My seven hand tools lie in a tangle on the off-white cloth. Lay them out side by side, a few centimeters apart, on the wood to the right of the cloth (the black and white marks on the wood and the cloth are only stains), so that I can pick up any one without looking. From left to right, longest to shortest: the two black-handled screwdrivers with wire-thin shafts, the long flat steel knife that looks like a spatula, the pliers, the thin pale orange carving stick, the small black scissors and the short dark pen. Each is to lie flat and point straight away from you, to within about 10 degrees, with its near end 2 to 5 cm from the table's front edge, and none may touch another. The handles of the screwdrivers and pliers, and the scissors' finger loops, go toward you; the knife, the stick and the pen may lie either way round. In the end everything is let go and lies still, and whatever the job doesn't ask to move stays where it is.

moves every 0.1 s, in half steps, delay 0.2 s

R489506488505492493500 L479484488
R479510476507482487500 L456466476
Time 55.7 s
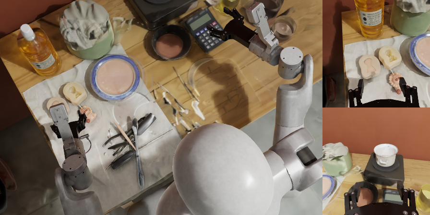C572 R542768410430524567569499572071e596798300 L426806342471559575593499537070e466795221

R474516472506480483500 L443456469
R476516472508480484500 L443456469
R474516472508478484500 L443456469e449472477
R476518472508480484500 L443456469e444466474
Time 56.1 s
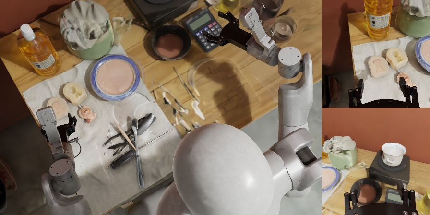C572 R537769405424527560560491580071e601797301 L419800337471559575593498537070e461793219

R476516472508480484500 L441458468
R475516470508480484500 L441458468
R476514472508480484500 L443458469
R473516469509476482500 L443458469e450452467
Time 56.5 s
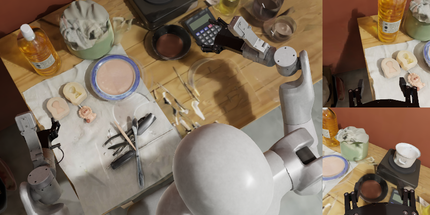C572 R532772399419532550545480587071e608794302 L408791331471559576593499536070e452787215

R470518466509474480500 L443458469e448442460
R477514475507482486500 L452472473
R475514474510480484500 L479488488
R467518463512472479500e544464539 L496500499
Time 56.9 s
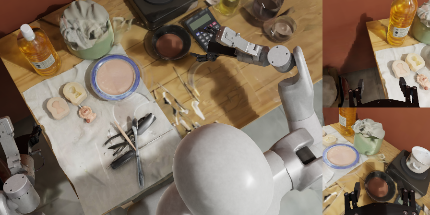C572 R526776393417540538528470591071e614790307 L397783325471559576593499537070e443779210

R463518459512470477500e548456551 Le485470478
R465520460513470475500 Le480462472
R463520459512468477500 L496506494
R463518461512468477500 L499504497
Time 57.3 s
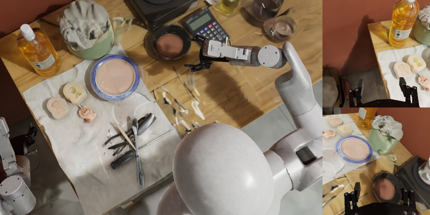C572 R519779385417549526505461592071e621784314 L396782325471558576593498537070e441775207

R465516462512470477500e518446568 Le484468479
R463512461514470478500e514442573 Le478456473
R468516465515470476500 L498504495
R464514464514468478500
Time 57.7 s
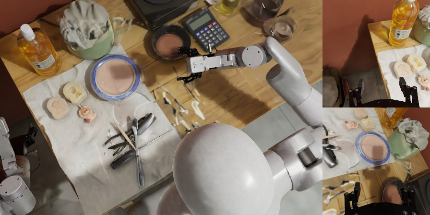C572 R511784375422561511477455587071e624776326 L396782325471558576593499537070e439771205

R461510465514468479500 Le483464481
R460510464514470479500e468456571 Le480456478
R458508464516470480500e462454571
R464508470516470478500
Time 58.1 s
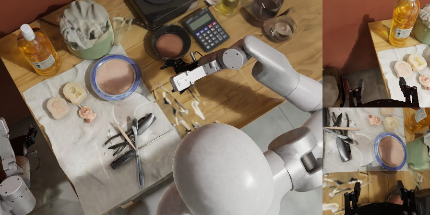C572 R504789366432573500451455574071e619770339 L396782324471558576593499537070e437767202

R459506466514468479500
R456508461513468481500e430470554 Le486466486
R455508461513468481500e431454556 Le486464486
R460508464516468480500
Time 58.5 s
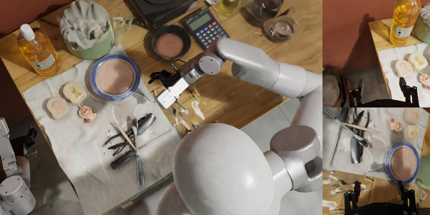C572 R497793358446584493429459557071e608763351 L396782324471559576593499537070e436765201

R458508464516468480500
R458510464514468479500e417420549
R457508466516468478500e409414540 Le490476492
R458506470518468479500 Le490476492
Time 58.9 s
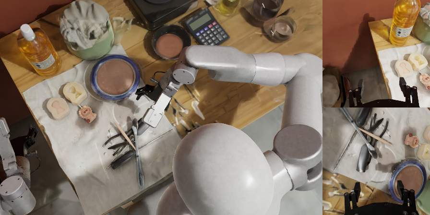C572 R490797349462592489412468536071e593753361 L396782324471559575593499537070e435761200

R458508464514468479500
R458510462514470479500
R473504480510480489500e434436502
R477502481508482490500
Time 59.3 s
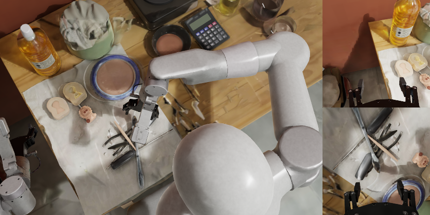C572 R483801341480598491403481513071e575740366 L396782324471559575593499537070e434759199

R478506484511482487500
R475508474508482488500
R482506485505488491500e453460488 Le495486496
R487504489505490493500e462458488 Le495486496
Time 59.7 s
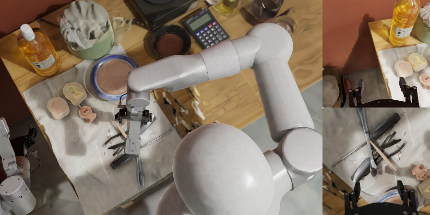C572 R478802337490599495401490498071e562731365 L396782324471559575593499537070e434758199

R486502493506490494500
R486502491504490495500
R491504490504492495500e469466485
R493504491504494495500e470458483
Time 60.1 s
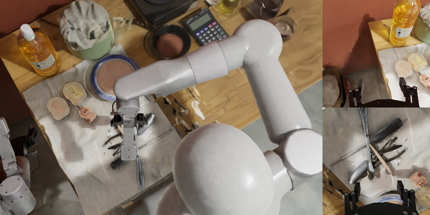C572 R475804334495600497401495491071e554725362 L396782324471559575593499537070e433757198

R488498498506492496500
R489500494504492495500
R494502494503494497500e478468484
R497502497e487470489
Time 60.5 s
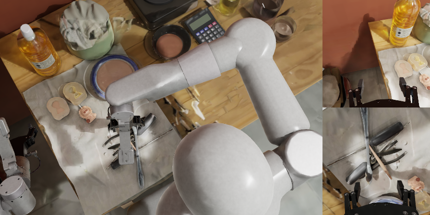C572 R474804332499600499401499486071e549720359 L396782324471559575593499537070e433757198

R497496508
hold
hold
hold
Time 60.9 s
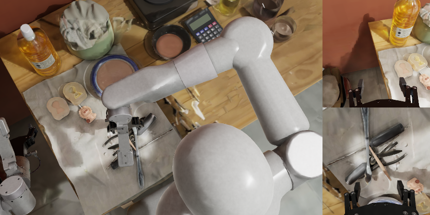C572 R473805332500600500401500484071e546716358 L396782324471559575593499537070e433757198

R509514475500500500467
R519530452500500500467
R527538437499498497478
R527538437499498497495e482492490
R525534443e481490487
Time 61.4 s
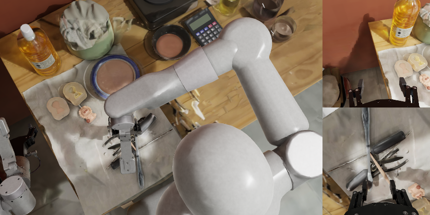C572 R475808326499600501401500485042e545717357 L396782324471559575593499537070e433757198

R521524459
R518522462
R511514476
R509512480
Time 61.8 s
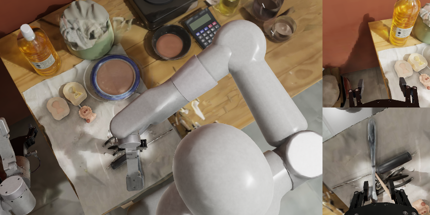C572 R479814316500600500401500484039e542717356 L396782324471559575593499537070e433757198

R509512480
R510512478
R509510482
R507508486
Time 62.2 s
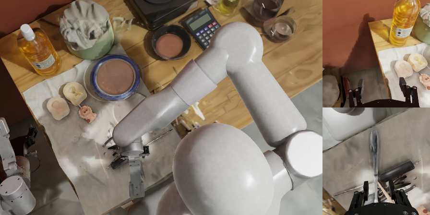C572 R481816312500600500401500484039e541718355 L396782324471559575593499537070e433757198

R507508487e493496495
R507508487e493496495
R506506489
R506506489
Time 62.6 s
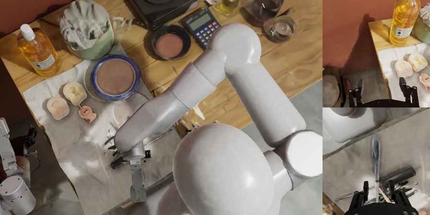C572 R482818309500600500401500484039e540719354 L396782324471559575593499537070e433757198

R505504491
R504502495
hold
hold
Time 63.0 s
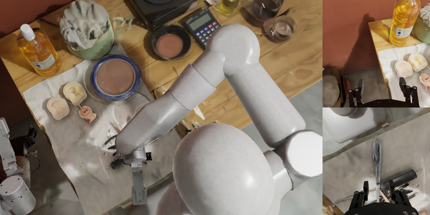C572 R483819308500600500401500484039e539719354 L396782324471559575593499537070e433757198

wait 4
R502506482500502500492
R504512465500504500492
R504528472498500499495
R500542487
R500546500
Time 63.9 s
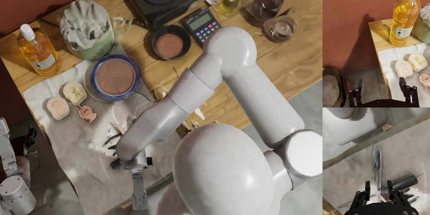C572 R483821304500600500401500485033e538721353 L396782324471559575593499537070e433757198

R501542498e499544502
R500532500e503542503
R504524495
R500514500
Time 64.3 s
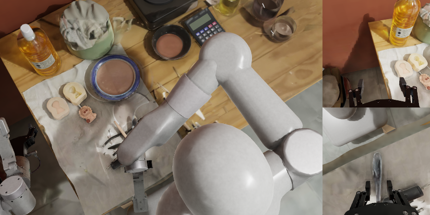C572 R483829303500600500401500484032e536727352 L396782324471559575593499537070e433757198

R499510502
R499506504502500501468
R499502502502500501468e504512501
R499500502500500500481e505510504
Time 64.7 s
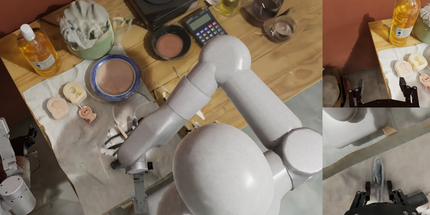C572 R483832303501600500401500485026e537731352 L396782324471559575593499537070e433757198

R501500498498502499484
R500500500500500500484
R499500504500500500484
R499498502
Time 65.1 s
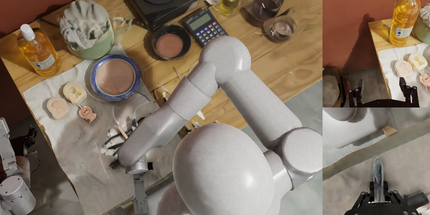C572 R483832303500600500401500485017e537732352 L396782324471559575593499537070e433757198

R499496502
R497486501
R498476499
R498456499
R497442501
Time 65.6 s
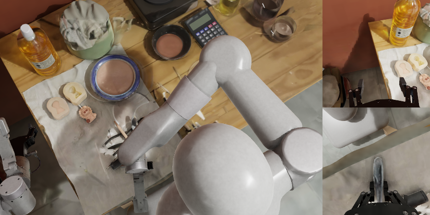C572 R483831303501600500401501485017e537731353 L396782324471559575593499537070e433757198

R495436502
R497436503
R497460503
R497486503
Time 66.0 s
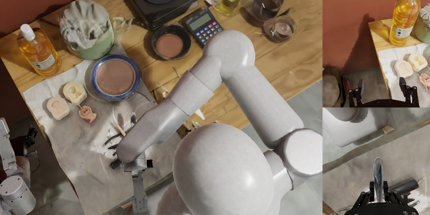C572 R484820303501600500401501485017e538725354 L396782324471559575593499537070e433757198

hold
hold
R523498519498496499490
R546500538497490501490
R555502549497490501490
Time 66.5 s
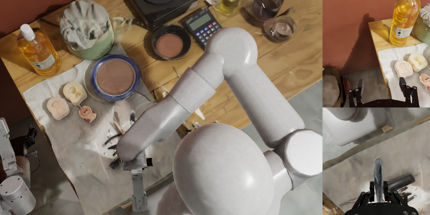C572 R484817304501600499401501484017e541722355 L396782324471559575593499537070e433757198

R557502550496490499490
R556502552496490499490e563468525
R557502550496492499490e563466520
R556500552498492499490
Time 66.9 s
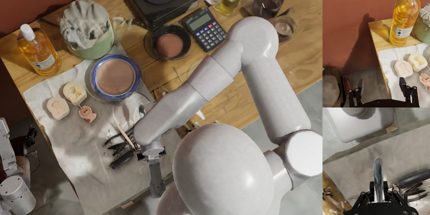C572 R495817312501600496403500476017e552720361 L396782324471559575593499537070e433757198

R556502552496490499490
R557502550496490499490
R555502549496492499490
R557502548496492499490
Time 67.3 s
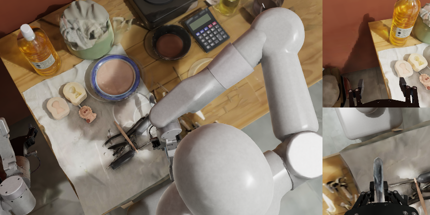C572 R506817322502600494405500468017e566715364 L396782324471559575593499537070e433757198

R557502548496492499490e563478501
R555500547496490499490e561478496
R554500551497490497490
R555500549496492499490
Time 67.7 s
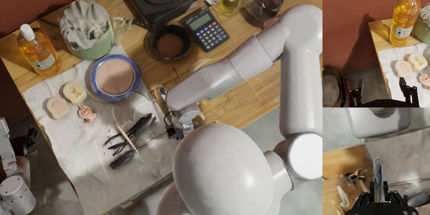C572 R518818331504599491408500461017e580712366 L396782324471559575593499537070e433757198

R557502550496492499490
R557502548496492499490
R555502547496492499490
R553506547498494499490
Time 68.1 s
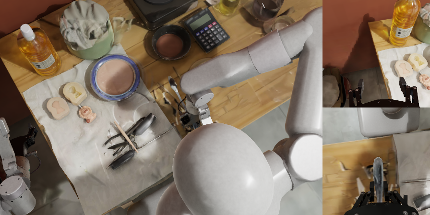C572 R530818341506599488412500453017e592711364 L396782324471559575593499537070e433757198

R555514549499496497490e562528488
R550514543e557534488
R537528528
R524534517
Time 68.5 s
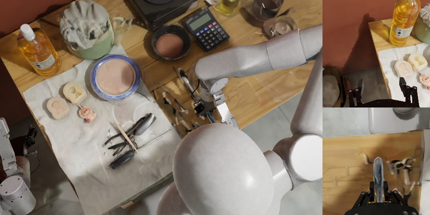C572 R541819350508599488414501448017e603713362 L396782324471559575593499537070e433757198

R519528507
R510526501
R504526499e504526501
R505524498e504528501
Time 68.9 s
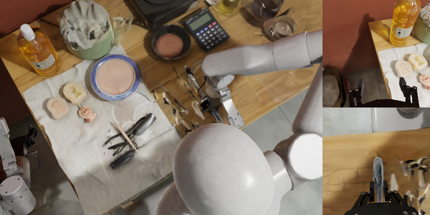C572 R545824354508599488414500449017e608717361 L396782324471559575593499537070e433757198

R503520497
R503516499
R500514500
R500514500
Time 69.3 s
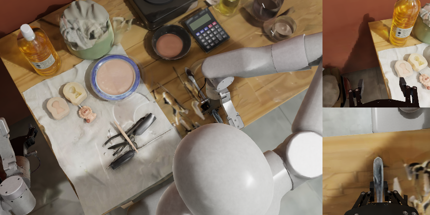C572 R545829354508599487414501449017e608721362 L396782324471559575593499537070e433757198

R500514500
R503510499
R503508499
R503506499
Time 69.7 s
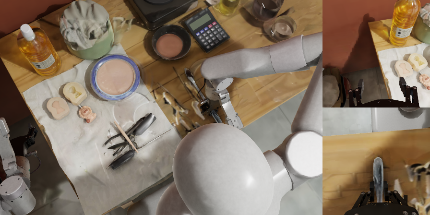C572 R545831354508599487414500449017e607722362 L396782324471559575593499537070e433757198

R503504499498498499514e504510499
R500504500498498499513e504510499
R500504500500500500511
hold
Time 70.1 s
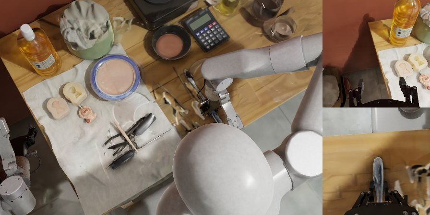C572 R545831354508599487414500449022e607723362 L396782324471559575593499537070e433757198

hold
hold
hold
hold
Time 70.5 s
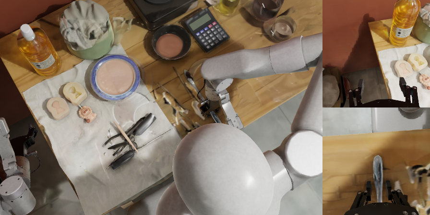C572 R545832354508599487414500449028e607723362 L396782324471559575593499537070e433757198

hold
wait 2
R500486500
R500474500
R492460499
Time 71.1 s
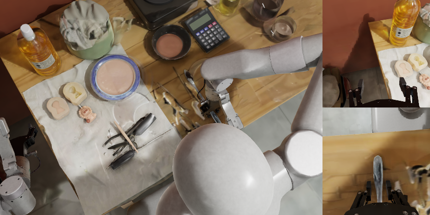C572 R545831354508599487414500449028e608723362 L396782324471559575593499537070e433757198

R485452499
R469458497
R457468495503498503500
R442482490503496503500
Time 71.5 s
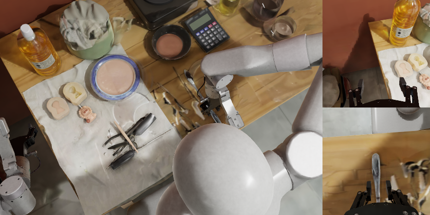C572 R544824353509599486414500449029e608720362 L396782324471559575593499537070e433757198

R431490486503496503500e429478519
R427494485504494501500e421478519
R430496488506494500500
R426500487506496502500
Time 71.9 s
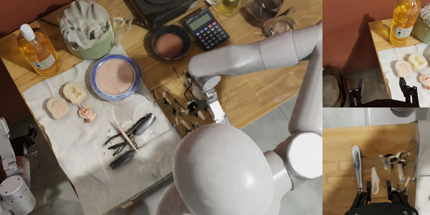C572 R532821351507599488415499447029e598718364 L396782324471559575593499537070e433757198

R429502483503496503500
R429502483503496503500
R428502483504496501500e422492498
R428500481504494501500e421490495
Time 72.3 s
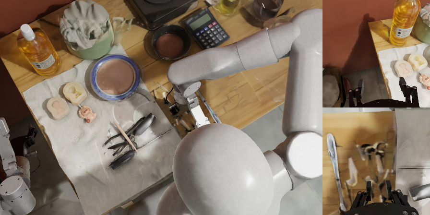C572 R518820349505600492416500445029e584717366 L396782324471559575593499537070e433757198

R429500485504494501500
R425500484503496503500
R428502483503496503500
R428500481504496501500
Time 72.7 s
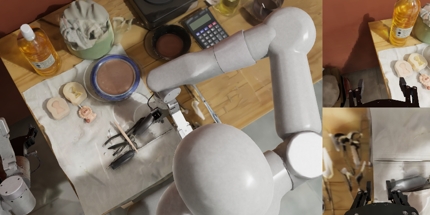C572 R503820346504600494418500443029e569716365 L396782324471559575593499537070e433757198

R428500481504496501500e429498479
R426502480503496503500e432498476
R429502485505496504500
R436502484
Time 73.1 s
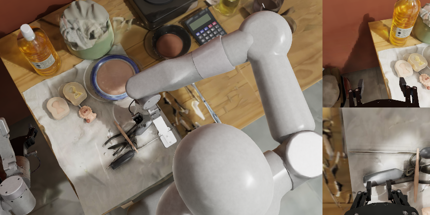C572 R488820342503600496419500441029e556718362 L396782324471559575593499537070e433757198

R445500482502496501500
R454500486
R474500491
R479502493
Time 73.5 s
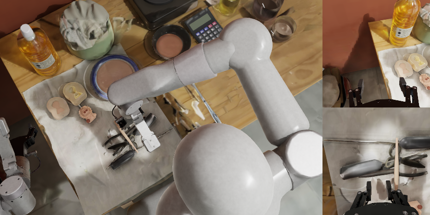C572 R476820340501600499421500439029e546719358 L396782324471559575593499537070e433757198

R477502492501498503500
R478500490
R481500493
R482500496
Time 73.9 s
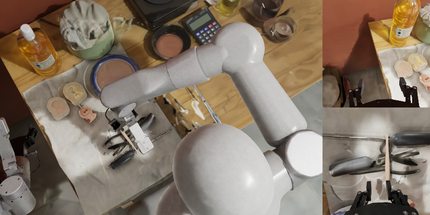C572 R471820339501600499421500438029e542720356 L396782324471559575593499537070e433757198

R485500495
R487500493
R487500493
R487500495
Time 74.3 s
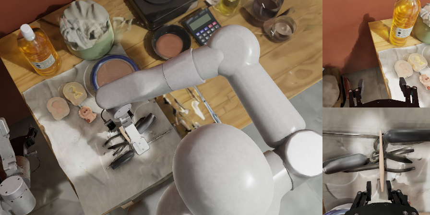C572 R468820338500600500421500438029e539721354 L396782324471559575593499537070e433757198

R492500497
R497500497
hold
hold
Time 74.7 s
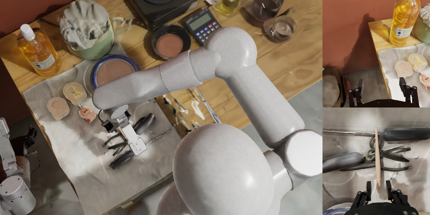C572 R466820338500600500421500438029e538722353 L396782324471559575593499537070e433757198

R502522494502500501494
R503544492502500501494
R507536492501498498495
R503516497
R500512500e503518503
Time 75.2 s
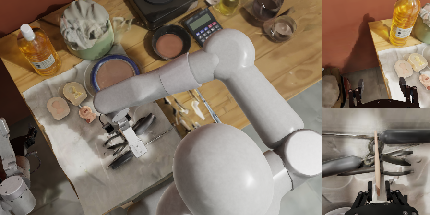C572 R467825337500600500422500438024e537724353 L396782324471559575593499537070e433757198

R500520500e503524503
R501518496
R501510498
R500504500499502502478
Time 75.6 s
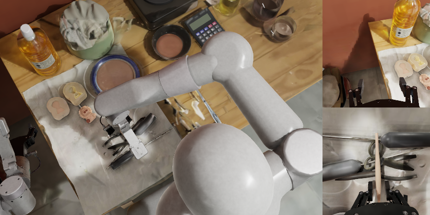C572 R467828337500600501422501438023e537727353 L396782324471559575593499537070e433757198

R499502502500502500478
R502502501500500500488
hold
hold
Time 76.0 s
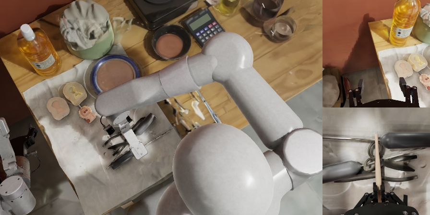C572 R467829337500600500421500438005e537728353 L396782324471559575593499537070e433757198

hold
R499500502
R499498502
R500490500
R500482500
R499464502
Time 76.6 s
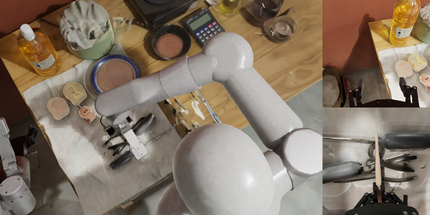C572 R467829337500600500422500438005e537727353 L396782324471559575593499537070e433757198

R497452501
R495448502
R496448501
R497466501
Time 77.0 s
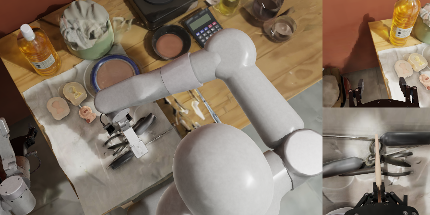C572 R467822337500600500421500438005e539724354 L396782324471559575593499537070e433757198

R497486501
hold
hold
hold
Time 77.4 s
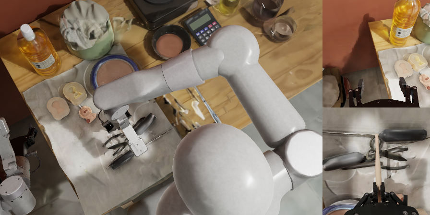C572 R467817337500600500421500438005e540721355 L396782324471559575593499537070e433757198

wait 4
R528502512
R555504524500502500496
R566504534
R567504532500504500496
R569504533
R569506533501506498496e555476519
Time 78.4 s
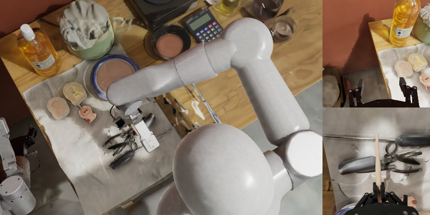C572 R477817341500600500421500438005e548719359 L396782324471559575593499537070e433757198

R567506532e554474515
R567504532
R567504532502504501496
R570504531
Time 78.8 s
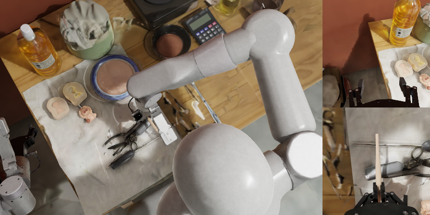C572 R491818346500600500420500440005e560715363 L396782324471559575593499537070e433757198

R570504531500504500496
R568504530
R568506530500504500496
R568506529500506500496
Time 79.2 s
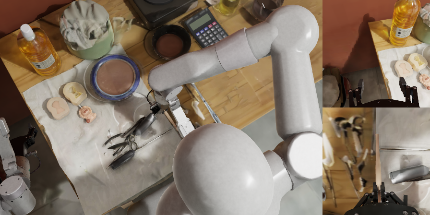C572 R504819352500600501419500441005e573713365 L396782324471559575593499537070e433757198

R568504529
R568504529
R570506529500504500496
R568506529e578520490
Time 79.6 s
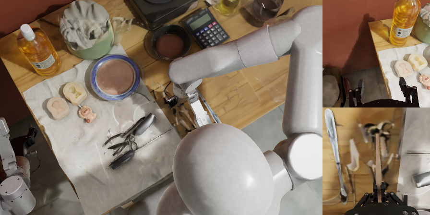C572 R518820358500600501418500443005e587713365 L396782324471559575593499537070e433757198

R568504529498506499496e579524486
R568506524497506501496
R567506526
R569506527498506499496
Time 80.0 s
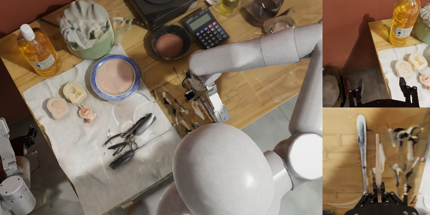C572 R532820364500600501417500445005e601715363 L396782324471559575593499537070e433757198

R568506529498506499496
R567506528e569530467
R568506529500506500496e568532465
R570510525499508502496
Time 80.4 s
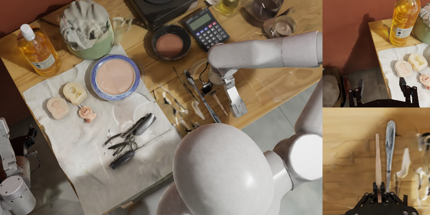C572 R545821370500600500416500446005e614717358 L396782324471559575593499537070e433757198

R569508527
R563516525
R550520520
R542520513
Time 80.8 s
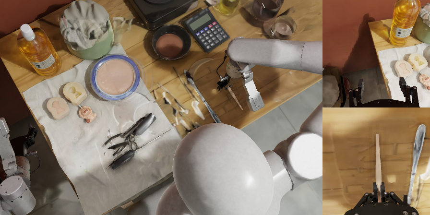C572 R559823375499600501415500447005e626722351 L396782324471559575593499537070e433757198

R529524508
R518526504
R515526501
R510522501
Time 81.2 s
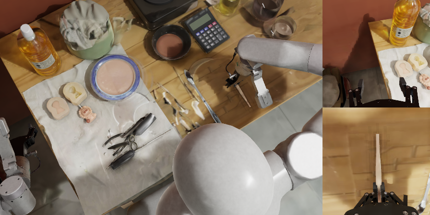C572 R565826378499600501415500448005e630723348 L396782324471559575593499537070e433757198

R508518501
R506512500
R504508499
R503508499
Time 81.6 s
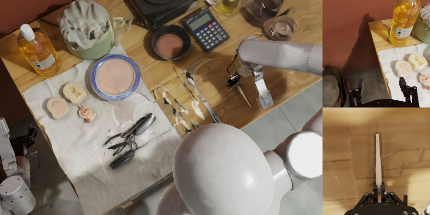C572 R567830379499600500414500448005e629724348 L396782324471559575593499537070e433757198

R503512499
R503516499
R503514499
R503508499
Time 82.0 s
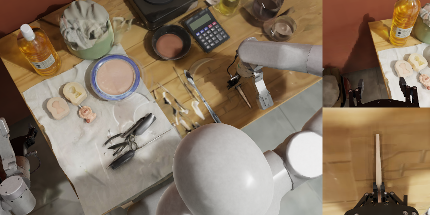C572 R567831379499600501414500448005e629724349 L396782324471559575593499537070e433757198

R503506499
R503506499499500497514
R503506499499500497513
R502502501500500500510e503508497
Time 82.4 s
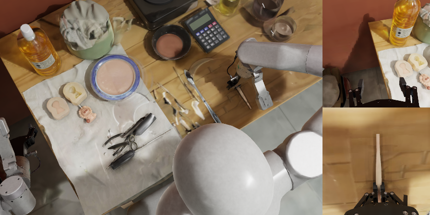C572 R567832379499600500414500448006e629725349 L396782324471559575593499537070e433757198

Re506508496
hold
hold
hold
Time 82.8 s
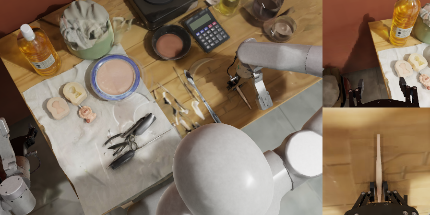C572 R567833379500600500414500448016e629725349 L396782324471559575593499537070e433757198

hold
hold
hold
hold
R500488500
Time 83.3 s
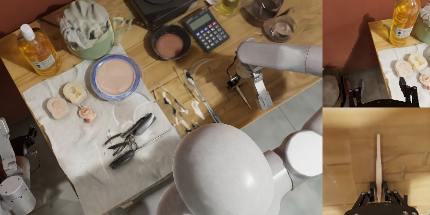C572 R567833379500600500414500448016e629725349 L396782324471559575593499537070e433757198

R500476500
R487464495
R476458489502502501500
R457468476502514501500
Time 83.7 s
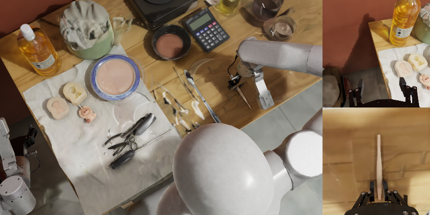C572 R567830378500600500414500449016e629725348 L396782324471559575593499537070e433757198

R442480467501524503500
R441486462500522500500
R441490462500522500500
R438494461502524501500
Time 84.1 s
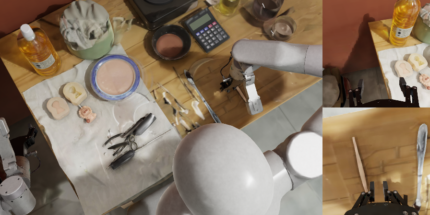C572 R559824373500600500408500460016e627724350 L396782324471559575593499537070e433757198

R442498460500522500500
R443498458500522500524
R440498460500524500524
R443498458500522500515
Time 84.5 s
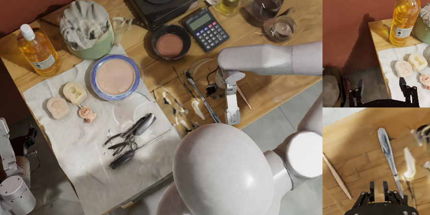C572 R547823365500600500402500479021e619723356 L396782324471559575593499537070e433757198

R443498458500522500500
R440498455500524500500
R443498458500522500500
R443498458498522499500
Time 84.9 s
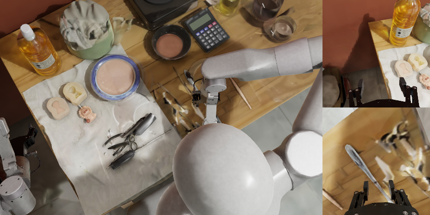C572 R535822358500600501400500499039e609723361 L396782324471559575593499537070e433757198

R441498458498524499500
R442500460500522500500e429494515
R443500458500522500500e428494513
R441496462503524499500
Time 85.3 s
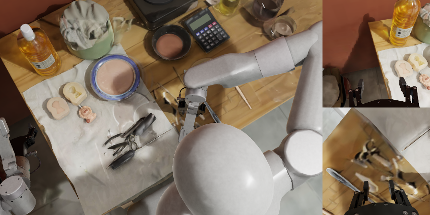C572 R524822349500600499402500518039e596725365 L396782324471559575593499537070e433757198

R441496462502524501500
R443500458499522502500
R439500457499524502500
R443500458500524500500
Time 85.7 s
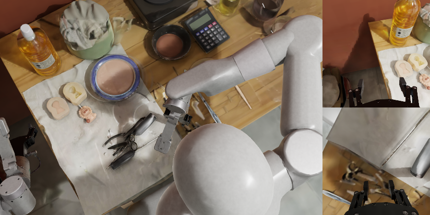C572 R512821342501600500407500536039e582726367 L396782324471559575593499537070e433757198

R443498457500524500500e431516492
R440498455500526500500e430518488
R441498462500522500500
R443500458499522502500
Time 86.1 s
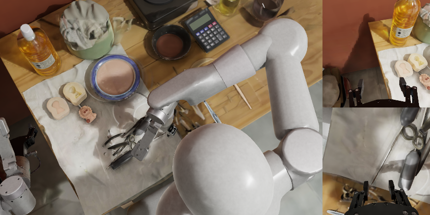C572 R501821334501600500416500554039e570730366 L396782324471559575593499537070e433757198

R440500455500526500500
R444500455498524499500
R443494475506524500500e415424465
R447494481506522500500e427442466
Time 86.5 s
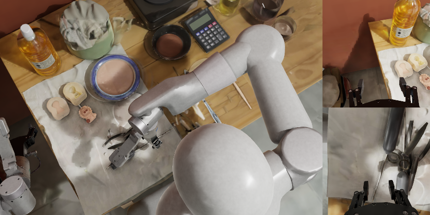C572 R490821325501600497427502568039e557732363 L396782324471559575593499537070e433757198

R455496484506516500500e443464469
R466498488506510502500
R479500488502508501500
R483500488500508500500e478486484
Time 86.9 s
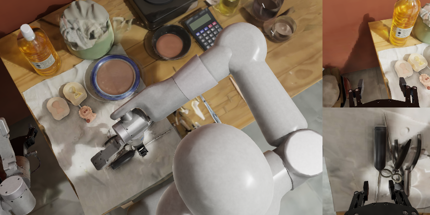C572 R481820320500600499438501578039e544723357 L396782324471559575593499537070e433757198

R487500493e478478484
R489502500504502499500
R490504499
R492506493500504500500e482480485
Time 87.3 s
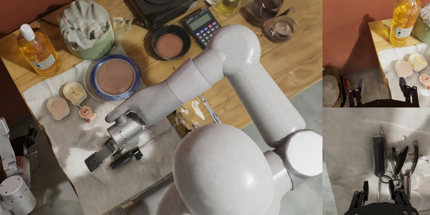C572 R477821318500600499441501581039e540721354 L396782324471559575593499537070e433757198

R492504493e481472483
R488502504504504499500
R493502502
Re491484490
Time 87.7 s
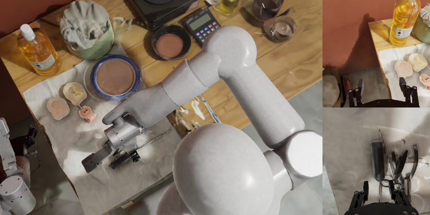C572 R475821317500600499444501583039e537718352 L396782324471559575593499537070e433757198

Re493482491
R501498504
hold
hold
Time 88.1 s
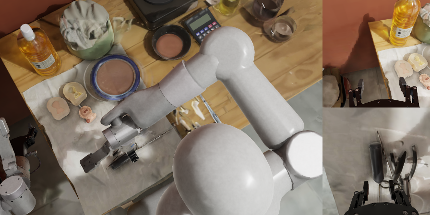C572 R475822317500600499445501583039e535716350 L396782324471559575593499537070e433757198

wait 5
R502516501500494500494
R503532503500488500494
R504536499500492500495
R501534498
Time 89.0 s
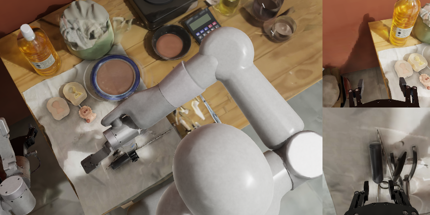C572 R475824317500600500442500581037e535716350 L396782324471559575593499537070e433757198

R499530497
R500524500
R500516500
R498510499
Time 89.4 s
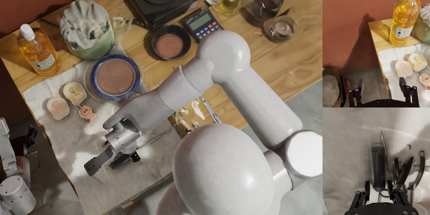C572 R476830317500600500440500580034e534720349 L396782324471559575593499537070e433757198

R498506499500502500467
R498502499500502500467
R498502499500500500476
R498502499500500500476
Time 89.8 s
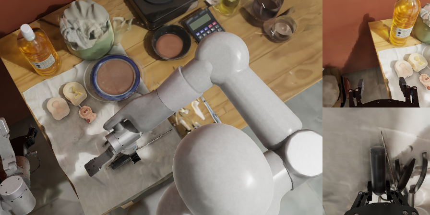C572 R476831317500600501440500580025e533721349 L396782324471559575593499537070e433757198

R498502499500500500476
R501500498
R501498498
R500488500
R501478498
R497456501
R497442501
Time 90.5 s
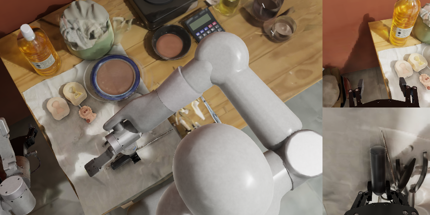C572 R476831317501600501440500580025e533720349 L396782324471559575593499537070e433757198

R495436502
R495436502
R495460502e506460494
R495484502e502476494
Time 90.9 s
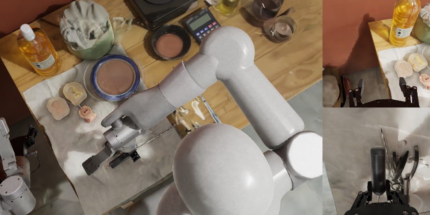C572 R476820317501600500440500580025e535714350 L396782324471559575593499537070e433757198

R499496504
hold
hold
R519500511499482502490
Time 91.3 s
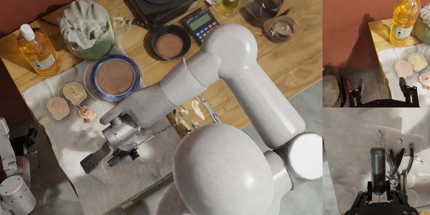C572 R475817317500600501441500580025e536709349 L396782324471559575593499537070e433757198

R541502523500466500490
R551502535501464498490
R547500534500464500490
R549500534500462500490
R549500534500462500490e545486522
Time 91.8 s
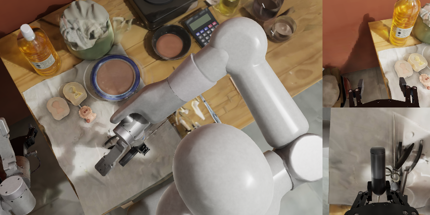C572 R483818321500600500423500564025e541704351 L396782324471559575593499537070e433757198

R549500534502464501490e548496527
R550502526498464499490
R552502527499462497490
R547500534500464500490e548492519
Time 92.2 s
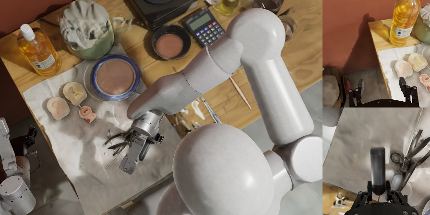C572 R493818327500600500408500539025e549700354 L396782324471559575593499537070e433757198

R548500532500464500490e555500524
R550504526498464499490
R552502527500464500490
R550500533500464500490e556500516
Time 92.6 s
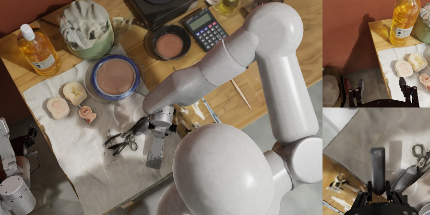C572 R503819333500600500401500510025e558698357 L396782324471559575593499537070e433757198

R548500532500462500490e564512523
R548504526497464501490
R550504526498464499490
R549502530500464500490e567518515
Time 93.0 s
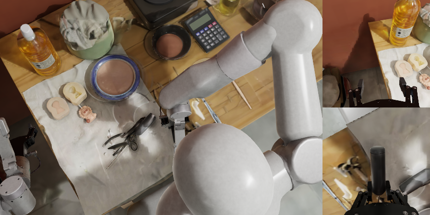C572 R513819339500600501402500480025e568698360 L396782324471559575593499537070e433757198

R546502531500464500490e578530519
R547508523497466501490
R547516523497478501490
R541518523498492499490e564540510
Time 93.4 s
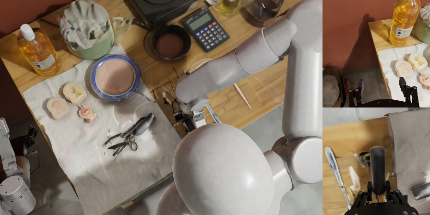C572 R523820346500600501412501453025e581701362 L396782324471559575593499537070e433757198

R528514516e560550511
R516522503
R511526504
R509524505e527544507
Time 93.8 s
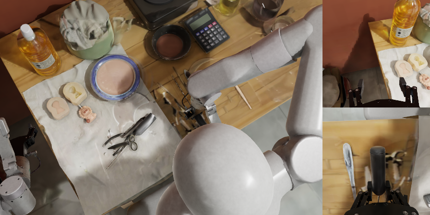C572 R530824350500600500416501446025e591707364 L396782324471559575593499537070e433757198

R509520505e534552506
R505516498
R503514497
R499510502e515530501
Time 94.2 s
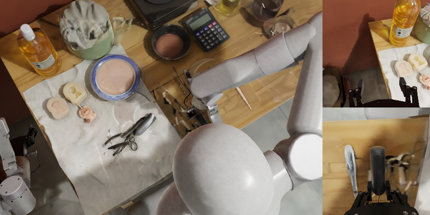C572 R532828351500600500416501446025e595714365 L396782324471559575593499537070e433757198

R497512501e516536502
R499516496
R501510498
R499504502
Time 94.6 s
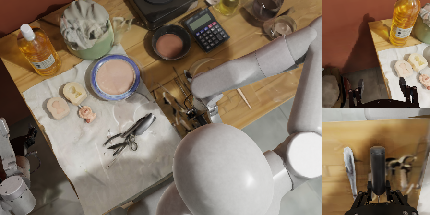C572 R532830351500600500416500446025e597719365 L396782324471559575593499537070e433757198

R497502501e511518500
R497502501500500500514e511516500
R500504500499500502513
R499500502499500502511
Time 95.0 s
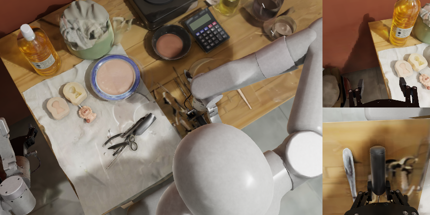C572 R532831350501600500416501446026e598721365 L396782324471559575593499537070e433757198

hold
hold
hold
hold
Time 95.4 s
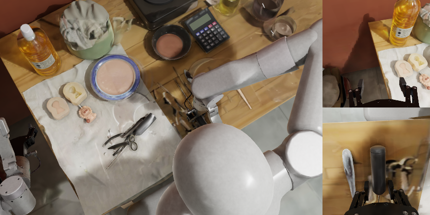C572 R532831350500600500416500446037e598722365 L396782324471559575593499537070e433757198

hold
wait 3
R500476500
R500450500
R484446497502502501500
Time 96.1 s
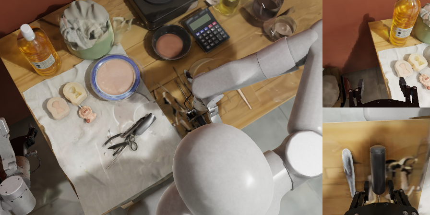C572 R532831350500600499416500446037e599721365 L396782324471559575593499537070e433757198

R471456492
R450474478502504501500
R436486471502506501500
R434494466500506500500
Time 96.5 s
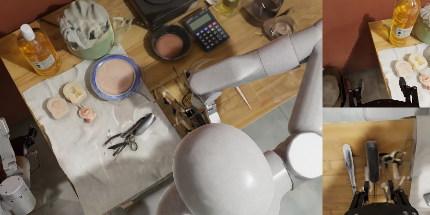C572 R529822349500600500414500448037e597718365 L396782324471559575593499537070e433757198

R435498466500506500506
R435500466500506500506
R434500464500506500500e418490498
R434500464500506500500e417488494
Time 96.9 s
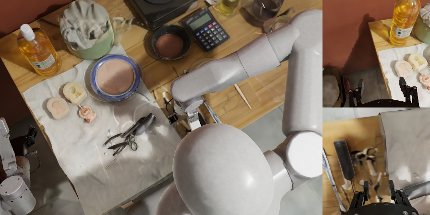C572 R516820343500600500411500453040e583718366 L396782324471559575593499537070e433757198

R434500470502506501500
R433500468502508501500
R434500464500508500500
R435500462500506500500
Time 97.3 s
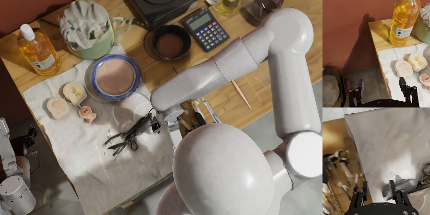C572 R502820336500600500409500459042e568718365 L396782324471559575593499537070e433757198

R438502465500506500500e428494476
R462502476e450484480
R466500488502502501500
R465502485502506501500
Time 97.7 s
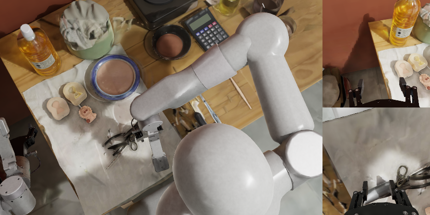C572 R490820329500600499407500464042e555719362 L396782324471559575593499537070e433757198

R466504482
R473504482501502498500
R478502486501504498500
R481502489
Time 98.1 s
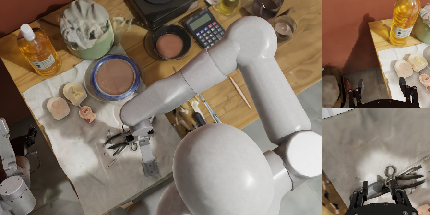C572 R484820327500600500406500466042e549719359 L396782324471559575593499537070e433757198

R486502491e482492490
R488500492e484490490
R490500499500502500500
R492504497
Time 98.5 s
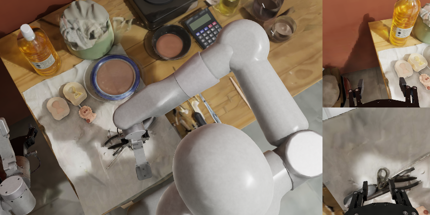C572 R480821324500600500405500468042e545719357 L396782324471559575593499537070e433757198

R491506495
R492508493
R495504496
hold
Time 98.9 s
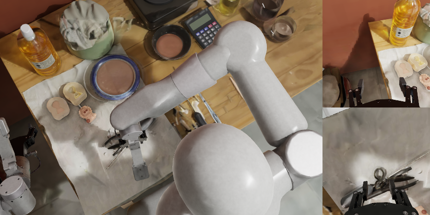C572 R478821324500600500405500469042e543719356 L396782324471559575593499537070e433757198

hold
hold
hold
R504518495502486501490
R505534491502470501490
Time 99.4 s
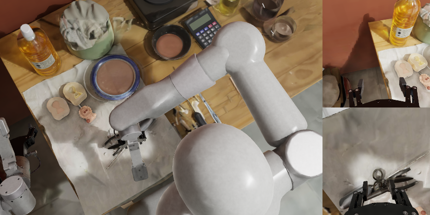C572 R478821324500600500405500469042e542720356 L396782324471559575593499537070e433757198

R507540492499480497493
R505540498
R503532499
R503526497e503530503
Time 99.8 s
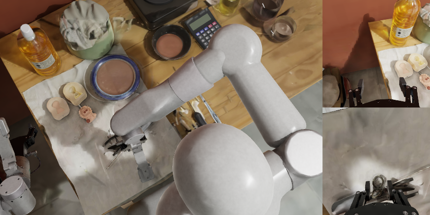C572 R478827323500600500410500457033e541722355 L396782324471559575593499537070e433757198

R500516500e505526504
R501512496
R500504500499500502467
R500502500500500500467
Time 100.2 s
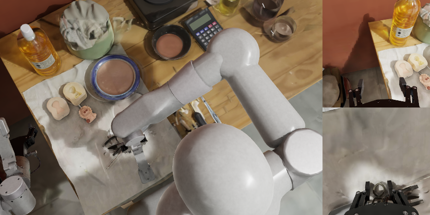C572 R479832323501600500410501457033e541727355 L396782324471559575593499537070e433757198

R502500501500500500480
R500500500500500500483
R500500500500500500483
R500500500500500500483
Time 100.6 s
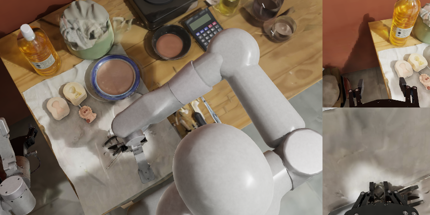C572 R479832323500600500410500457018e541727355 L396782324471559575593499537070e433757198

R500498500
R500496500
R500486500
R500476500
R497456501
R499442502
R496436505
R496436505
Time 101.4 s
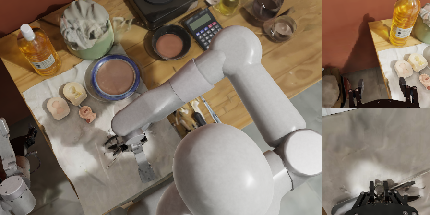C572 R479826322501600500410501457018e542724356 L396782324471559575593499537070e433757198

R497460503
R497484503
hold
hold
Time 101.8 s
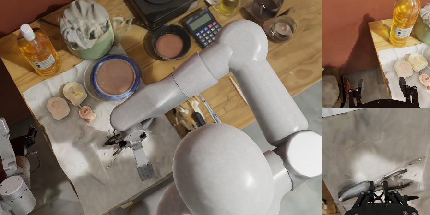C572 R479817323500600500410500457018e545718357 L396782324471559575593499537070e433757198

hold
R524500515
R551502529
R565504538
R565504538
R564504540e556470516
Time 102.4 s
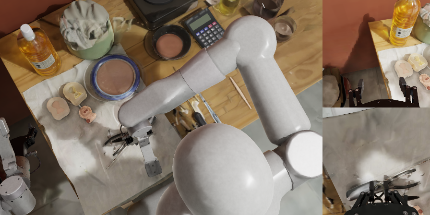C572 R485817326500600500410500457018e550717360 L396782324471559575593499537070e433757198

R565504538e555468511
R564500540
R565502538
R564502535
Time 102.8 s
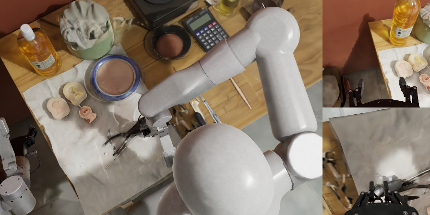C572 R498818333500600500410500456018e562712363 L396782324471559575593499537070e433757198

R566502534
R566504534
R566504534
R565502532498514499490
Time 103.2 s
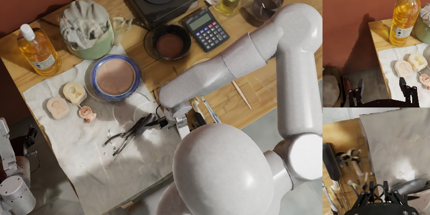C572 R511819340500600500410500456018e575710365 L396782324471559575593499537070e433757198

R566502530496526499490
R566504530494534498490
R567504528494540498490e589526489
R567502528494542498490e595532483
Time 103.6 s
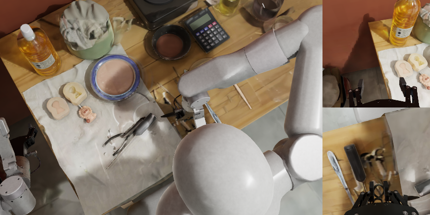C572 R525819346501600498406500467018e590710364 L396782324471559575593499537070e433757198

R565506521491542501490
R564504523491540501490
R569504522492540499490
R568504524494542500490
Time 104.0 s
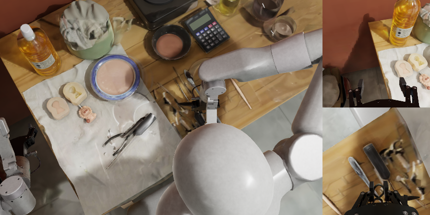C572 R538820351500600493400500495018e608715360 L396782324471559575593499537070e433757198

R567504522493542502490e588536449
R567504522492540504490e587540442
R567506520492542504490
R569504520493542502490
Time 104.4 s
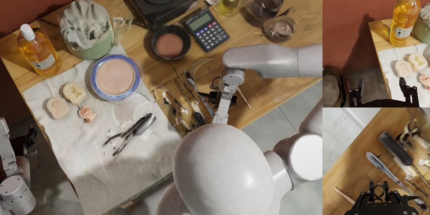C572 R551820356497599488403500524018e625720352 L396782324471559575593499537070e433757198

R571504521493542502490
R569504520494542504490
R569504520494542504490
R570506518494542504490
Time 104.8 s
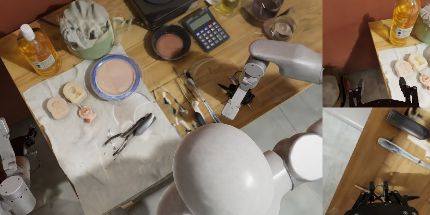C572 R565821360491598485414500550018e638726338 L396782324471559575593499537070e433757198

R567508520495540507490
R540504512497526503490
R535510510497520503490e510492478
R536516513499520504490e509488480
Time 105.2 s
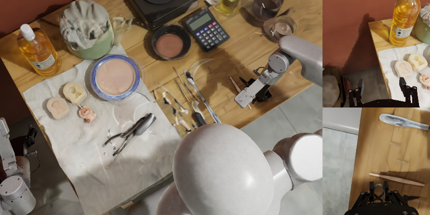C572 R578822363484597484430500571018e647730325 L396782324471559575593499537070e433757198

R547526500494522498490
R526514499496512501490
R514514503499506502490
R510520501500506500490
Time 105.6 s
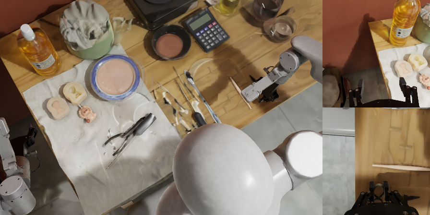C572 R584824365480597485440500580018e648730321 L396782324471559575593499537070e433757198

R511522498
R509518499498504499490
R506516500
R504512499
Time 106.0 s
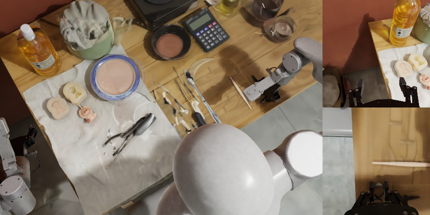C572 R586828366479597486443500582018e648730321 L396782324471559575593499537070e433757198

R503512499
R503514499
R503512497
R501508496
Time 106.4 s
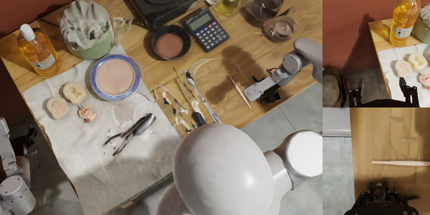C572 R587830366479597486444500583018e648729321 L396782324471559575593499537070e433757198

R501506498
R501504498500502500514
R503502499500502500513
R503502499500500500511e498492506
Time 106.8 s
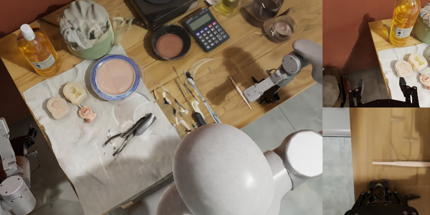C572 R587831366479597486444500583018e648729322 L396782324471559575593499537070e433757198

Re498492506
R502504494
hold
hold
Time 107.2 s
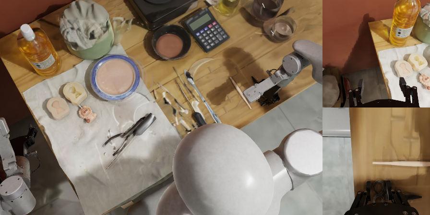C572 R587831366478597486444500583029e648728322 L396782324471559575593499537070e433757198

hold
hold
hold
hold
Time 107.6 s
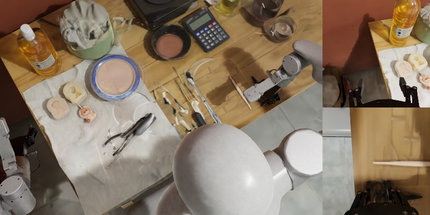C572 R587831366479597486444500583029e648728322 L396782324471559575593499537070e433757198

R500488500
R500478500
R486468497
R472464494
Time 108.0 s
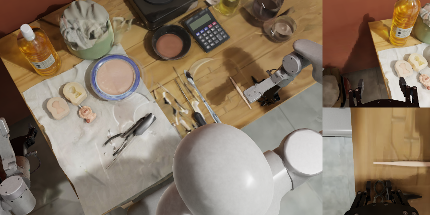C572 R587830366479597486444500583029e648728322 L396782324471559575593499537070e433757198

R450474491503498499500
R435486485503498497500
R428488481501494496500
R430492482501494496500
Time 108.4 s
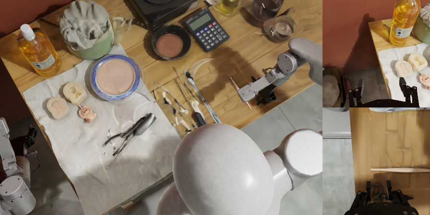C572 R580825364480597486444500583029e647728323 L396782324471559575593499537070e433757198

R428496481503494497500
R429498479503494497500
R430498477503494497505
R431498480501492496505
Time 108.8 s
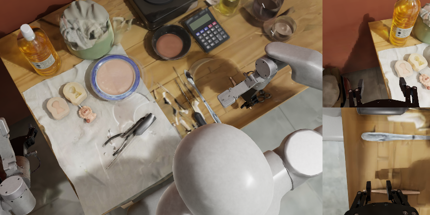C572 R566823361483598488442500582029e642728333 L396782324471559575593499537070e433757198

R431498478501492496500
R428496481503494497500e449514554
R429496479503494497500e445518553
R432504470499494496500
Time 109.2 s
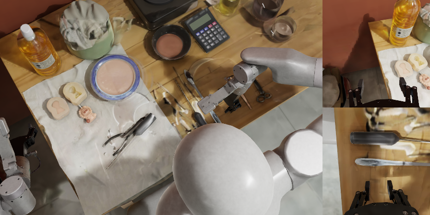C572 R551822357485598490440499580034e633727345 L396782324471559575593499537070e433757198

R431502473501494496500
R426498480503494497500
R429498479503494497500
R428498481503494497500
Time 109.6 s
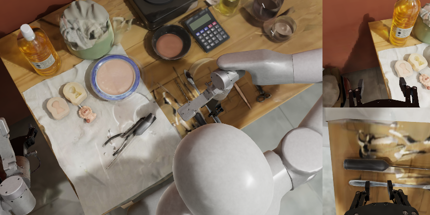C572 R537822353489599491438500579034e620730355 L396782324471559575593499537070e433757198

R428498481501494496500
R426498480503494497500e420522527
R429498479503494497500e420522522
R428500475
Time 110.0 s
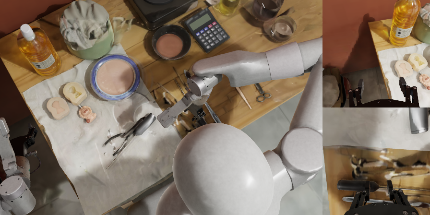C572 R523821349492599493436500577034e605732363 L396782324471559575593499537070e433757198

R429498479501496498500
R429498479503494497500
R427498478503494497500
R427496478503496497500
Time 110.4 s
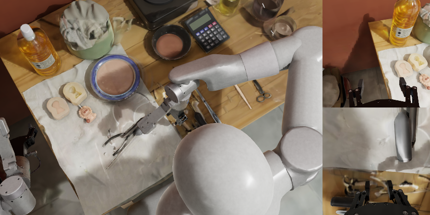C572 R509821345494600494434500575034e588735366 L396782324471559575593499537070e433757198

R428496481503496497500
R426496480503496497500
R428496481503496497500
R430496482503496497500
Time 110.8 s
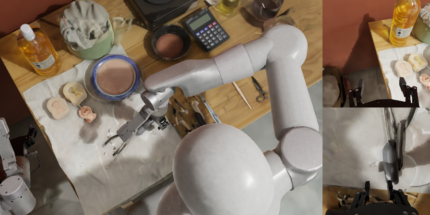C572 R495821341497600496432501573034e571736366 L396782324471559575593499537070e433757198

R440498485503496497500
R452500487
R462500488503496499500
R469500491e462480487
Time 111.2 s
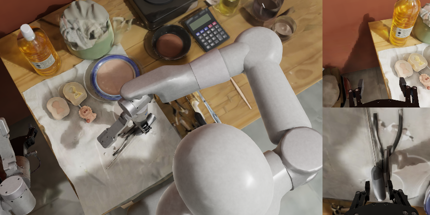C572 R482820338499600498430501572034e557735363 L396782324471559575593499537070e433757198

R484500497e477480492
R485502505
R485508501
R486508497
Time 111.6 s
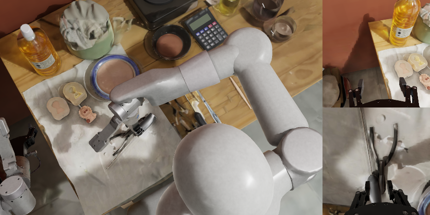C572 R477820336499600499429500570034e550733360 L396782324471559575593499537070e433757198

R491508497503498499500
R490508499
R488508498
R490508499
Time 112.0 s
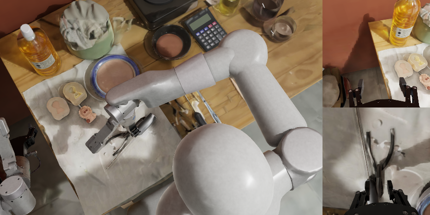C572 R474822336499600500429500570034e547733359 L396782324471559575593499537070e433757198

R494506498e487488493
R497504501e491486497
R499498508
R501500504
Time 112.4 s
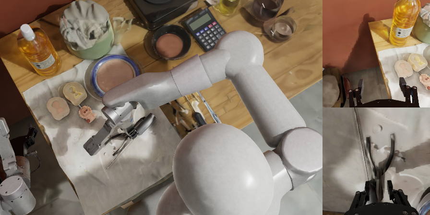C572 R472823334500600499429500570034e545733358 L396782324471559575593499537070e433757198

hold
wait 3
R496512499501504498488
R492524493501510498488
R495528490498508499492
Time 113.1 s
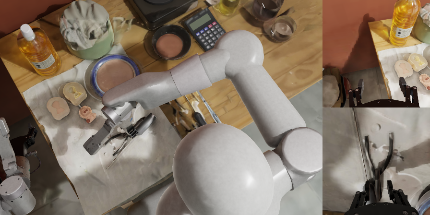C572 R472823335500600500429500570032e545732358 L396782324471559575593499537070e433757198

R499524491
R499522497
R499522497
R501516498
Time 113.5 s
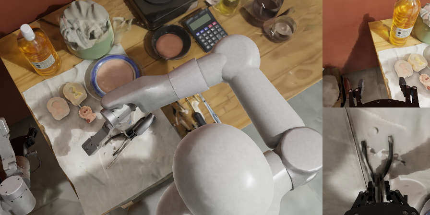C572 R471828335500600500432500573023e544736356 L396782324471559575593499537070e433757198

R501512496e492496497
R501506498500498500478e494492498
R499500504503498499478
R500500500500500500488
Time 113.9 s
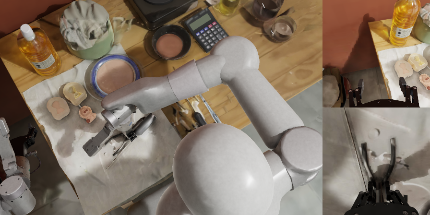C572 R472831334500600499432501573018e543737356 L396782324471559575593499537070e433757198

R498500499500500500491
R498500499500500500491
R499500497500500500491
R501498498
R500496500
R500486500
R500478500
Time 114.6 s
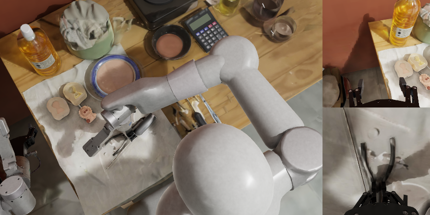C572 R471831334500600500431500573010e543736356 L396782324471559575593499537070e433757198

R497460501
R499448502
R497440503
R499440504
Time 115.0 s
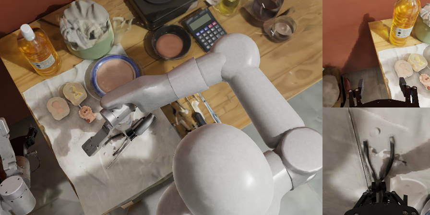C572 R472825334501600499431501573010e543733356 L396782324471559575593499537070e433757198

R497464503
R499488504e498480499
Re498488499
R499498504
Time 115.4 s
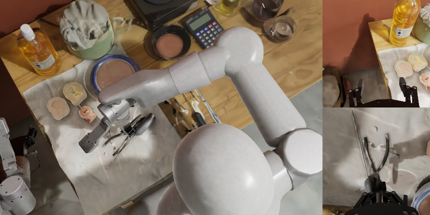C572 R471817334500600499432501573010e544727357 L396782324471559575593499537070e433757198

hold
hold
hold
hold
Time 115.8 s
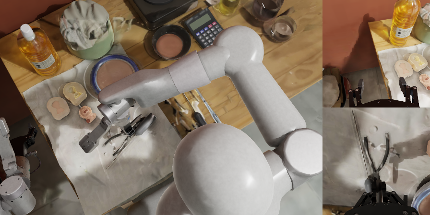C572 R471817334500600500431500573010e544726357 L396782324471559575593499537070e433757198

R526502518500490500491
R549504534498482499491
R562502547499480497491
R562502545501480498491
R563502544501480498491
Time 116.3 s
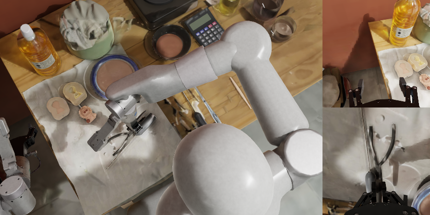C572 R477817338501600499425501566010e549723360 L396782324471559575593499537070e433757198

R563502544499480497491
R563502544499480497491
R564502542499480497491
R564502540499480497491
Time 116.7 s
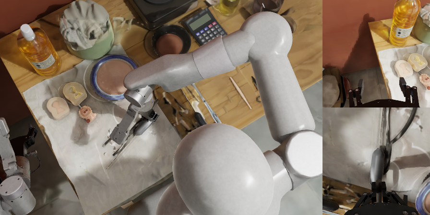C572 R490818346502600498415503553010e559718363 L396782324471559575593499537070e433757198

R564502540501480498491
R565502538501480498491
R566502534499480497491
R566502534499480497491
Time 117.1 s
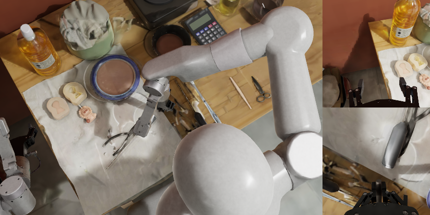C572 R503819354504600499408504538010e570714365 L396782324471559575593499537070e433757198

R567502532499480497491
R568502530499480497491
R568502529501480498491
R569502527501480498491
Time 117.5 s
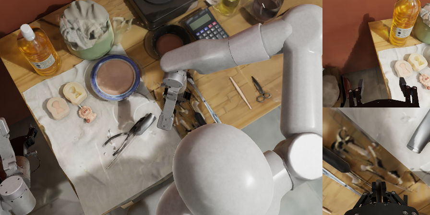C572 R516820361506600498403506522010e581712365 L396782324471559575593499537070e433757198

R568502524499480497491
R568504524499480497491e568514492
R570504523501480498491e574520488
R569506516498482499491
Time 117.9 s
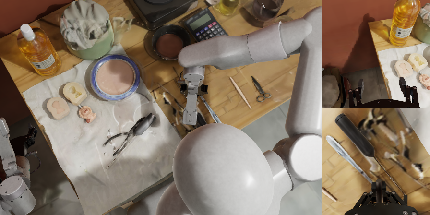C572 R530821366508600500400508505010e592710364 L396782324471559575593499537070e433757198

R572504513498482499491
R571502517501482498491
R569502514499482497491e573528473
R568502511498482499491e579536469
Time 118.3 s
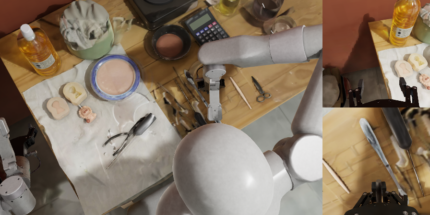C572 R545822370509600501401510490010e606713361 L396782324471559575593499537070e433757198

R572508506498484499491
R571506508500482500491
R571504508500482500491
R570504506500482500491
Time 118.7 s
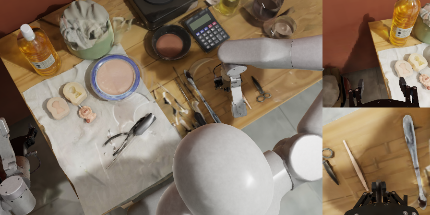C572 R559822373511599503404511474010e620718355 L396782324471559575593499537070e433757198

R568504505500482500491e564538446
R569504503498484499491e561540443
R575508499499484497491
R572508500501484498491
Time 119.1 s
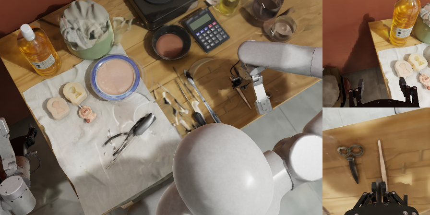C572 R573823376511599506409513460010e632722345 L396782324471559575593499537070e433757198

R570506501500490500491
R571506502499496502491
R564504504499498502491
R542502502
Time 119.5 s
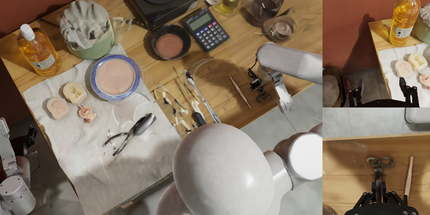C572 R589824376512599507415514449010e642727334 L396782324471559575593499537070e433757198

R531506503
R532512505
R532514501
R526512499
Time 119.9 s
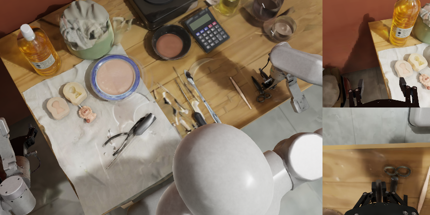C572 R597826377512599507415513449010e646730326 L396782324471559575593499537070e433757198

R517512500e501490498
R511514500e498486506
R511518493
R508516494
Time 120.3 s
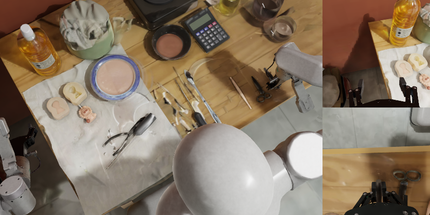C572 R601828378511599508415513449010e647730324 L396782324471559575593499537070e433757198

R502512501
R501514498
R501510498
R503506499
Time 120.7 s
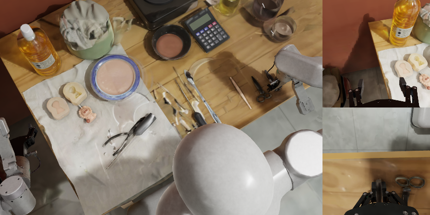C572 R603831377511599507415513449010e646729325 L396782324471559575593499537070e433757198

R500504500
R500502500500500500514
R500502500500500500513
R500502500500500500510
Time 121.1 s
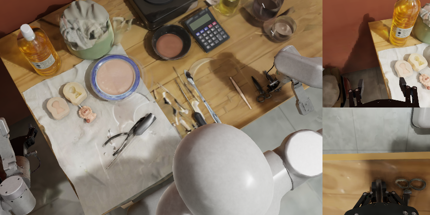C572 R603832377511599507415513449011e646729326 L396782324471559575593499537070e433757198

hold
hold
hold
hold
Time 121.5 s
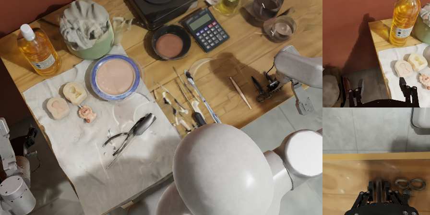C572 R603832377511599507415513449021e646729326 L396782324471559575593499537070e433757198

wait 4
R500486500
R500474500
R485464501
R470462500
R447472500
R430482499
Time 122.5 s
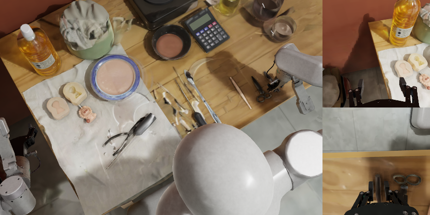C572 R601827376512599506415513450021e646729326 L396782324471559575593499537070e433757198

R425488497
R425492495
R426494493
R426496493
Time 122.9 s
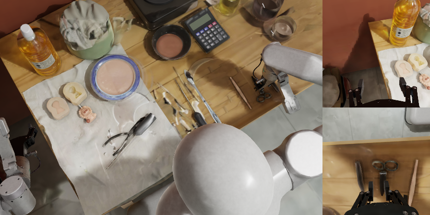C572 R588824376511599506414513450021e642728333 L396782324471559575593499537070e433757198

R427496491500496500531
R426496488500496500531
R426496488500498500520
R427496489500480500505e455508543
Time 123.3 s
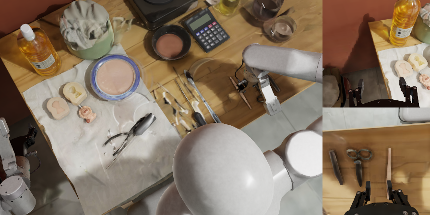C572 R574823374511599506414513450039e634726344 L396782324471559575593499537070e433757198

R431496492499464502500e458510536
R436502484497460501500
R438498484497460501500
R435496485497460501500
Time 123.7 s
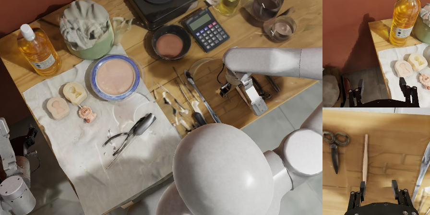C572 R559823372510599508424512437051e625727352 L396782324471559575593499537070e433757198

R437496486499460502500
R438496484499458504500
R438496482497460503500
R438496482497460501500e446492526
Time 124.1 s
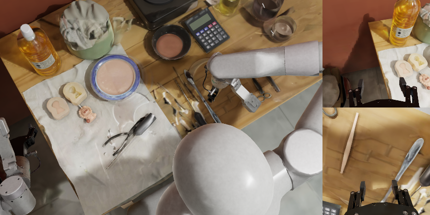C572 R547822369506599509445511417051e616727358 L396782324471559575593499537070e433757198

R438496482497460501500e443490524
R442494484498460499500
R441496481498460499500
R440498477497460501500
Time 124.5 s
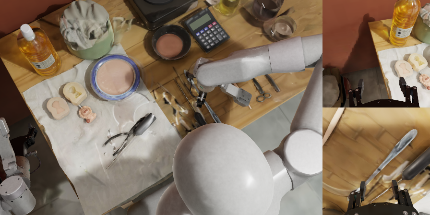C572 R535822365502600508472508404051e606726363 L396782324471559575593499537070e433757198

R443498475496460501500e438474514
R445496476498460499500e431462514
R442490484500460500500
R442492479498460499500
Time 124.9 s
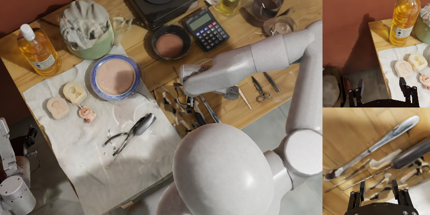C572 R523822360500600505501505400051e594725366 L396782324471559575593499537070e433757198

R443494475498462499500e425456501
R444496474498462499500e417438494
R444490484503460499500
R445490482501460498500
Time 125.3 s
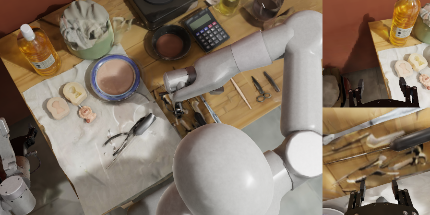C572 R512822355499600502529502404051e581719367 L396782324471559575593499537070e433757198

R447494477500460500500
R450496480500462500500e426458474
R456496480501468498500e435464473
R465494492503474499500
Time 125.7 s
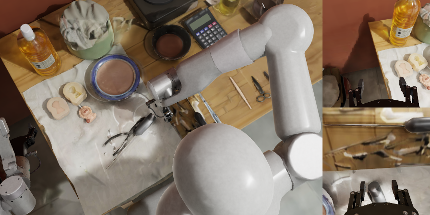C572 R501821350499600501555501417051e566710364 L396782324471559575593499537070e433757198

R472498488500480500500
R477500492501484498500
R482502491501488498500
R485502495500490500500e490510499
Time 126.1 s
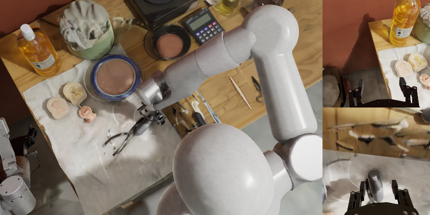C572 R494821347499600500569501428051e557706360 L396782324471559575593499537070e433757198

R487500495500490500500e495514502
R486500491497492501500
R486500491500492500500
R489500494
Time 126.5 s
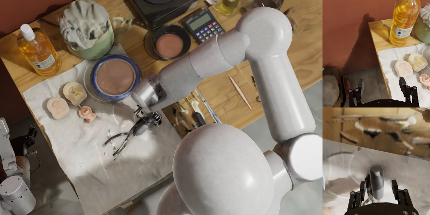C572 R491821346500600500575500434051e554707359 L396782324471559575593499537070e433757198

R493502495
R494504498499498502500e504514506
R496502499e504514506
hold
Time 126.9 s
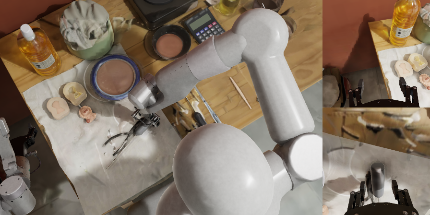C572 R490821345500600501577500436051e552708359 L396782324471559575593499537070e433757198

hold
hold
R498512499500502500492
R499528497498504499492
R501532496498504499494
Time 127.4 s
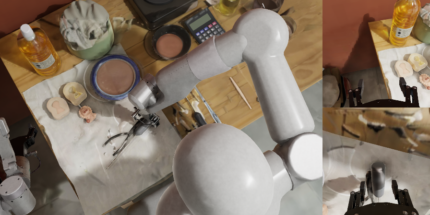C572 R489822345500600500577501436051e552710359 L396782324471559575593499537070e433757198

R503530497
R503524499
R501522498
R500516500e501522504
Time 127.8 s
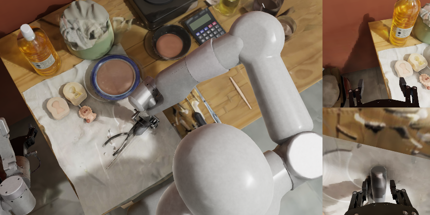C572 R489827345500600500576500435044e552714360 L396782324471559575593499537070e433757198

R500512500e502520505
R501506498500500500460
R500502500500500500460
R501500498500500500469
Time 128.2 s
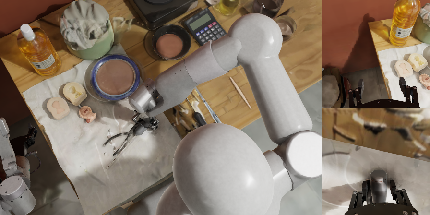C572 R489830345500600500576500435038e551717360 L396782324471559575593499537070e433757198

R501500498500500500472
R501500498500500500472
R501500498500500500472
hold
R501498498
R500488500
R500478500
R497460503
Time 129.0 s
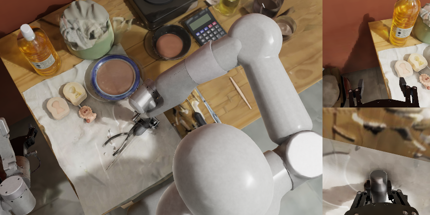C572 R489830345500600500576500435030e552717360 L396782324471559575593499537070e433757198

R497446503
R496440505
R496440505
R496464505
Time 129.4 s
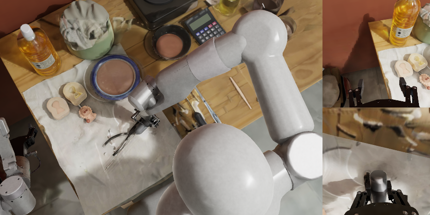C572 R490822344500600499576499435030e553712360 L396782324471559575593499537070e433757198

R496486505
hold
hold
hold
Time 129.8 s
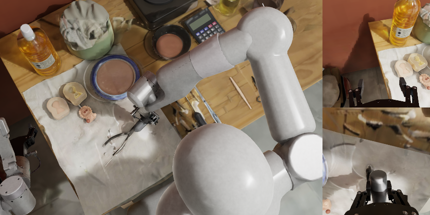C572 R489817345500600500576500435030e555708360 L396782324471559575593499537070e433757198

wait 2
R511500498500518500490
R521502495500534500490
R525506490498538499490
R526506488498538499490
R527506489497538501490e528522512
R527508489497538501490e528520510
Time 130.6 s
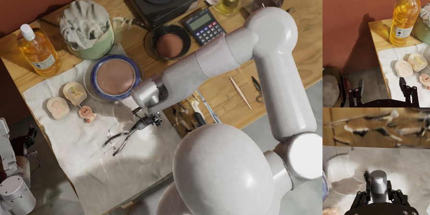C572 R493816344500600501558501419030e560712362 L396782324471559575593499537070e433757198

R528504499503538499490
R525506490498538499490
R527506489498538499490e515486501
R526504492500538500490e505452493
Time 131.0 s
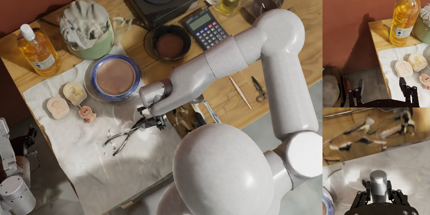C572 R499817342500600501532500405030e565717365 L396782324471559575593499537070e433757198

R524500504504538499490
R525500502504538499490
R526502499502536501490
R526502499502538501490
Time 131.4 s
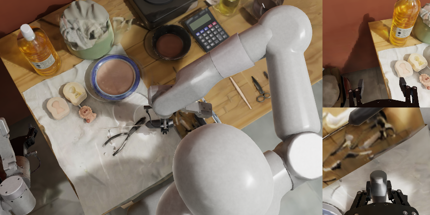C572 R504818340500600499503499400030e568712364 L396782324471559575593499537070e433757198

R528504499503540499490e512478496
R528502499503538499490
R527502497502538501490
R527504497500538500490
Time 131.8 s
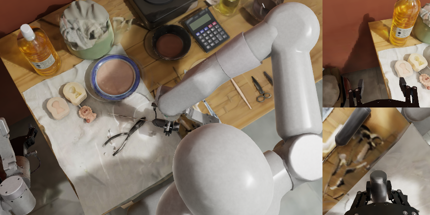C572 R509818338500600500474500403030e570708364 L396782324471559575593499537070e433757198

R529504496500538500490
R527504497503538499490
R527504495501538498490e533522508
R527504495500538500490e539528510
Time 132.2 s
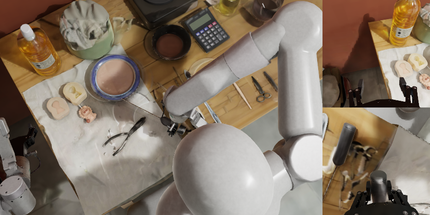C572 R514819337500600500448500415030e575707364 L396782324471559575593499537070e433757198

R527508489497540501490
R529510491498540499490
R535518491500536500490
R538524490501528498490
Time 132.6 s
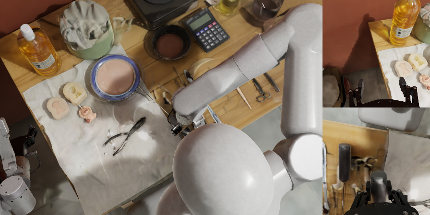C572 R519820336500600500426500433030e581711365 L396782324471559575593499537070e433757198

R532522488499520497490
R522522493498510499490e516526503
R514524496e511526504
R510522495
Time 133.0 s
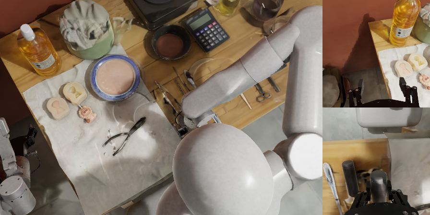C572 R525823335500600500415500448030e585713366 L396782324471559575593499537070e433757198

R507518498
R506516500
R504512499
R504514499e503520503
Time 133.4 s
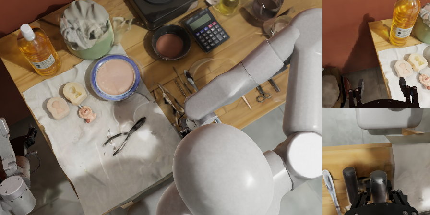C572 R526827334500600500415500448030e586717366 L396782324471559575593499537070e433757198

R502516501e503524503
R503512499
R502506501
hold
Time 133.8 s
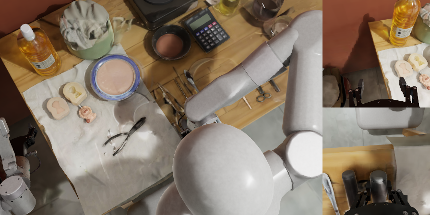C572 R527829334500600500415500448030e587720367 L396782324471559575593499537070e433757198

R499502502501500498514
R499502502501500498513
R500502500500500500511
hold
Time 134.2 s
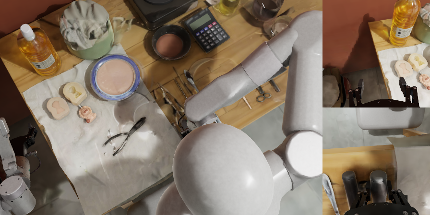C572 R527830334500600500414500448034e587720367 L396782324471559575593499537070e433757198

hold
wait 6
R500480500
R500458500
R479452505502508501500
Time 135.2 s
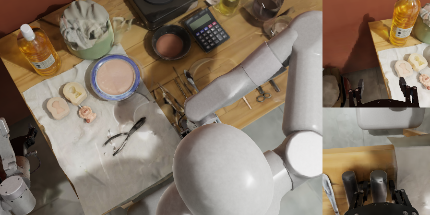C572 R527830334501600499414500448041e587720367 L396782324471559575593499537070e433757198

R466458507501516503500
R451472508503526503500
R442484509504536501500
R439492504502536501500
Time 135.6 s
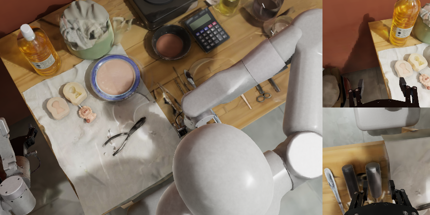C572 R524822334501600499410500456041e586717366 L396782324471559575593499537070e433757198

R440498502500536500500e445498500
R440500502500538500500e444498497
R438498508502538501500
R437498503501538503500
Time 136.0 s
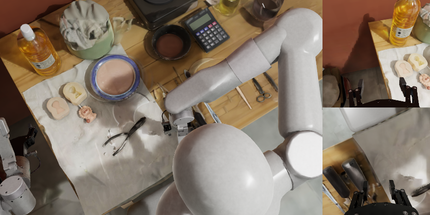C572 R512820334501600500401501484041e576718366 L396782324471559575593499537070e433757198

R441498500499538502500
R441498500500538500500
R440500502500538500500e450510491
R439500499499538502500e451510489
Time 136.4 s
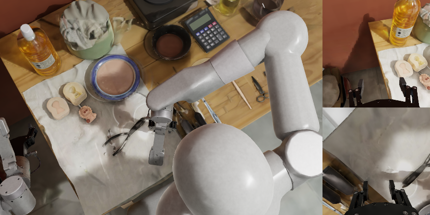C572 R500820336501600500401501513041e567721366 L396782324471559575593499537070e433757198

R437498503501538503500
R441498500500538500500
R445500500500536500500
R462500499499522502500
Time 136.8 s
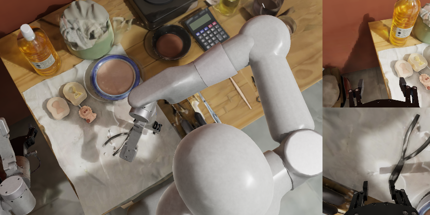C572 R488820336501600500409501541041e558724363 L396782324471559575593499537070e433757198

R469504497499516502500
R470506500500520500500
R471506498500518500500
R477504498500514500500
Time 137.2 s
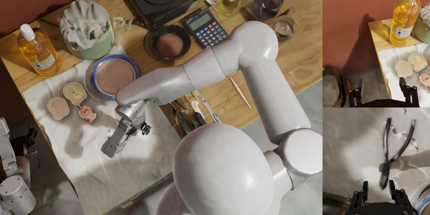C572 R481821337501600500417500556041e552728361 L396782324471559575593499537070e433757198

R482504498499510502500
R487502500499506502500
R492504499e491496495
R492506499500506500500e489496494
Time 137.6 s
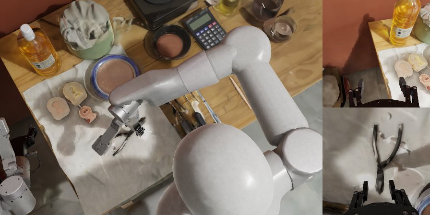C572 R477822337500600500423500564041e549730360 L396782324471559575593499537070e433757198

R490508503
R490510503500506500500
R496508501
hold
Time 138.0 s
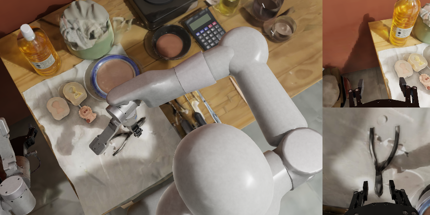C572 R475823336500600500425500566041e547730359 L396782324471559575593499537070e433757198

hold
hold
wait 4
R499506502500500500488
R501510503500500500488
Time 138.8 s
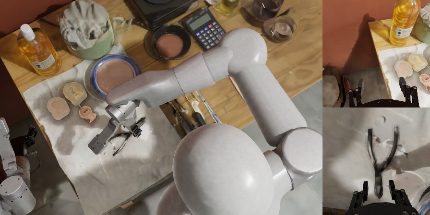C572 R475824336500600500426500567041e547731359 L396782324471559575593499537070e433757198

R503514503500500500492
R503514503
R503514503
R503516503
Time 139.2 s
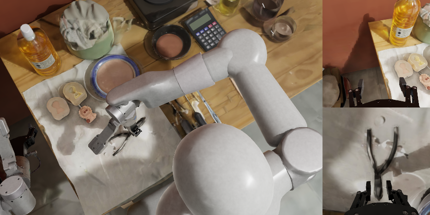C572 R475826337500600500426500567030e547732359 L396782324471559575593499537070e433757198

R504516501
R502516501
R502516501
R502516501
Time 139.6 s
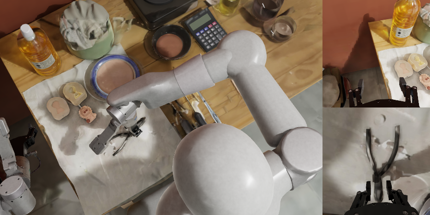C572 R475828337500600500426500568030e547734359 L396782324471559575593499537070e433757198

R503514499e494498498
R502512501e494496498
R501508504
R501506503
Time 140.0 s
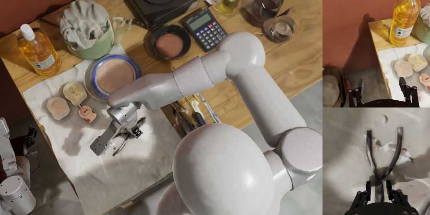C572 R475831337500600499426501568030e546735358 L396782324471559575593499537070e433757198

R502506501
R502506501
R502506501
R502506501
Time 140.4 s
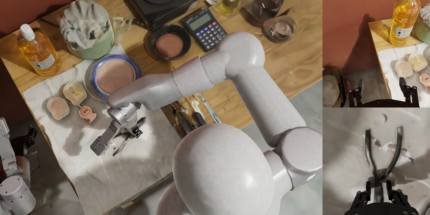C572 R475832337500600500426500568030e546735358 L396782324471559575593499537070e433757198

R502506501
R502506501
R500506500
R500506500
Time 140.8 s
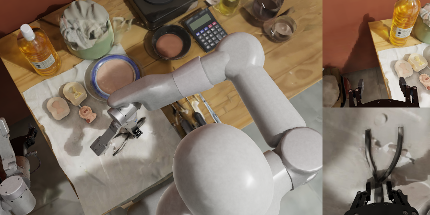C572 R475833337500600500426500568030e546736358 L396782324471559575593499537070e433757198

R500500500
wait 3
R500502500
R500504500
R500504500500500500470
R502504501500500500470
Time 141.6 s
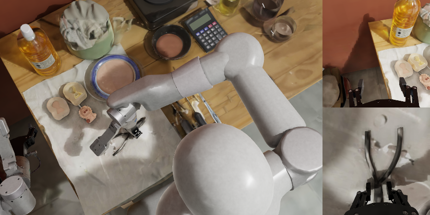C572 R475833337500600500426500568030e546736358 L396782324471559575593499537070e433757198

R500502500500500500483
R500502500500500500489
R500502500500500500489
R500500500500500500489
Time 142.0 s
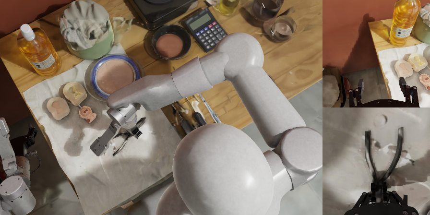C572 R475833337500600500426500568012e546735358 L396782324471559575593499537070e433757198

hold
R500498500
R500486500
R500474500
R499450502
R497434503
R494426504
R494426504
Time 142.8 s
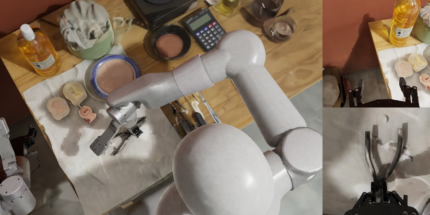C572 R476827336501600499426501567012e546732358 L396782324471559575593499537070e433757198

R495452502
R495478502
R498494499
R498494499
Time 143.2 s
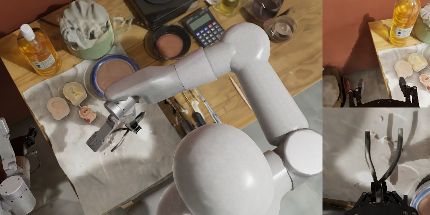C572 R475817337500600500426500567012e547725359 L396782324471559575593499537070e433757198

R498494499
R498496499
hold
hold
hold
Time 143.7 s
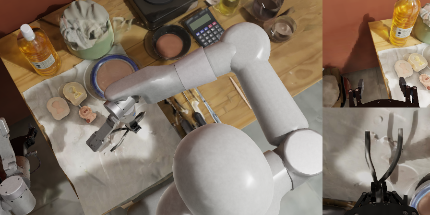C572 R475817337500600500426500567012e548725360 L396782324471559575593499537070e433757198

R528500512500486500490
R555504526500472500490
R568506537502468501490
R568506535500468500490
R568504535501468498490
R568504535503468499490
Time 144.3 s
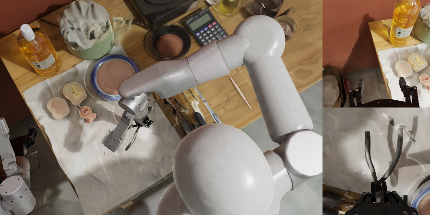C572 R485817341499600499414500551012e556721363 L396782324471559575593499537070e433757198

R566504534500468500490
R569506533500468500490
R568506535501468498490
R567506532501468498490
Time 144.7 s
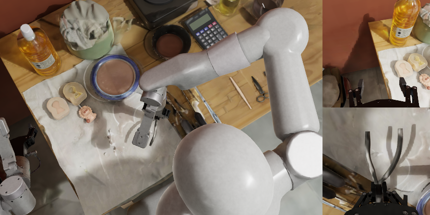C572 R498818347500600500404500528012e568716365 L396782324471559575593499537070e433757198

R567506532500468500490
R570506531500468500490
R569504533500468500490
R568504530500468500490
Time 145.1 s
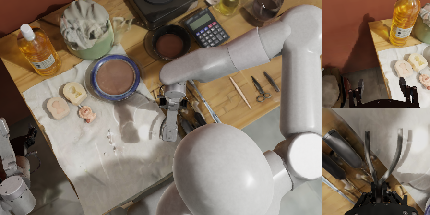C572 R512820353500600500400500503012e580713366 L396782324471559575593499537070e433757198

R566506530500470500490
R566506530500470500490e574516490
R568506530500468500490e579526488
R568508524498470499490
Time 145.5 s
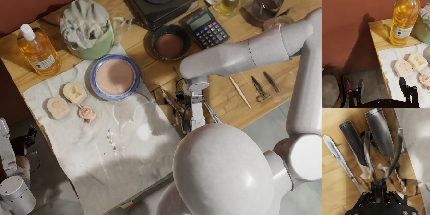C572 R525820360500600501403500478012e593711364 L396782324471559575593499537070e433757198

R568508524498470499490
R568506529498468499490
R568512529498476499490e573536473
R563516527500486500490e569544474
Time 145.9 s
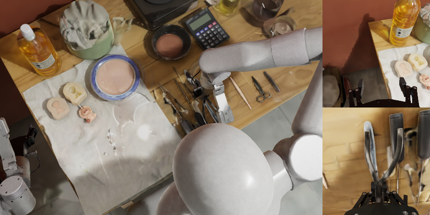C572 R539821366500600501411500454012e607715361 L396782324471559575593499537070e433757198

R557520518497492501490
R542514513498494499490
R530520511
R521526505
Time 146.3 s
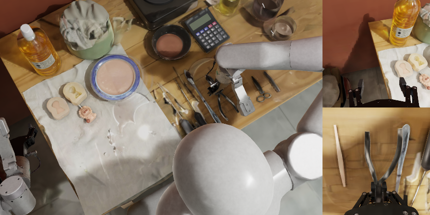C572 R550824371500600501418500443012e619720356 L396782324471559575593499537070e433757198

R519526500
R516522502e510520495
R511514500e508518494
R508514496
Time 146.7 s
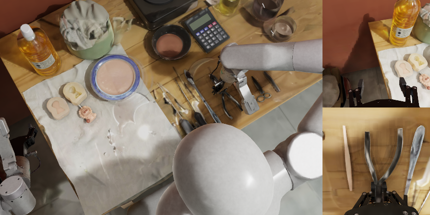C572 R554827373500600501418501443012e621721355 L396782324471559575593499537070e433757198

R505514498
R504514499
R503514499
R503516497
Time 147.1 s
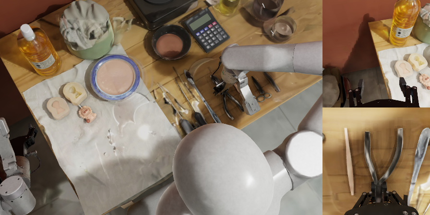C572 R555830373500600501418501443012e621724355 L396782324471559575593499537070e433757198

R503512497
R503510497
R503508499
R503506499498498499514
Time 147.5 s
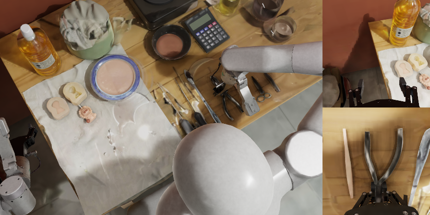C572 R555832373500600501418500443012e621724355 L396782324471559575593499537070e433757198

R503504497498498499513
R503502497498500499510
R503502497
R503504499
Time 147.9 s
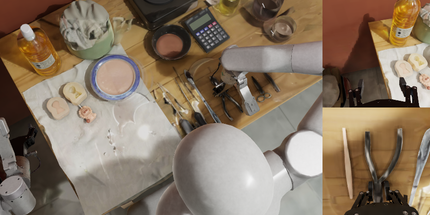C572 R555832373500600500418500443023e621724355 L396782324471559575593499537070e433757198

R503504499
R503502497
hold
hold
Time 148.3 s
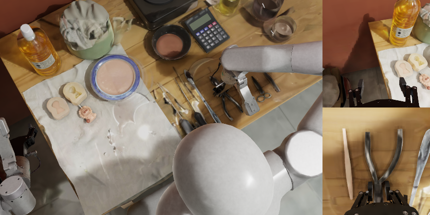C572 R555832373500600500418500443023e621724355 L396782324471559575593499537070e433757198

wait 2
R500470500
R500440500
R500412494504500501512
R505398480503500503512
R506396477503500503508
R507400479
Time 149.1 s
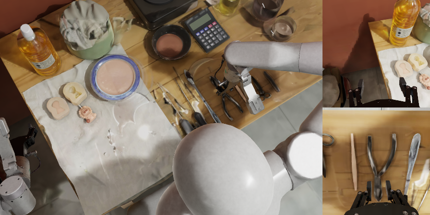C572 R557820370502600499418500443030e625722352 L396782324471559575593499537070e433757198

R501440492
R494478504
R497496503
R499498504
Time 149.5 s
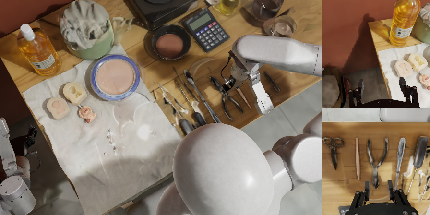C572 R558805366501600500418500443035e632720346 L396782324471559575593499537070e433757198

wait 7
R515510522500502500500
R531522545500504500500
R539530552498508499500
R548534538498508499500
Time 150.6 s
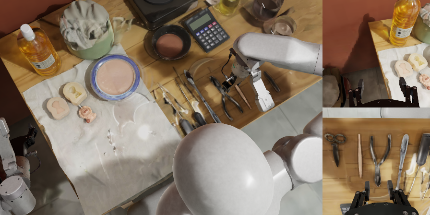C572 R559806370500600501418500443035e632721345 L396782324471559575593499537070e433757198

R557534531498508499500
R552530521498508499500
R557530507498508499500
R563532497498506499500
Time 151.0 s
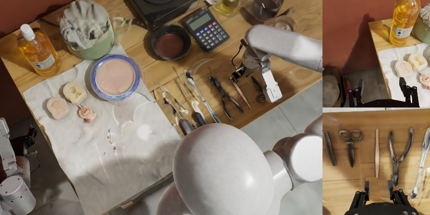C572 R569812379500600501415500447035e636723342 L396782324471559575593499537070e433757198

R560532492496508499500
R541522491496506501500
R532522492
R528524493500502500500
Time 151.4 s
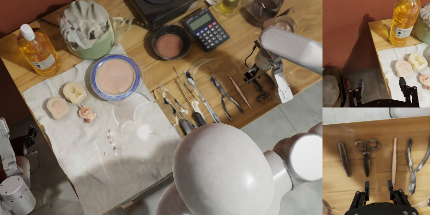C572 R579817379500600501413500450035e640726336 L396782324471559575593499537070e433757198

R525524490
R520518490498504499500
R516516491
R513512494
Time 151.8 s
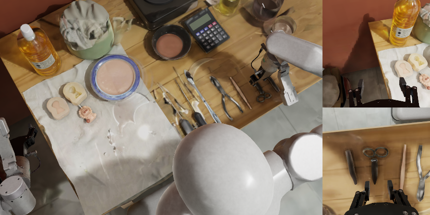C572 R585821379500600501413500451035e643728332 L396782324471559575593499537070e433757198

R511514493
R508516494
R506516496
R506514496
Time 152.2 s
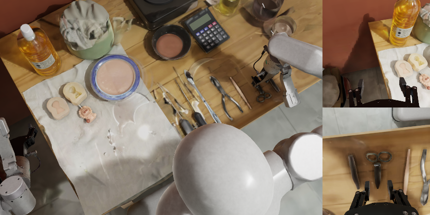C572 R587823378500600501412500452035e643728331 L396782324471559575593499537070e433757198

R504510495
R501506496
R501504496
R501504496
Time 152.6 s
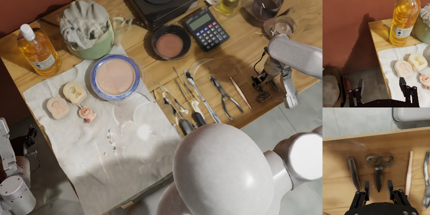C572 R587825378500600500412500452035e643728331 L396782324471559575593499537070e433757198

R501504496
R501502496
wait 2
R499514497500502500492
R499524497500504500492
R499526497498504499495
R500520500
R502516501
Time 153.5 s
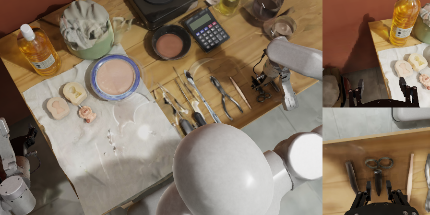C572 R587828377500600500411500454029e643728332 L396782324471559575593499537070e433757198

R502514501
R500514500
R500510500
R502506501
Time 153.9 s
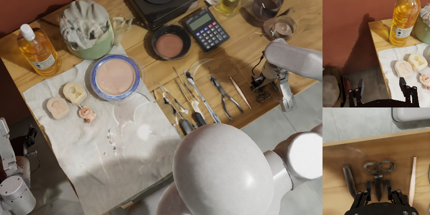C572 R587831377500600500411500454028e642727334 L396782324471559575593499537070e433757198

R501506503
R499504502500502500472
R500502500500502500472
R502502501501500498484
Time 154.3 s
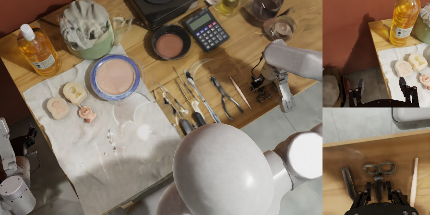C572 R587833377500600500411500455022e641727335 L396782324471559575593499537070e433757198

R502500501501500498491
R500500500500500500492
R500500500500500500491
R500500500500504500491
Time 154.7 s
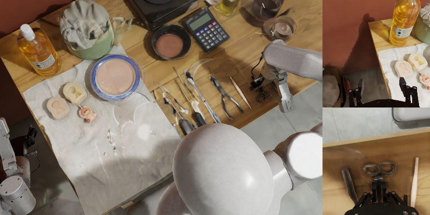C572 R587833378500600500411500455010e641727335 L396782324471559575593499537070e433757198

R500498500500508500491
R502498501500508500491
R500500500500508500491
R499500502
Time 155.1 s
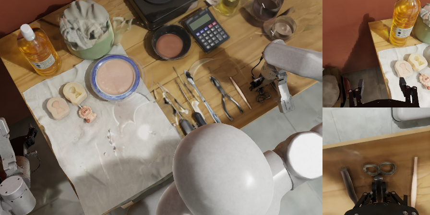C572 R587833377500600500409500458010e641727335 L396782324471559575593499537070e433757198

hold
hold
hold
R499500502500502500514
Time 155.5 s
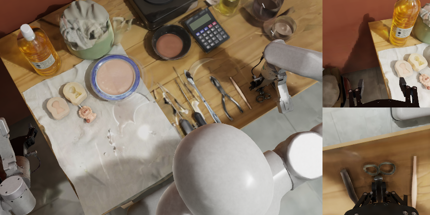C572 R587833377500600500408500460010e641727335 L396782324471559575593499537070e433757198

R499500502502502501514
R502500501502500501512
hold
hold
hold
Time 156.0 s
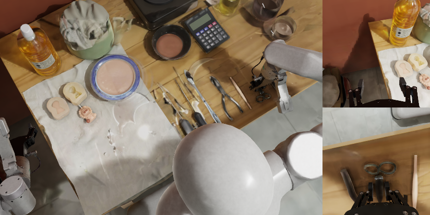C572 R587833378500600500408500461022e641727334 L396782324471559575593499537070e433757198

hold
R500470500
R500440500
R473414505504500501511
R453404500504500501511
R444400501503498503507
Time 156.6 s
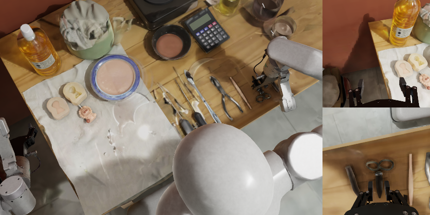C572 R587825376501600499408500461024e643728332 L396782324471559575593499537070e433757198

R446402502
R464438504
R485476507
R496494505
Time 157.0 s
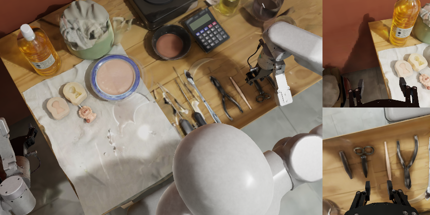C572 R578807375500600499408500461033e642727333 L396782324471559575593499537070e433757198

R497496503
R499496504
R499498504
R499498504
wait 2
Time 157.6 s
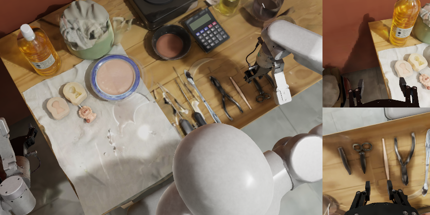C572 R577805375500600500408500461033e642727333 L396782324471559575593499537070e433757198

hold
hold
hold
hold
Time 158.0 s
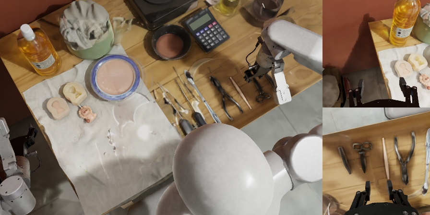C572 R577805376500600500408500461033e642727333 L396782324471559575593499537070e433757198

hold
hold
hold
hold
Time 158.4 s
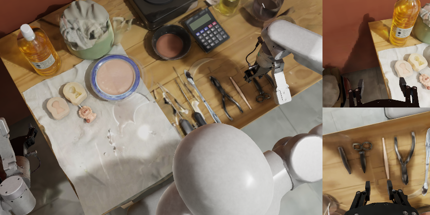C572 R577805376500600500408500461033e642727333 L396782324471559575593499537070e433757198

hold
hold
hold
hold
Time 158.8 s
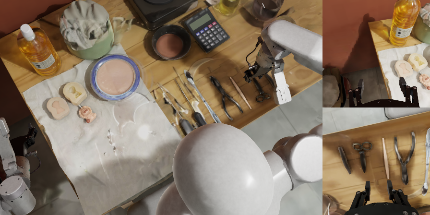C572 R577805376500600500408500461033e642727333 L396782324471559575593499537070e433757198

done
